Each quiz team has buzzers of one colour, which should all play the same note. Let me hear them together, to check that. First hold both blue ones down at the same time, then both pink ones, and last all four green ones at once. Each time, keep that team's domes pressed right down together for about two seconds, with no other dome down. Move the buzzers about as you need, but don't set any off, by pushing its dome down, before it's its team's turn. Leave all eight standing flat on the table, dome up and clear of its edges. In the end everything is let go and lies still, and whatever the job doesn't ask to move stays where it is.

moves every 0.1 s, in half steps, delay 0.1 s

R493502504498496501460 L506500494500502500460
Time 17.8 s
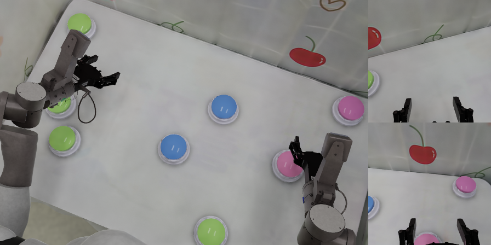C571 R576733315517557581597503478065e543729192 L449739368550561562578500438065e399726252

R488504508497492499460 L511502488498506501460
R464508525492478496460 L534506463497518503460
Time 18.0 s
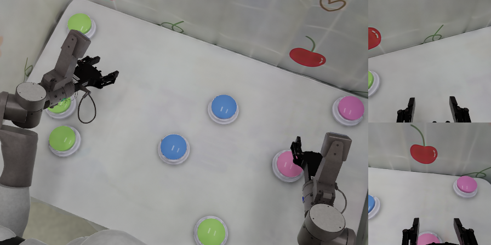C571 R575734316515557581598502480040e545729193 L450739367551561561577499437040e399726252

R442514540490464495461 L553508443496526508460
R429514553487454494472 L568510425494534508472
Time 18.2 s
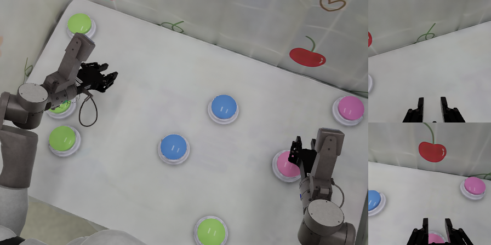C571 R568735319506560580600501492012e551728195 L455740362554563556572500430012e396725252

R426516556487450492489 L574512417493538511488
R427516558487450487500 L573512415493538511500
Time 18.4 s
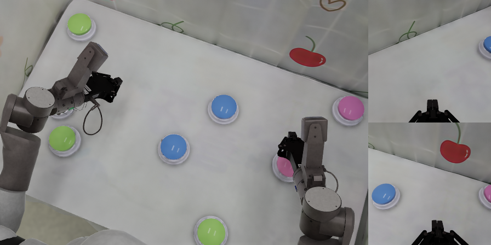C571 R558738326490565576599498514000e562724202 L464741352560567544559500419000e392723253

R427516558487450487500 L575510416495538510500
R425514559489448487500 L574512417497538511500
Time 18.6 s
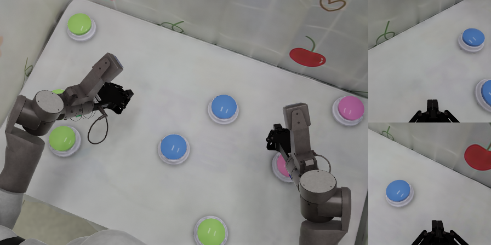C571 R551740330482568571596497528000e568721208 L469742345562569537551500414000e389721254

R429512559491448486500 L574510417497538511500
R429518559491450484500 L575512416497538511500
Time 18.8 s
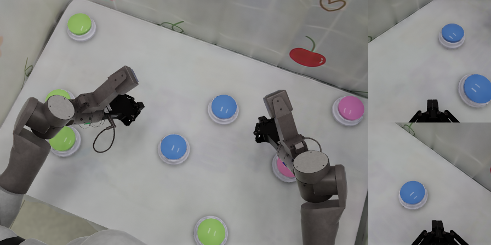C571 R543741335471571564589494546000e574716217 L476743337564572528539501408000e387720257

R430520561491450484500 L576514418497538511500
R430526557493452485500 L572520424499536509500
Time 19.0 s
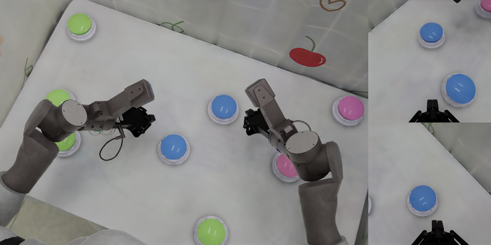C571 R535744341464575556578492562000e576711227 L484745329564575519527501404000e387719261

R438530554495458485500 L563524431501534508500
R459524535497472491500 L541520453500522506500
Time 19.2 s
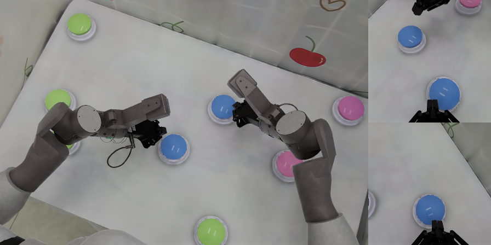C571 R529748346459578548567490573000e576706235 L490747322564576512516502401000e387718265

R477510520498484494500 L523514475499512504500
R497506509 L508506493
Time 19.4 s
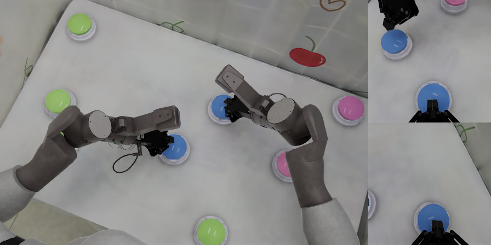C571 R526749348458579545563489577000e575704240 L493748319563577509511502401000e388718267

R497500505 L501502497
hold
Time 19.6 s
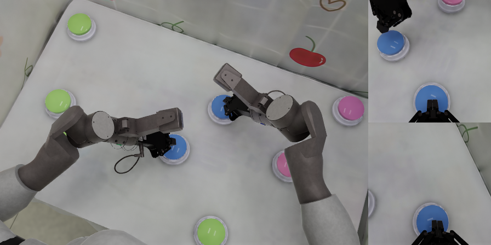C571 R526749348458579545562489578000e575704241 L493749319563577508510502401000e388718267

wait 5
R500514500 L502514499
R500528500 L503526501
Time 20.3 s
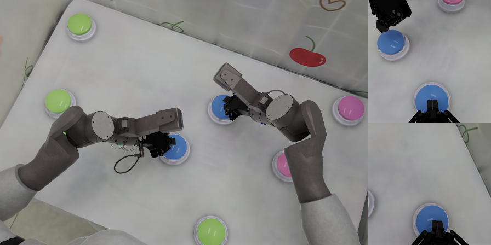C571 R526749349458579545562489578000e574704241 L493749319563577508510503401000e388718267

R496534501 L502532499
R495532504498502501500 L504530501
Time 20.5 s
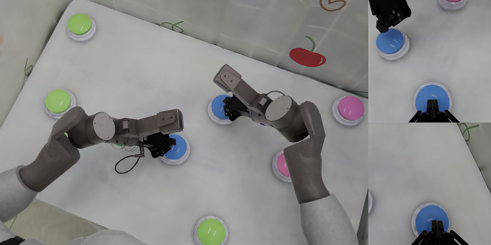C571 R526752349458579545562489578000e573705241 L493752319563577508510503401000e388718266

R495526504 L504526501
R497524503 L504524499
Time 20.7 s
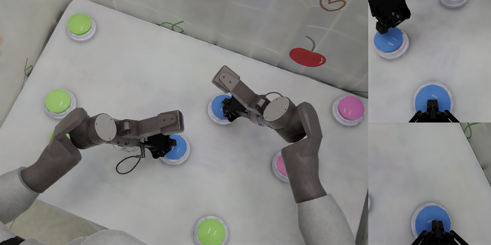C571 R526755349458579545562489577000e572705241 L494755319563577508510502401000e389719266

R498520501 L502518499
R498516501 L501516497
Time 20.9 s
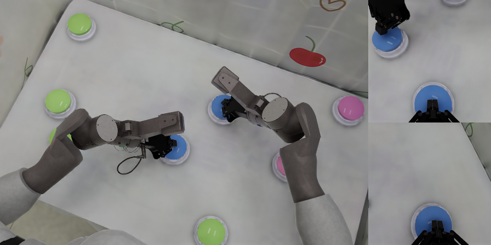C571 R525757350458579545562489577000e572706241 L494756319563578508510502401000e389719265

R497508499 L502510499
R499504498 L501506497
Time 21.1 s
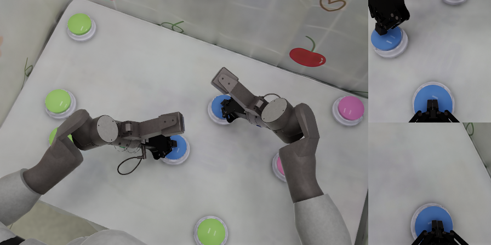C571 R525757350458579545562489577000e572706241 L494757319563578508510502401000e389719265

R499504498
hold
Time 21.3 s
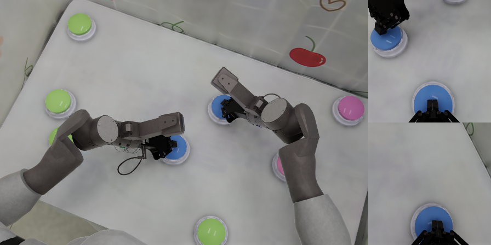C571 R525758350458579545563489577000e572706241 L494757319563578508510502401000e389719265

hold
hold
hold
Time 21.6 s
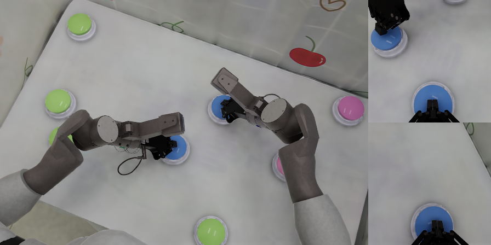C571 R525758350458579545562489577000e571706241 L494758319563578508510502401000e389719264

hold
R501508497497500499500 L497508499499500503500
R503518495 L495516497497500503500
R504520494 L495518497
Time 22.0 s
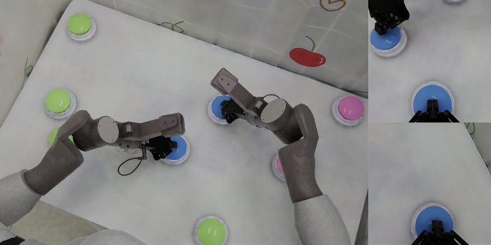C571 R525758350458579544562489578000e571706241 L494758319562578508510502401000e389720264

R504522494496500499500 L493520498497498503500
R506522492494502500500 L493520498495498504500
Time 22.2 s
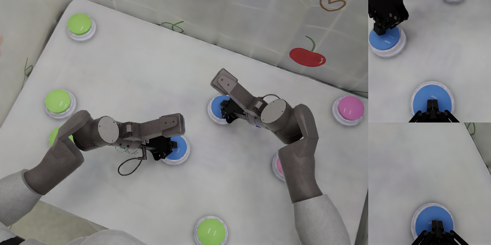C571 R525758350458579544562489578000e571706241 L494758319563578508510502401000e389720265

R505524490495502497500 L492522496495498504500
R507526489495502497500 L491522497496498506500e506506492
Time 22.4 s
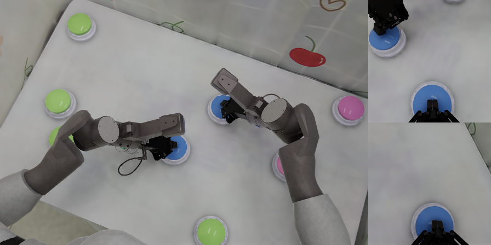C571 R525758350458579544562490578000e571706242 L494758319562578508510502401000e390720264

R507528489495502497500 L491524497496498506500
R507526489495502497500 L491522497495498504500
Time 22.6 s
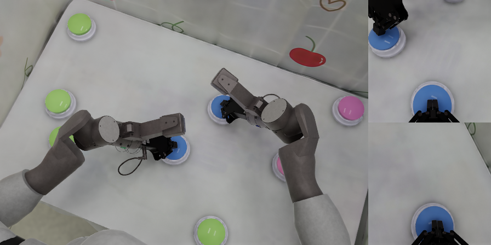C571 R525758350458579544562490578000e571706242 L494758319562578507510502400000e390720264

R507526489495502497500 L491522497
R507526489495502497500 L491522497
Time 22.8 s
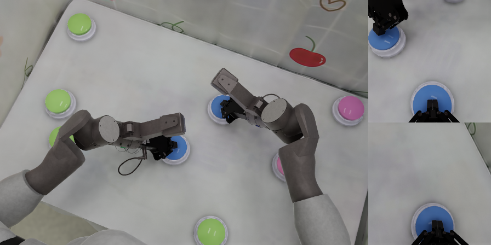C571 R525758350458579544562490578000e571706242 L494758319562578507510502400000e390720264

R507526489495502497500 L491522497
R507526489495502497500 L491522497
R507526489495502497500 L491522497
R507526489495502497500 L491522497
R507526489495502497500 L491522497
R507526489495502497500 L491522497
R507526489495502497500 L491522497
R507526489495502497500 L491522497
R507526489495502497500 L491522497
R507526489495502497500 L491522497
R507526489495502497500 L491522497
R507526489495502497500 L491522497
R507526489495502497500 L491522497
R507526489495502497500 L491522497
R503500497497502499500 L497498499500498500500
R501472502502502499500 L505472503503500497500
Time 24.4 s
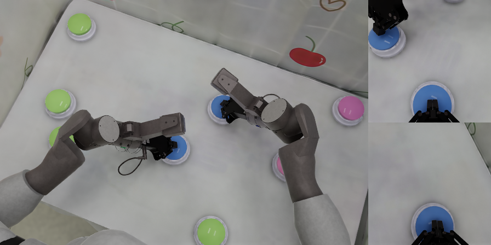C571 R525758350458579544562490578000e571706241 L494758319562578508510502401000e390720264

R524452503501504497500 L523450499504506499500
R550436505501506497500 L542436499504510499500
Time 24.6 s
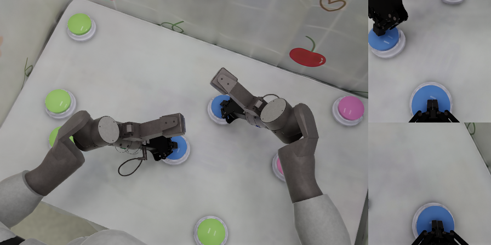C571 R527754349459580544563490577000e573705241 L497753318563578506508502400000e392720267

R595454507502512493500 L577454496508518499500
R624476505501518491500 L602476491510524499500
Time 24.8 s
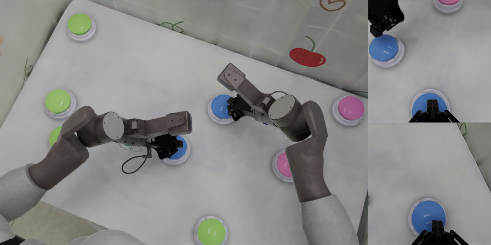C571 R534750350461580546565488575000e576703240 L502750318563578505503504400000e395720272

R641492500499520490500 L619490484508528499500
R644494501497520491500 L620492486508528499500
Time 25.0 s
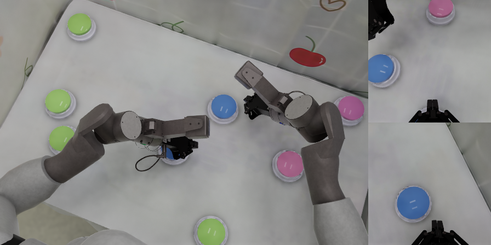C571 R547750349467582548569486571000e579701238 L513750316563578501494506400000e403721278

R646494502497520491500 L620494488510528499500
R646494502497520491500 L620494488510528499500
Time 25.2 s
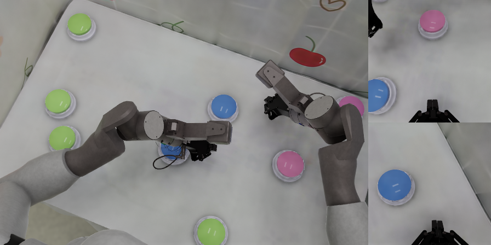C571 R561750349473583548573485566000e582699237 L525750314563577497484510402000e412721284

R645494500497520491500 L620494486508530499500
R644492501497520491500 L620494486508528499500
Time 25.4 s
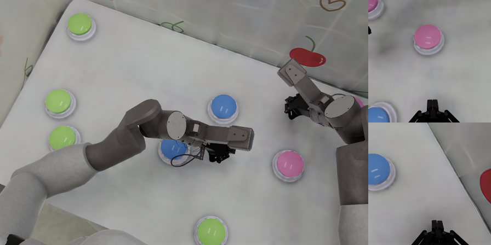C571 R575750349479585549577484562000e585696236 L537750312563577492474512404000e422719289

R644496501497520492500 L618496488510526499500
R644498501496520493500 L618500486510528499500e601456538
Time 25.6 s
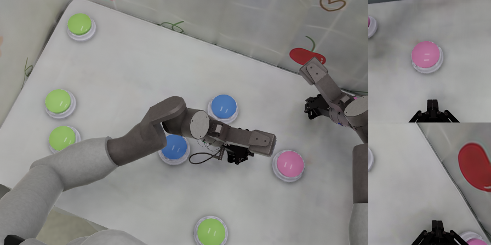C571 R588750349485586549580482557000e586694237 L549750311563577489465515408000e432717292

R635508500494520494500 L608506489508526499500e594452534
R621512502496518495500 L599514495508522499500
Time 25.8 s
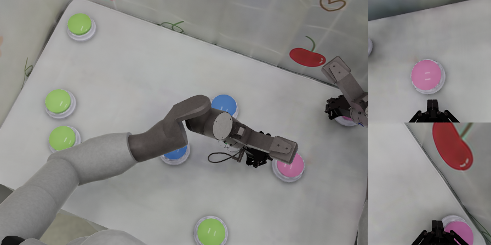C571 R603752349490587548584481552000e586691239 L560751309562577485456518412000e442713295

R575510503497510497500 L566512497506514500500
R543504503497506499500 L535506499502508499500
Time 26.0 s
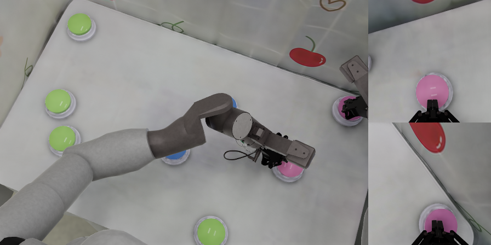C571 R612754348494588547585481548000e586688242 L568752307561577482451520415000e448710296

R513496506 L513500506
R505496503 L506498504e502488512
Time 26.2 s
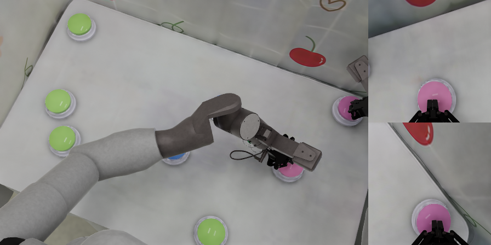C571 R613754349494588546586481548000e585687244 L569753307561577481449520416000e450709296

R501496502 L503494503e497490511
R499496503 L499498509
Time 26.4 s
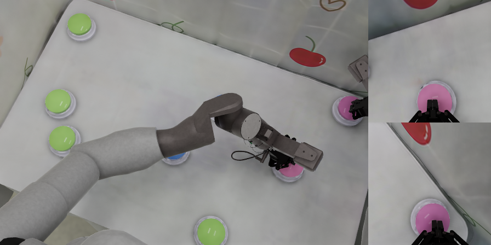C571 R613754349494588546586481548000e585687244 L570753307561577481449520416000e450708297

R499496503 L499498509
R501496502 L498498507
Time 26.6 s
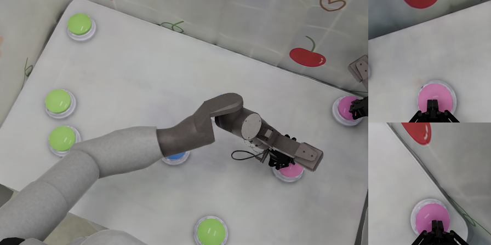C571 R613754349494588546586481548000e585687244 L570753307561577482449520416000e450708297

R501496502 L499496504
L499496503
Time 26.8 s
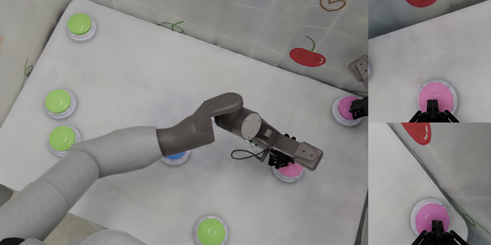C571 R613753349494588546586481548000e585687244 L569753308561577482450520416000e450708297

hold
hold
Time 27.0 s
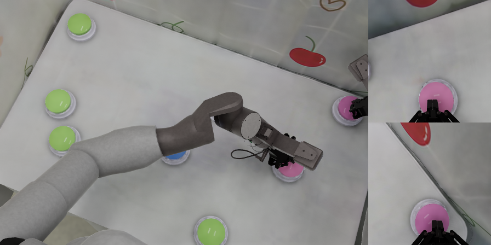C571 R613753349494588547586481548000e585687244 L569752308561577482450520416000e450708297

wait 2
R501510502 L502512499
R501518504 L506522498501500502500
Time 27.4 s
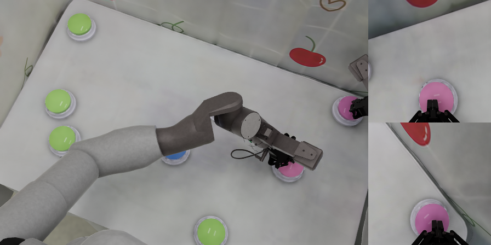C571 R613754349494588547586481548000e585687244 L569753308561577482450520416000e450708297

R501522504 L507528496
R501520504 L510526492
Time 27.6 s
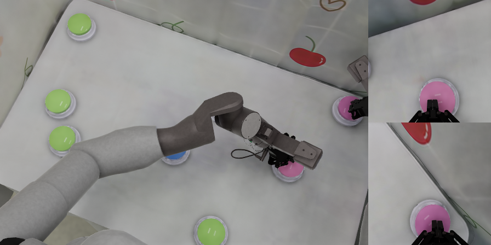C571 R613756349494588547586481548000e584687245 L570755309561577482450520416000e451708297

R501516502 L506522494
R502512499 L502518493e498494507
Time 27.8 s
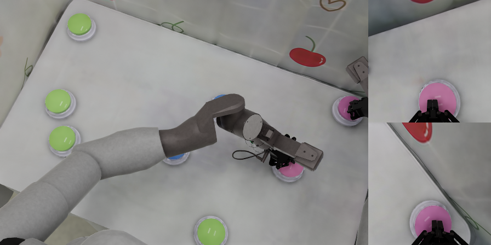C571 R613758350494588547586481548000e583687246 L571757308561578482450520416000e452708296

R502508499 L500512494e497492509
R502504499 L497508503
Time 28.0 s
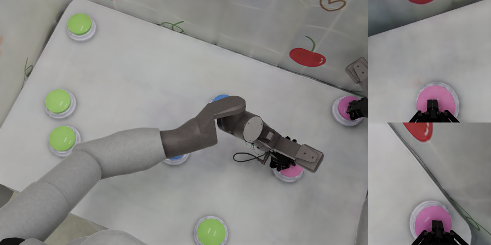C571 R613758350493588547586481548000e583687246 L571757307561577481450520416000e452707297

L497506503
L497506503
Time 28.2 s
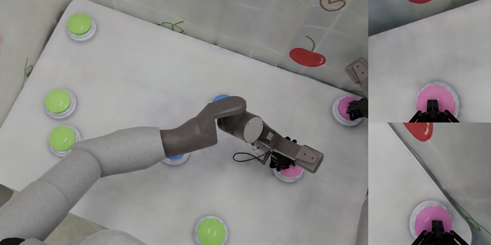C571 R613758350493588547586481548000e583687246 L571757307561577482449520416000e452707297

L499506503
L499506503
L498504501
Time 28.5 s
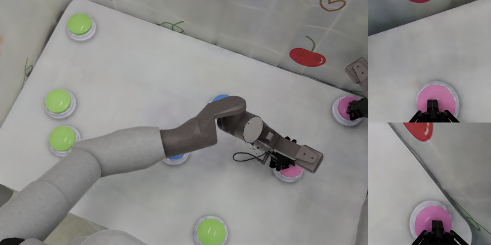C571 R614758350494588547586481548000e583687246 L571758308561577482450520416000e452707297

hold
R501510496497502499500 L496510501501498502500
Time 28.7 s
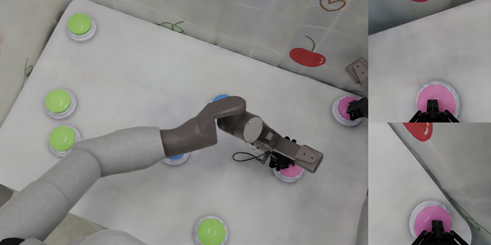C571 R614758350494588547586481548000e583687246 L571758308561578482449520416000e452707297

R501518491 L494520500
R501522489 L492522501499498504500
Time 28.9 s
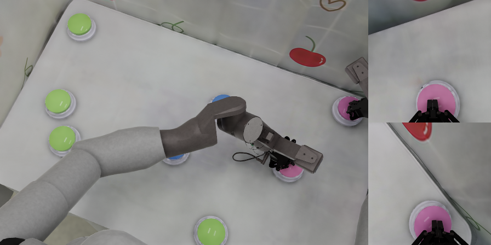C571 R614759350494588547586480547000e583688246 L571759308561578483450520416000e452707297

R501522489496500499500 L491522499
R500522487 L491524499
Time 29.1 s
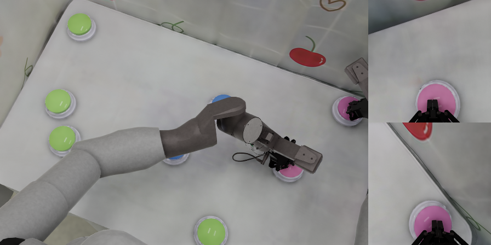C571 R614759350494588547586481547000e583688247 L571759308561578483450520416000e452707297

R500524487 L489524499e497492509
R501526485 L489526499e497492509
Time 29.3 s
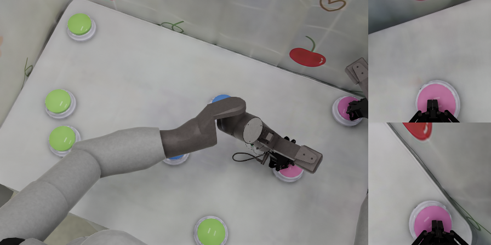C571 R614759350494588547586481547000e583688247 L571759308561577482451520415000e451706298

R501528485494500500500 L485528501501500508500
R501528485494500500500 L485528501501500508500
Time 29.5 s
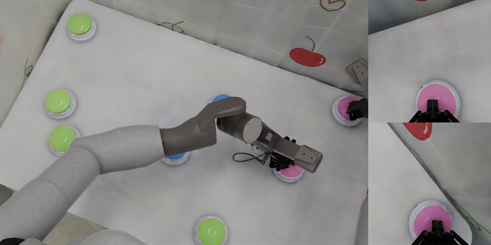C571 R614759350494588547586481548000e582687247 L571759308561577483450520416000e451706299

R501526485493502498500 L485528501500500506500
R501526485 L485528501500498506500
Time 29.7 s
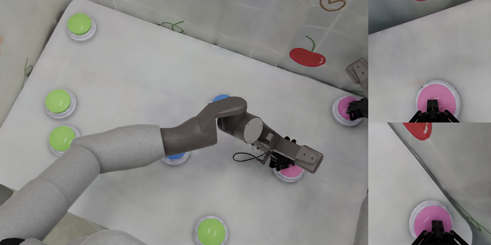C571 R614759350494588546586481547000e582687247 L571759308561578482450520416000e451705299

R501526485 L485528501500498506500
R501526485 L485528501498498507500
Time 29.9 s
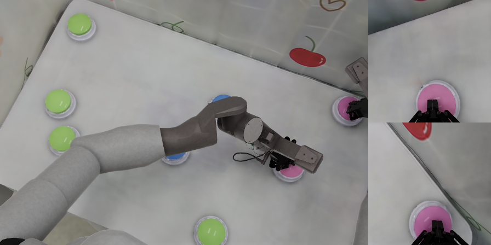C571 R614759350494588546586481547000e582687247 L571759308561578482450520416000e451705299

R501526485 L485528501498498507500
R501526485 L485528501500498506500
R501526485 L485528501500498506500
R501526485 L485528501500498506500
R501526485 L485528501500498506500
R501526485 L485528501500498506500
R501526485 L485528501500498506500
R501526485 L485528501500498506500
R501526485 L485528501500498506500
R501526485 L485528501500498506500
R501526485 L485528501500498506500
R501526485 L485528501500498506500
R500500494499500498500 L493500498499500503500
R497474505502498499500 L501472497499500498500
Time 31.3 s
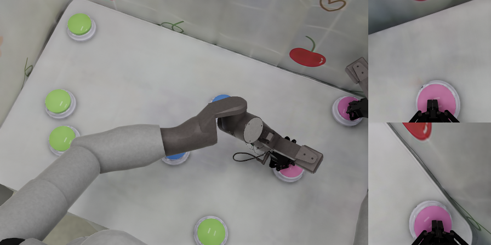C571 R614759350495589546586481547000e583687247 L571759308560578483450520416000e451705299

R487452500503496501500 L477450501500498500540
R481434500503494501500 L459432503500496500540
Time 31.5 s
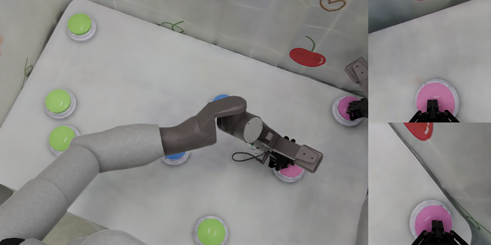C571 R613755350494588546586481548000e584687245 L569755308560578483450519415008e449705300

R466454492501488502500 L420452507499494504540
R453480486499484503500 L393476508498492507522
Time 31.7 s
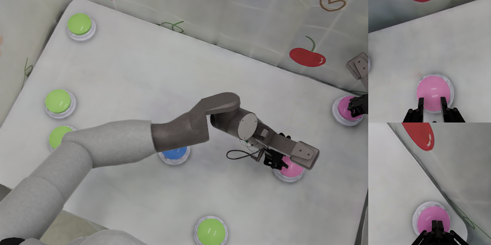C571 R610749349492588547584481551000e586687243 L562750309559579485452519414040e442705303

R444496483497482503500 L375494510497490509509
R443500481497482503500 L370496509497490509500
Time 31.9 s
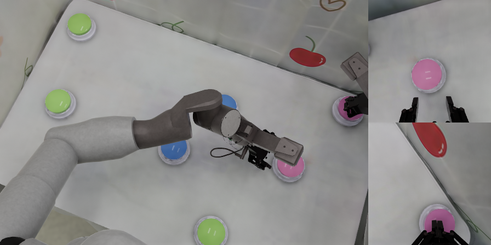C571 R604749348488588545581482556000e587688241 L549750310556582486455516412049e432706304

R444498483497482503500 L370494509498490507500
R446498482497482503500 L370496509498490507500
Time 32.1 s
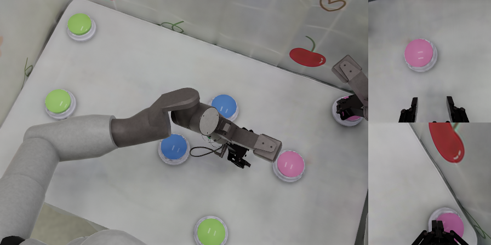C571 R599749346484589543577484561000e587689239 L536749312554583488458515411049e421706304

R444498483497482505500 L370498507497490509500
R443498481497480503500e511492488 L368498508497488509500
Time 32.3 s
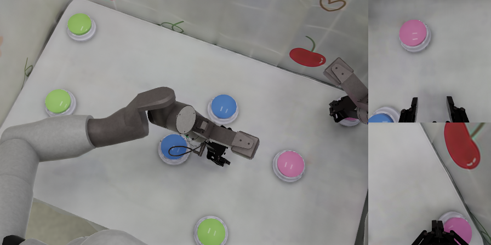C571 R592748344479589541573486567000e588689238 L520749313551585490462512408049e407704303

R443498481497480503500e511488490 L368496510499488509500
R448496483496482501500 L368498510499488509500
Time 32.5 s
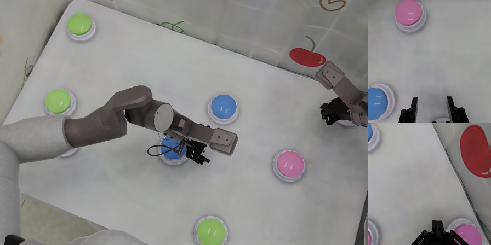C571 R587749343477589539569487571000e589689237 L510749314549587491465511407049e399702301

R446494484496482501500 L370498509497488509500
R442494483496482501500 L368498510497490509500
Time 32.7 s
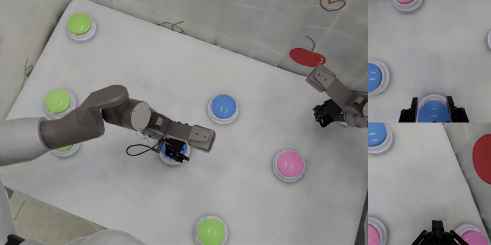C571 R582748341474589536565488575000e589688237 L496749316547588492468509406049e388698297

R444496483497482503500 L369498512499490509500
R444498483497482503500e508484499 L367498512499488511500
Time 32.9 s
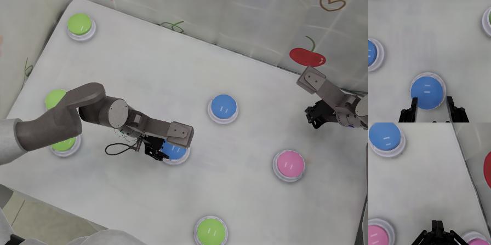C571 R577747340471590534560490579000e590688237 L483749317544589493471507404049e378692292

R443500481496480501500e509480501 L367500512499488511500
R450496483496480499500 L367500512499488511500
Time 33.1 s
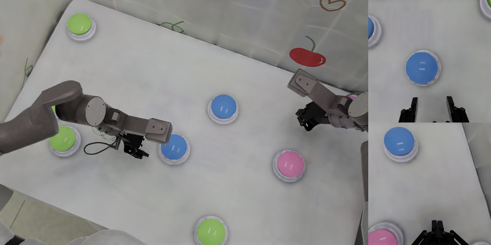C571 R571748338468590530555491583000e590687237 L470749318542591495475506403049e369683287

R446494484496482501500 L365502513499488511500
R441494486496482501500 L363502512498488513500
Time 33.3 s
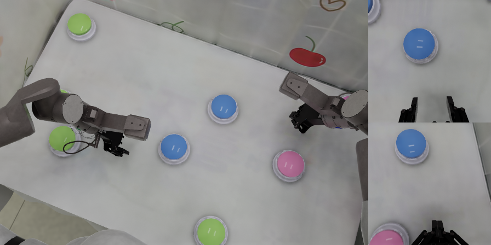C571 R566748336466590527550493586000e590686237 L458749319540592496479505402049e363669282

R438494485496480501500 L361502512498488513500
R440494484496480501500e504476511 L361502514498488513500
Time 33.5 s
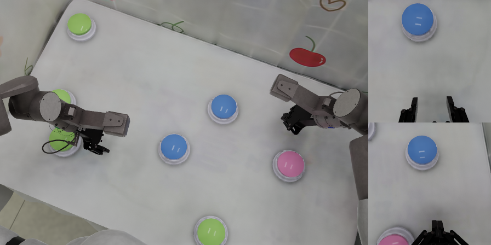C571 R560747335464590524544494589000e590685238 L445748321537593497483503401049e360654279

R442494483496480501500e504472513 L356506512499486515500
R448494483497480497500 L360504510498486513500
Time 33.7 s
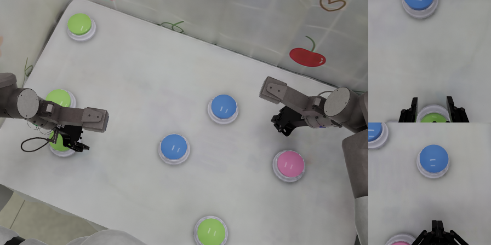C571 R554747333462590520538496592000e590684240 L431749322533595498488502401049e361641275

R444494485497482499500 L367500512497488511500
R439494482496480501500 L373500512499488511500
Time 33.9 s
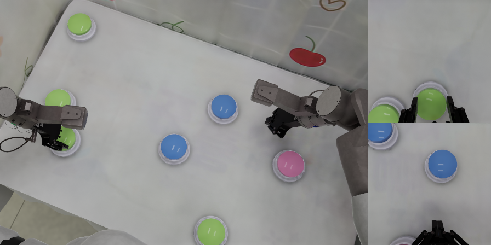C571 R549747332462591517533496594000e589683241 L418749323529596499491501400049e362633272

R441496482496482499500e496476520 L408510507498490507500
R442496483497482499500e497470522 L441520505499492504500
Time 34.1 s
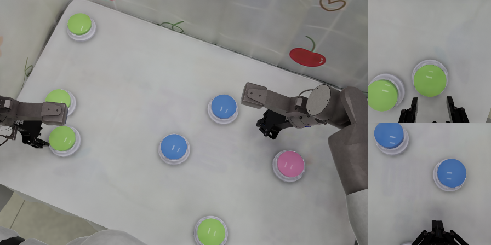C571 R543747330460591513527498596000e589681243 L407750324526597500495501400049e363630271

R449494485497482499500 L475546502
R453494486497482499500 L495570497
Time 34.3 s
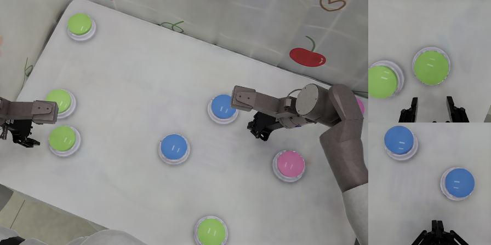C571 R539746328460591510521499598000e588679245 L403753326525597501497502400049e363632272

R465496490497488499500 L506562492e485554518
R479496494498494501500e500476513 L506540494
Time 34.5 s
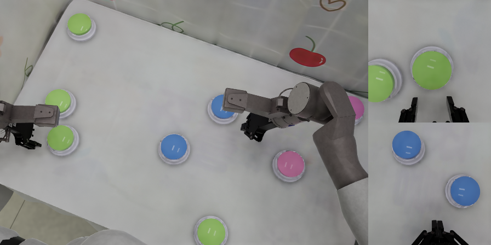C571 R534746327459591507516500599000e587678246 L403761325525597500497501400049e361637273

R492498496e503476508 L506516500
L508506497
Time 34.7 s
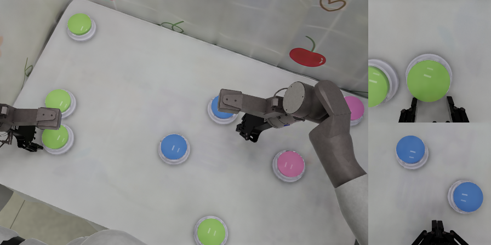C571 R533746327459591506516500599000e587676247 L403762325525597500497501400049e361638274

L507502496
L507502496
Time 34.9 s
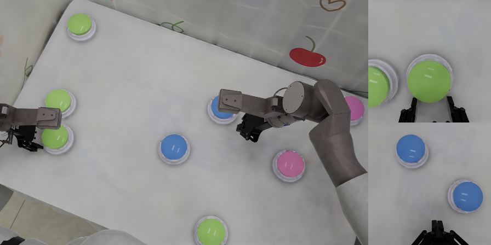C571 R534746327460591506516500599000e588676247 L403762325525597500497501400049e361638274

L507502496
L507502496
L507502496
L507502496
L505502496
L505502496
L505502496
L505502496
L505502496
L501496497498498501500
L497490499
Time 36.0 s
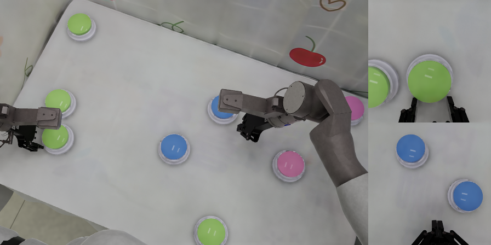C571 R534746327459591506516500599000e588676247 L403762325525597500497501400049e361638274

L491492497498490507500
L482494502500482513500
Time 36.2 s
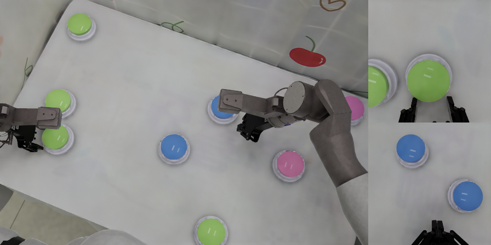C571 R534746327459591506516500599000e588676247 L402761325523597500501500400049e361638273

L490502501501486508500
L495506504501492504500
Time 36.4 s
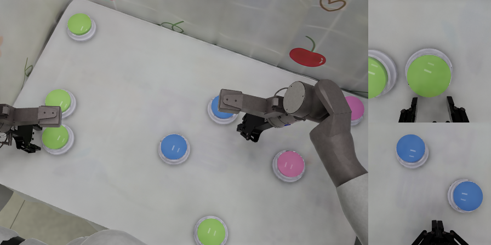C571 R534746327459591506516500599000e588676247 L401762324519598501506500400049e361637273

L499506503
hold
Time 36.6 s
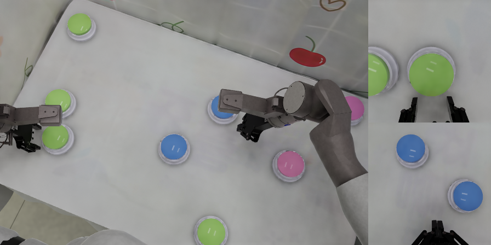C571 R534746327459591506516500599000e588676247 L401762325519598502508500400049e361638273

hold
hold
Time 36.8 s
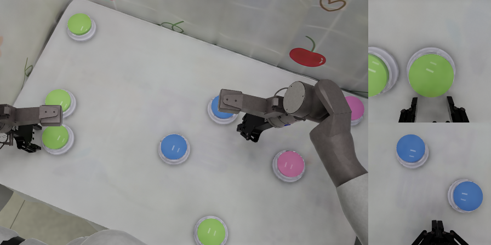C571 R534746327459591506516500599000e588676247 L401762325518598501508500400049e361638273

hold
L500500500501500496500
L500500500501498491500
L504500501501496491500
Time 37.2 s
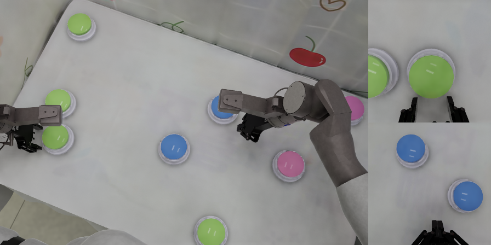C571 R534746327459591506516500599000e588676247 L401763324522598502508500400049e361638273

L516498503501496489500
L546498493500510487500
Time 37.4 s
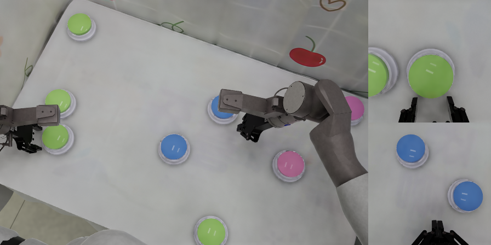C571 R534746327459591506516500599000e588676247 L402762325525597502510500400049e361638273

L572500482502522487500
L592498472501526485500
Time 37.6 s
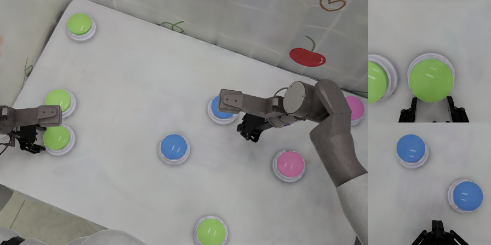C571 R534746327459591506516500599000e588676247 L408763323528596501503500400049e361639274

L592498467499524485500
L592498465499524485500
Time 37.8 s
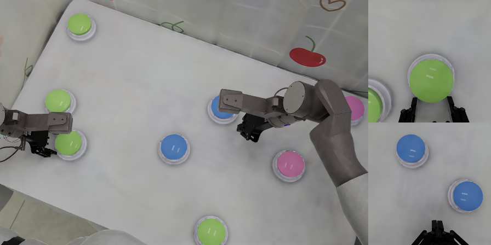C571 R534746327459591506516500599000e588676247 L416763320532595499495500400049e360642274

L591498462498522486500
L590498460498520486500
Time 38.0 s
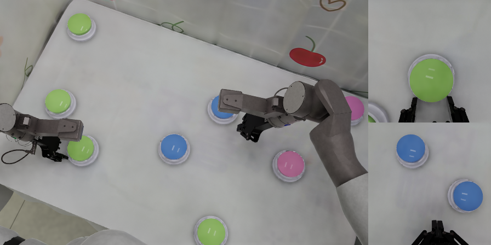C571 R534746327459591506516500599000e588676247 L425763317536593495487500401049e360645276

L590498460498518486500
L589498458498516486500
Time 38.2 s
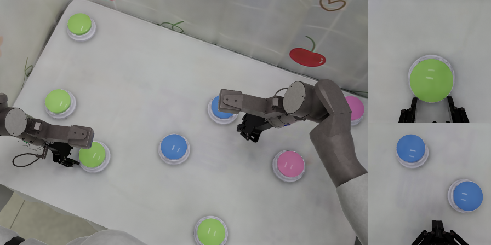C571 R534746327459591506516500599000e588676247 L435763312540591492480500402049e360650277

L589498458498516486500
L587498457497514484500
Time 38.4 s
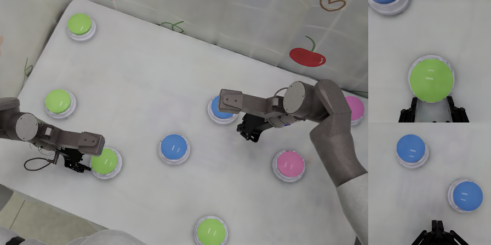C571 R534746327459591506516500599000e588676247 L441763309542590490476500403049e360654278

L587498457495512485500
L587498458496512487500
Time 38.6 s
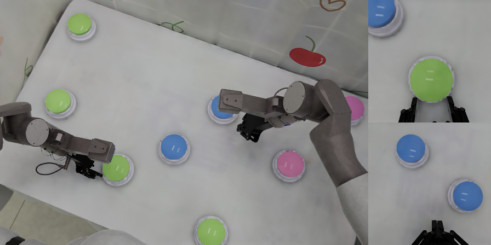C571 R534746327459591506516500599000e588676247 L449764305546588487473500404049e360659279

L589496458496512487500
L590494460498510486500
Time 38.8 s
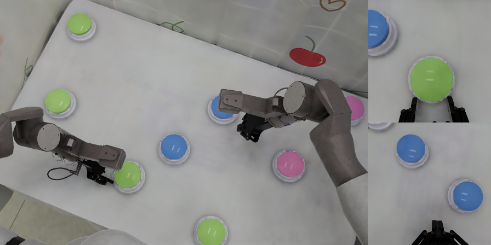C571 R534746327459591506516500599000e588676247 L460764300549585483468499405049e361667281

L590494460497510484500
L590494460495510485500
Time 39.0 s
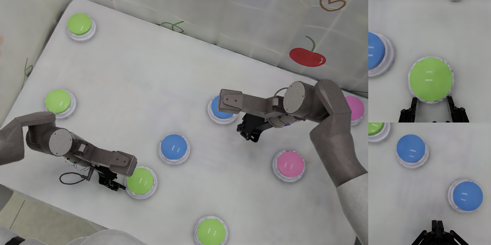C571 R534746327459591506516500599000e588676247 L466764297552583481466500406049e363673282

L587496458494510487500
L588496460496510487500
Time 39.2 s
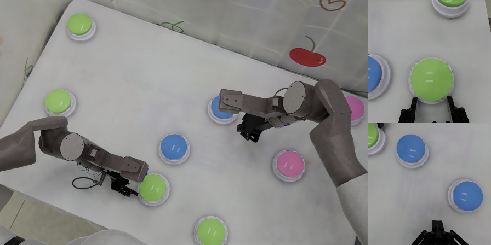C571 R534746327459591506516500599000e588676247 L474764293554581478463500407049e366680283

L588496460496508487500
L579498463494508489500
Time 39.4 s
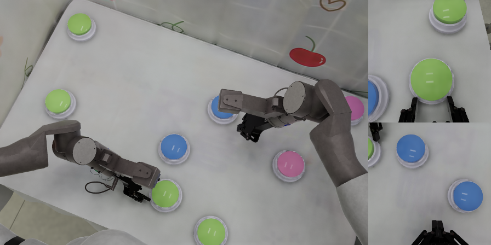C571 R534746327459591506516500599000e588676247 L483764289557578476461500408049e369687284

L572498468494508489500e540566501
L549498482497506492500e528546497
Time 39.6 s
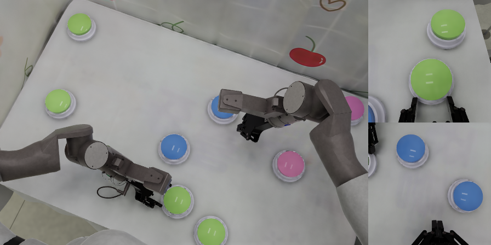C571 R534746327459591506516500599000e588676247 L490764286559576473458500409049e373693285

L530496488498504494500
L506490498
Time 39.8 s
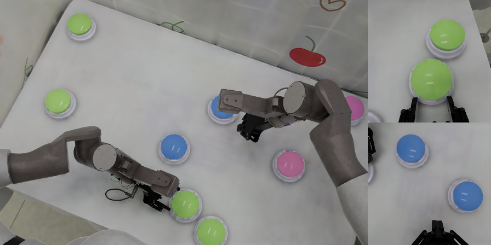C571 R534746327459591506516500599000e588676247 L493763285560575471457500410049e375696284

L493482504
L488448508
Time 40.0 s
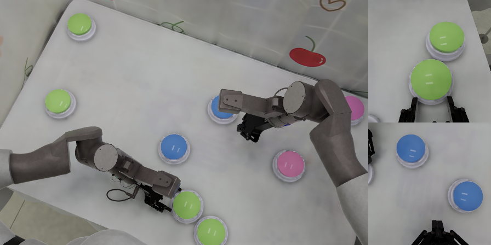C571 R534746327459591506516500599000e588676247 L492762285560575471457499410049e374695285

L487422511
L476428523504492499500
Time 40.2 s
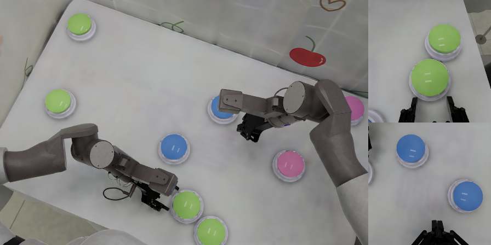C571 R534746327459591506516500599000e588676247 L491755285560575470457498410049e372692285

L461450534505484503500
L424478550505472509500
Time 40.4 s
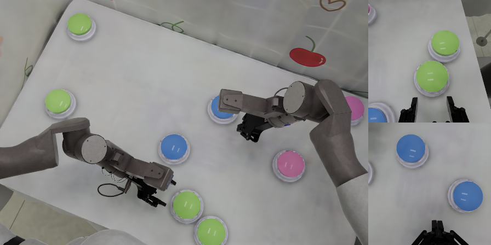C571 R534746327459591506516500599000e588676247 L487750288561575475462499407049e368685284

L401494564506464511500
L382504571505460515500
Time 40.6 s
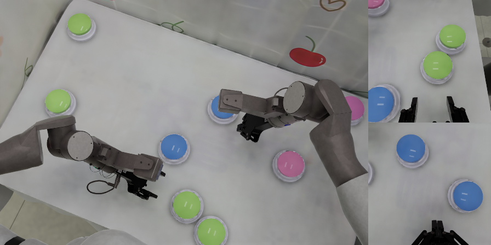C571 R534746327459591506516500599000e588676247 L478749295562577484475500403049e363673281

L380504569503458516500
L378504572503458516500
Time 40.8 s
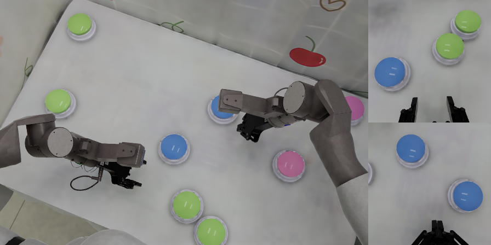C571 R534746327459591506516500599000e588676247 L467748302560580494491500400049e361657279

L376504571501458516500
L376504571499458515500e522386482
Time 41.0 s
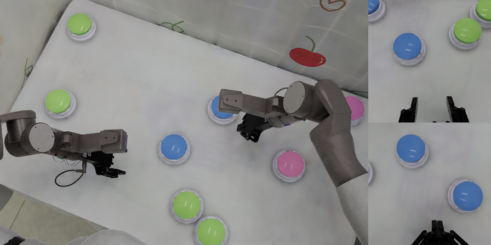C571 R534746327459591506516500599000e588676247 L452749311555583505510499400049e362641277

L380502576501458515500e521414480
L377504574499458515500
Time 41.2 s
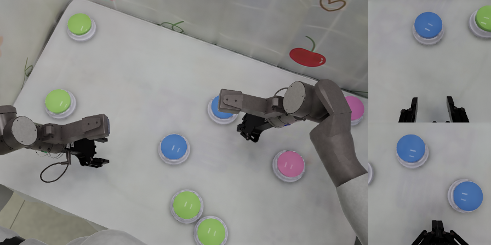C571 R534746327459591506516500599000e588676247 L440749318549586512525499403049e364633275

L379500574498456513500
L380498578498456513500
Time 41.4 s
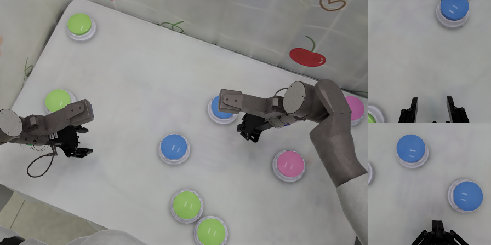C571 R534746327459591506516500599000e588676247 L429750325543589518540499408049e365629273

L383498579497456511500e492496475
L386498576497458509500e486510477
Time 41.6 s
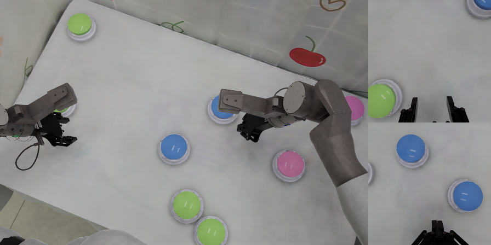C571 R534746327459591506516500599000e588676247 L416750332535591522553500415049e364629271

L394496575496458508500
L423506555497470505500
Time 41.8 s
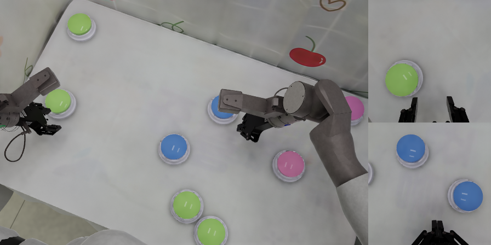C571 R534746327459591506516500599000e588676247 L408750337531592524563499422049e363630271

L452516539499482504500
L481544519498492501500
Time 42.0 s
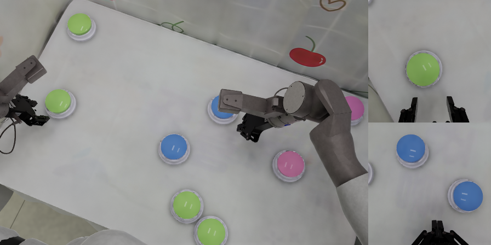C571 R534746327459591506516500599000e588676247 L403752341527593525568500427049e363632271

L496568508e484562520
L504558501e487552513
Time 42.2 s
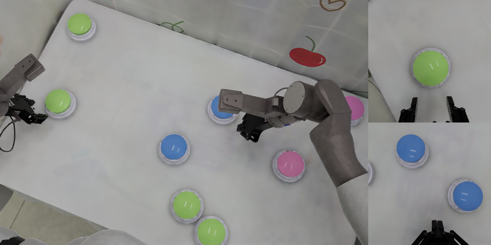C571 R534746327459591506516500599000e588676247 L402758342527593525569500427049e361637273

L504536501
L500512506
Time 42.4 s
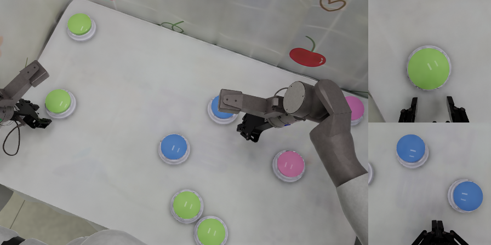C571 R534746327459591506516500599000e588676247 L402762342527593525569499427049e361640274

L501504502
hold
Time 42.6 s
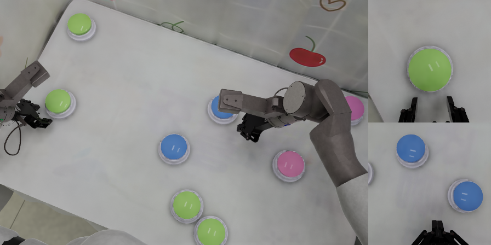C571 R534746327459591506516500599000e588676247 L402763342527593525569499427049e360641274

hold
R497500497500498500540 L502500506502502499500
R496500493500496500540 L503500508
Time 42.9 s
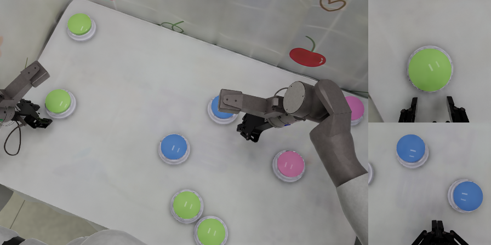C571 R534746327459591506516500599008e588676247 L402763342527593525568500427049e360641275

R489502480500490500540 L511500513
R486502469502486499540e512480492 L520498521502502499500
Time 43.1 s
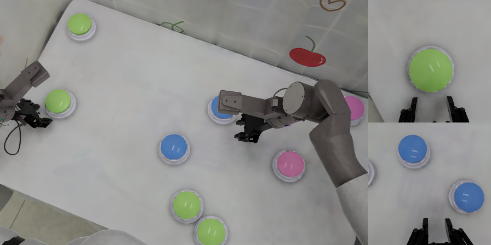C571 R532746324459591505511500599047e588675246 L403763343527593525568500427049e360643275

R482504458500482500529e514474491 L533498548
R483502455499480498516 L538496572501502502500
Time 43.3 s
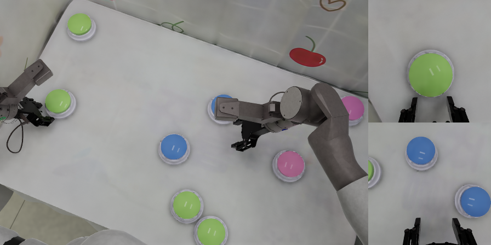C571 R531746321459591503506500600066e589673246 L404764345526593524568500426049e360647276

R481504456500482500500 L546492588
R479504454501480502500 L548490594501498497500
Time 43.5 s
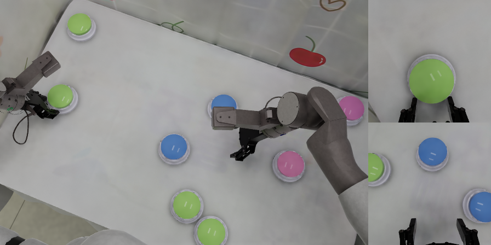C571 R529746317459591500500500600069e590672245 L408764353525594523567501426049e360655278

R480506452500480500500 L548490594501498497500
R478506453500480500500e509478495 L550488593501498497500
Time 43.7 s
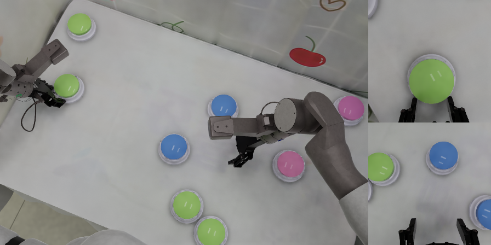C571 R527747313458591497493500600069e591672244 L411764361524595522567501426049e362666282

R478504453500480500500e507474496 L552488592501500497500
R483502455500482500500 L552488592499504498500
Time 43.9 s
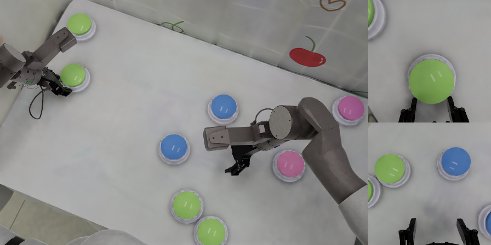C571 R524747308458591494486500599069e592670243 L415764369523595522567501426049e366675286

R479502454500482500500 L548490589499510498500
R479504454500480500500 L547490585499512498500
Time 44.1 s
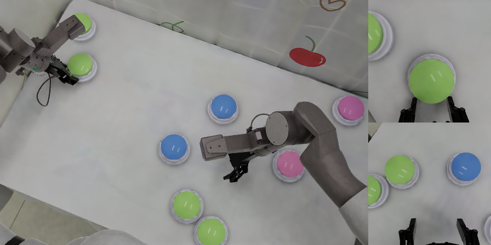C571 R522747303459591492480500598069e593669242 L420764378524595520564500423049e372681292

R478504453501480502500e503480501 L535490566502512499500
R479504454501480502500e503476501 L528490547502510499500
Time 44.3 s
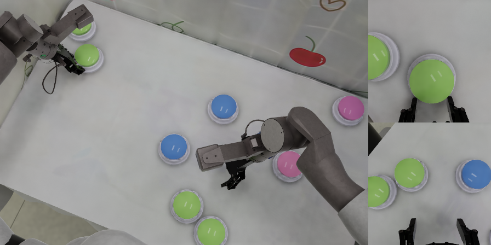C571 R520748298458590489473500596069e593668242 L423763384524595519561500421049e377683297

R483504455500480500500 L512492523
R479504456500480500500 L506492511
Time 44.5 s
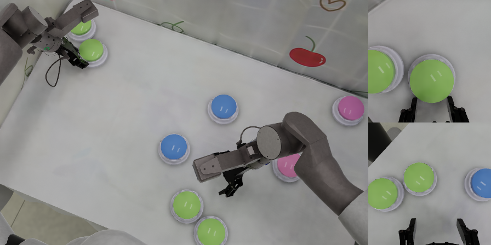C571 R518748294459590486466499594069e593666242 L425763387525595519559500419049e380683300

R479504454498482501500 L491470497
R478504453498480501500 L484446490
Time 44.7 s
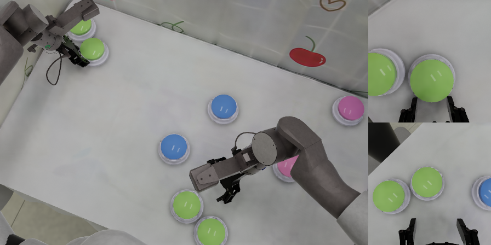C571 R516748290460590483460500592069e593666242 L424761386525595518559500419049e379682299

R478504453500480500500e498478507 L489432504502502499520
R478504453500480500500e497474509 L501430516502502499520
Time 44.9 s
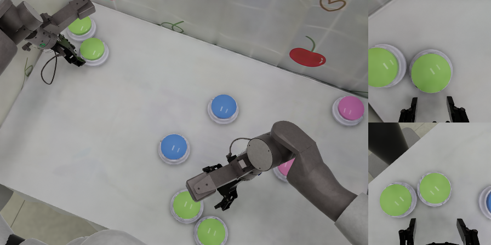C571 R514749285461590480454500589069e593665242 L422755386525595518559500419056e378679299

R479504454500480500500 L514458544500502500514
R477508455500480500500 L519484565501504502500
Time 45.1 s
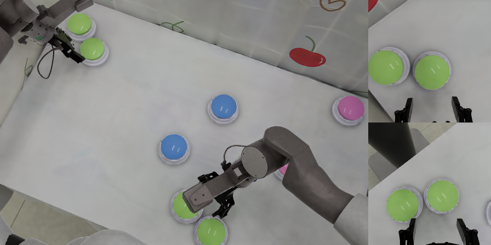C571 R512749280462590477448500586069e593663243 L423750389524595518558500419069e380678302

R477516457500480500500 L527504575499504503500
R478520459499482503500 L527508575498504501500
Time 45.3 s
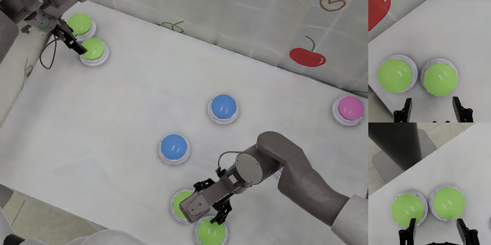C571 R510750276464590475442500582069e592664244 L425751396523596517557501418069e387678307

R484518472499488503500e492490513 L519506553
R490512482500494500500e492484513 L510502530
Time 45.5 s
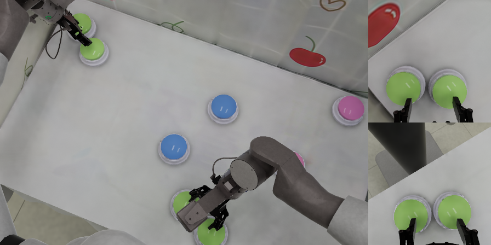C571 R508752273464589473439500579069e592663245 L428752402524596516556500417069e394678312

R498504494 L500500513
L502498506
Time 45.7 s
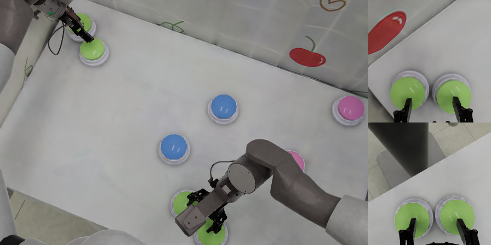C571 R508753272465590472438500579069e591662246 L428753403524596516556500417069e397678313

hold
L503498501
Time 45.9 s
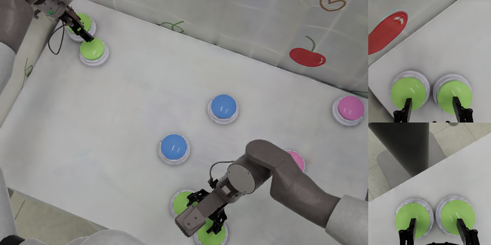C571 R508753272465590473438500579069e591662246 L428753403524596516556500417069e397678313

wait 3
R499508498 L502506499501504502500
R499516496 L502514499
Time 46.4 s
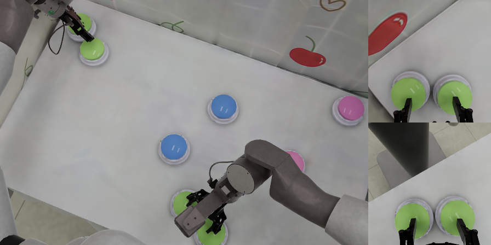C571 R508753273465590473438500578069e591662246 L428753404524596516555500417069e398678313

R497518492 L502518499500504500500
R496518493 L499520498498504501500
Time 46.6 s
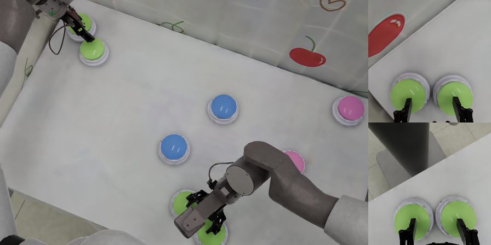C571 R508755272465590473438500578069e591663246 L428755404524596516554501416069e398678313

R497516497 L497520499
R499514498e493496511 L499516498
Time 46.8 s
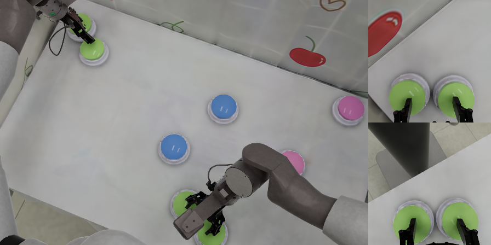C571 R507756271465590473438500578069e590663246 L428756403524596515553500415069e399678314

R502508499e494492508 L500508500
R504504499 L500506500
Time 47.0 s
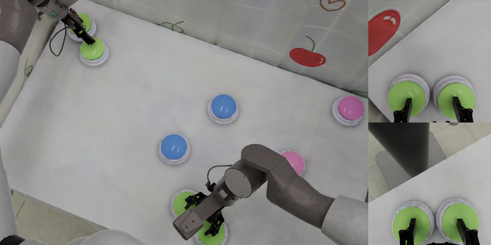C571 R507757271465590473438500578070e590663247 L428757403523596515553500415069e400679314

hold
hold
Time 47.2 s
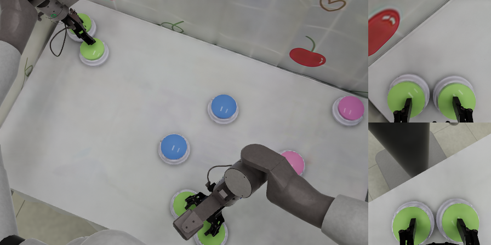C571 R507757271465590473438500578070e590663247 L428757403524596515553500415069e400679314

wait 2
R504508499497500499500 L496510495
R508514497 L493518492499500503500
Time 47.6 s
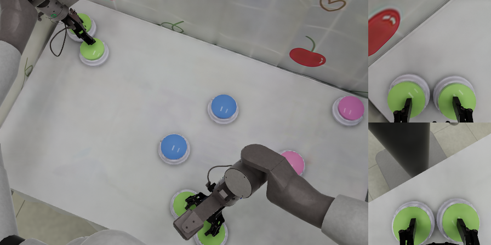C571 R507758271465590472438500578070e590663247 L428758403523596515553501415069e400679314

R509518497499502496500 L493520492
R511522496498502494500 L491520492
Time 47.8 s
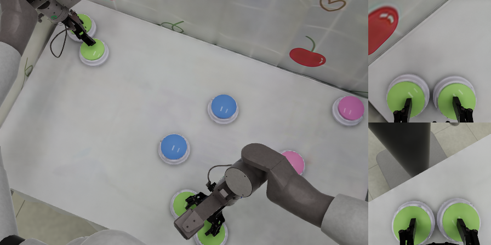C571 R507758271465589472438500578070e590663247 L428758403523596515553501415070e400679314

R511522496 L491518492497500503500
R511522496 L491518490e503496503
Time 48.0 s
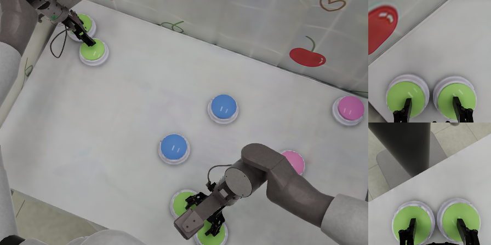C571 R507758271465589472438500578070e590663247 L428758403524596515553500415070e400679314

R511522496 L491520490
R511522496 L487522487496500506500
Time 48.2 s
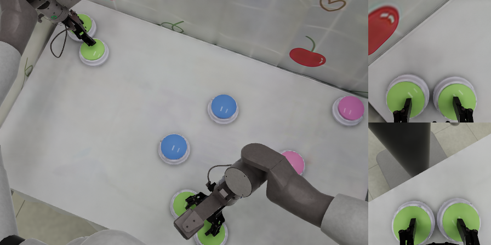C571 R507758271465589472438500578070e590663247 L428758403524596515553500415070e400678314

R511522496 L488520489496500506500
R511522496 L488520489496500506500
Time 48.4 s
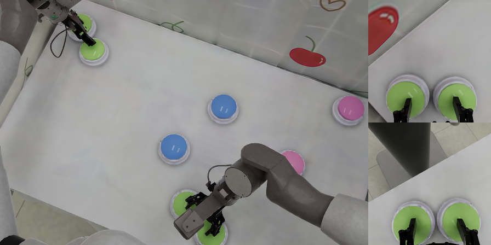C571 R507758271465589472438500578070e590663247 L428758403524596515553500415070e400678314

R511522496 L488520489
R511522496 L490520489
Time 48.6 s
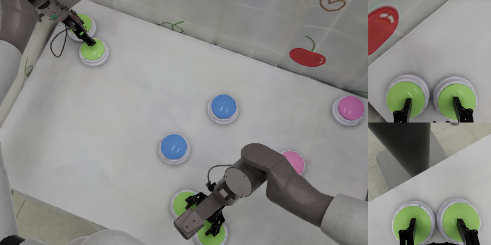C571 R507758271465589472438500578070e590663247 L428758404524596515553500415070e400678314

R511522496 L489520487
R511522496 L487520487
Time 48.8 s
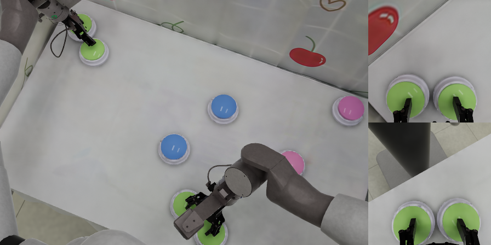C571 R507758271465589472438500578070e590663247 L428758404523596515553500415070e400678314

R511522496 L488520489
R511522496 L490520489
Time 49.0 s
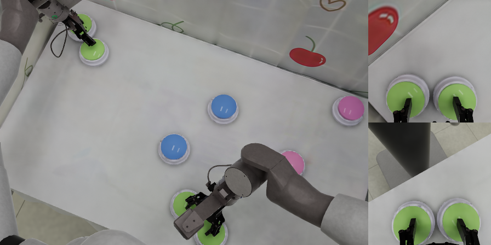C571 R507758271465589472438500578070e590663247 L428758403523596515553500415070e400678314

R511522496 L490520489
R511522496 L488520489
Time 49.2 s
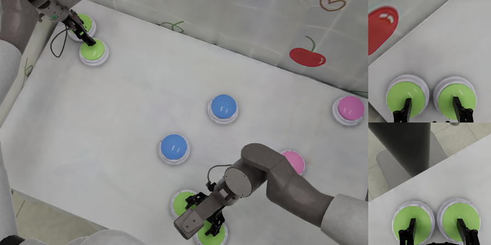C571 R507758271465589472438500578070e590663247 L428758404523596515553500415070e400678314

R511522496 L487520487
R511522496 L489520487
R511522496 L490520489
R511522496 L488520489
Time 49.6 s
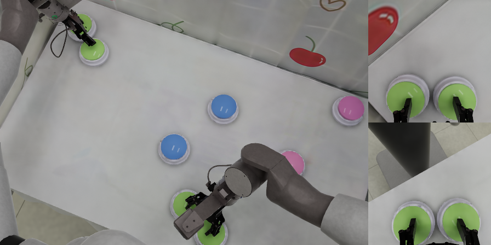C571 R507758271465589472438500578070e590663247 L428758404523596515553500415070e400678314

R511522496 L488520489
R511522496 L489520487
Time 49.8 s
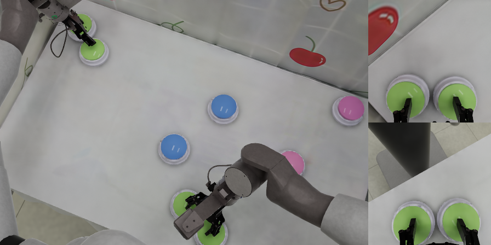C571 R507758271465589472438500578070e590663247 L428758404523596515553500415070e400678314

R511522496 L489520487
R511522496 L490520489
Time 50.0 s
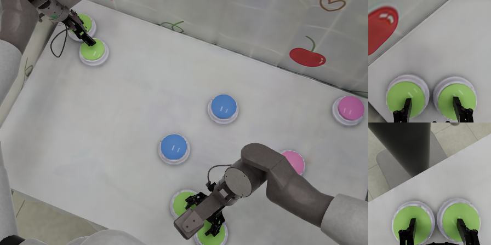C571 R507758271465589472438500578070e590663247 L428758404523596515553500415070e400678314

R511522496 L488520489
R511522496 L487520487
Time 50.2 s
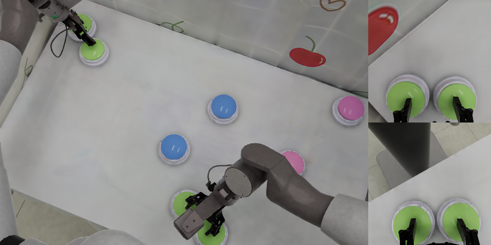C571 R507758271465589472438500578070e590663247 L428758404523596515553500415070e400678314

R511522496 L489520487
R511522496 L490520489
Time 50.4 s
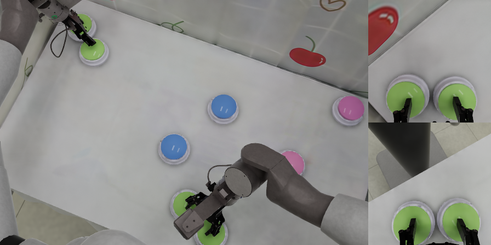C571 R507758271465589472438500578070e590663247 L428758404523596515553500415070e400678314

R511522496 L488520489
R511522496 L487520487
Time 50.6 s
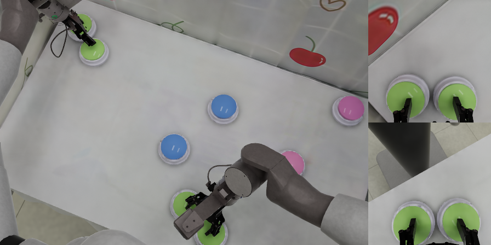C571 R507758271465589472438500578070e590663247 L428758404523596515553500415070e400678314

R511522496 L489520487
R511522496 L490520489
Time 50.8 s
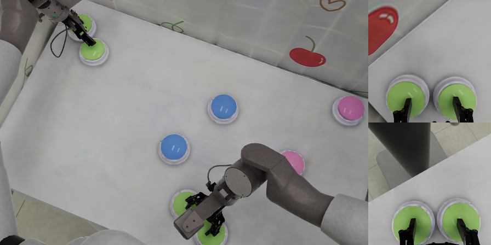C571 R507758271465589472438500578070e590663247 L428758404523596515553500415070e400678314

R511522496 L490520489
R511522496 L487520487
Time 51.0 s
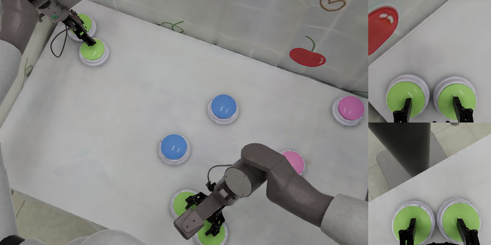C571 R507758271465589472438500578070e590663247 L428758404523596515553500415070e400678314

R511524496 L487520487
R513524496 L490520489
R513524496 L490520489
R513524496 L487520487
R513524496 L487520487
R513524496 L490520489
R513524496 L490520489
R513524496 L487520487
R513524496 L487520487
R513524496 L490520489
R513524496 L490520489
R513524496 L487520487
R513524496 L487520487
R513524496 L490520489
R513524496 L490520489
R513524496 L487520487
R513524496 L487520487
R513524496 L490520489
R513524496 L490520489
R513524496 L487520487
R513524496 L487520487
R504504499499502498500 L496498495500500500500
R494484502501500502500 L503476501501500497500
R496454501 L501448504
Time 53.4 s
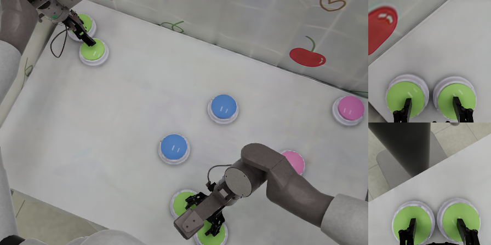C571 R508757271465589472438501578070e590662247 L428757403523596515553500415070e399677314

R496428501 L501426504
R498440507 L499438504
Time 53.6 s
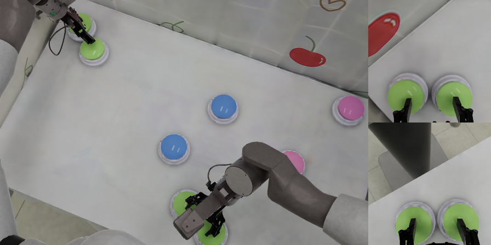C571 R507751271465589471438501578070e591660246 L429751403524596515553500415070e398675314

R497460505 L499460503
R499482503 L498482501
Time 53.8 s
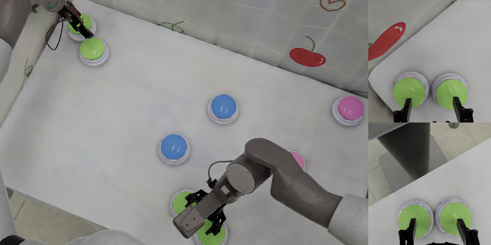C571 R507747271465589472438500578070e591658246 L429747403524596515553500415070e397674314

R498492501e498486501 L496492501
R498496501e499488503 L496496501
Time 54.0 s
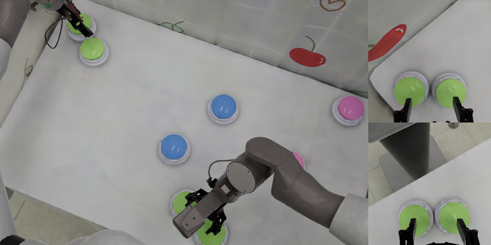C571 R507747271465589472438500578070e591657246 L429746404524596515553500415070e396673314

R498496501 L496498501
R496496499
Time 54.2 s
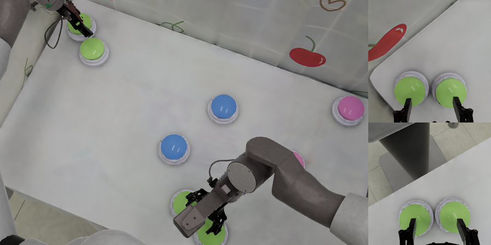C571 R508746272465589472438500578070e591656246 L429746404524596515553500415070e396673314

R497496499
R497498499
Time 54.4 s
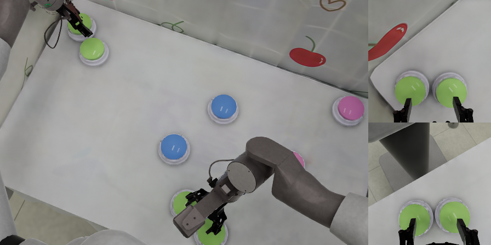C571 R507746271465589472438500578070e591656246 L428746404524596515553500415070e396673314

hold
hold
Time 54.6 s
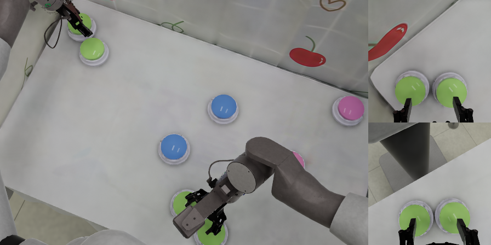C571 R507746271465589472438500578070e591656246 L428746404524596515553500415070e396673314

hold
hold
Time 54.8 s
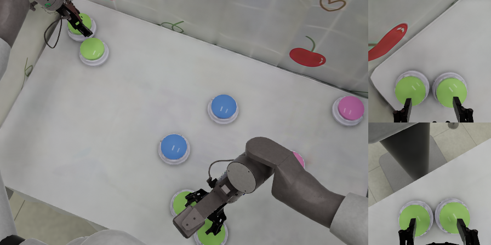C571 R507746271465589472438500578070e591656246 L428746404524596515553500415070e396673314

hold
hold
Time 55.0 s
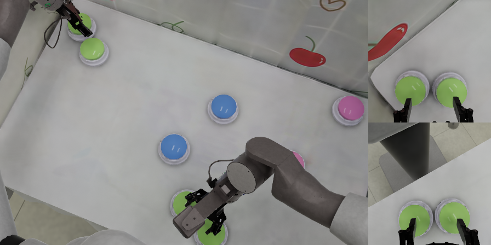C571 R507746271465589472438500578070e591656246 L428746404524596515553500415070e396673314

hold
hold
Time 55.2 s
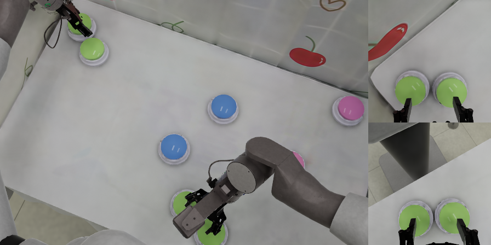C571 R507746271465589472438500578070e591656246 L428746404524596515553500415070e396673314

hold
hold
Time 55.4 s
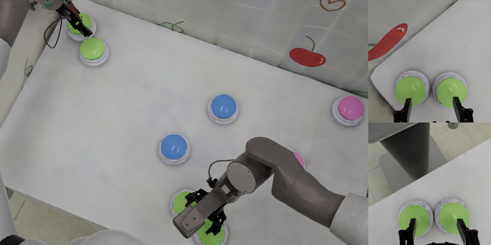C571 R507746271465589472438500578070e591656246 L428746404524596515553500415070e396673314

hold
hold
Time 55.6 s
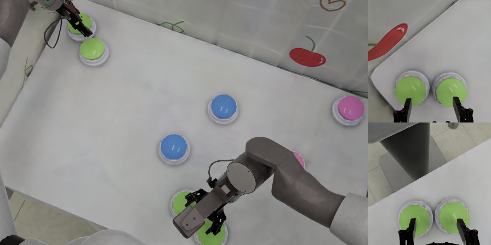C571 R507746271465589472438500578070e591656246 L428746404524596515553500415070e396673314

done
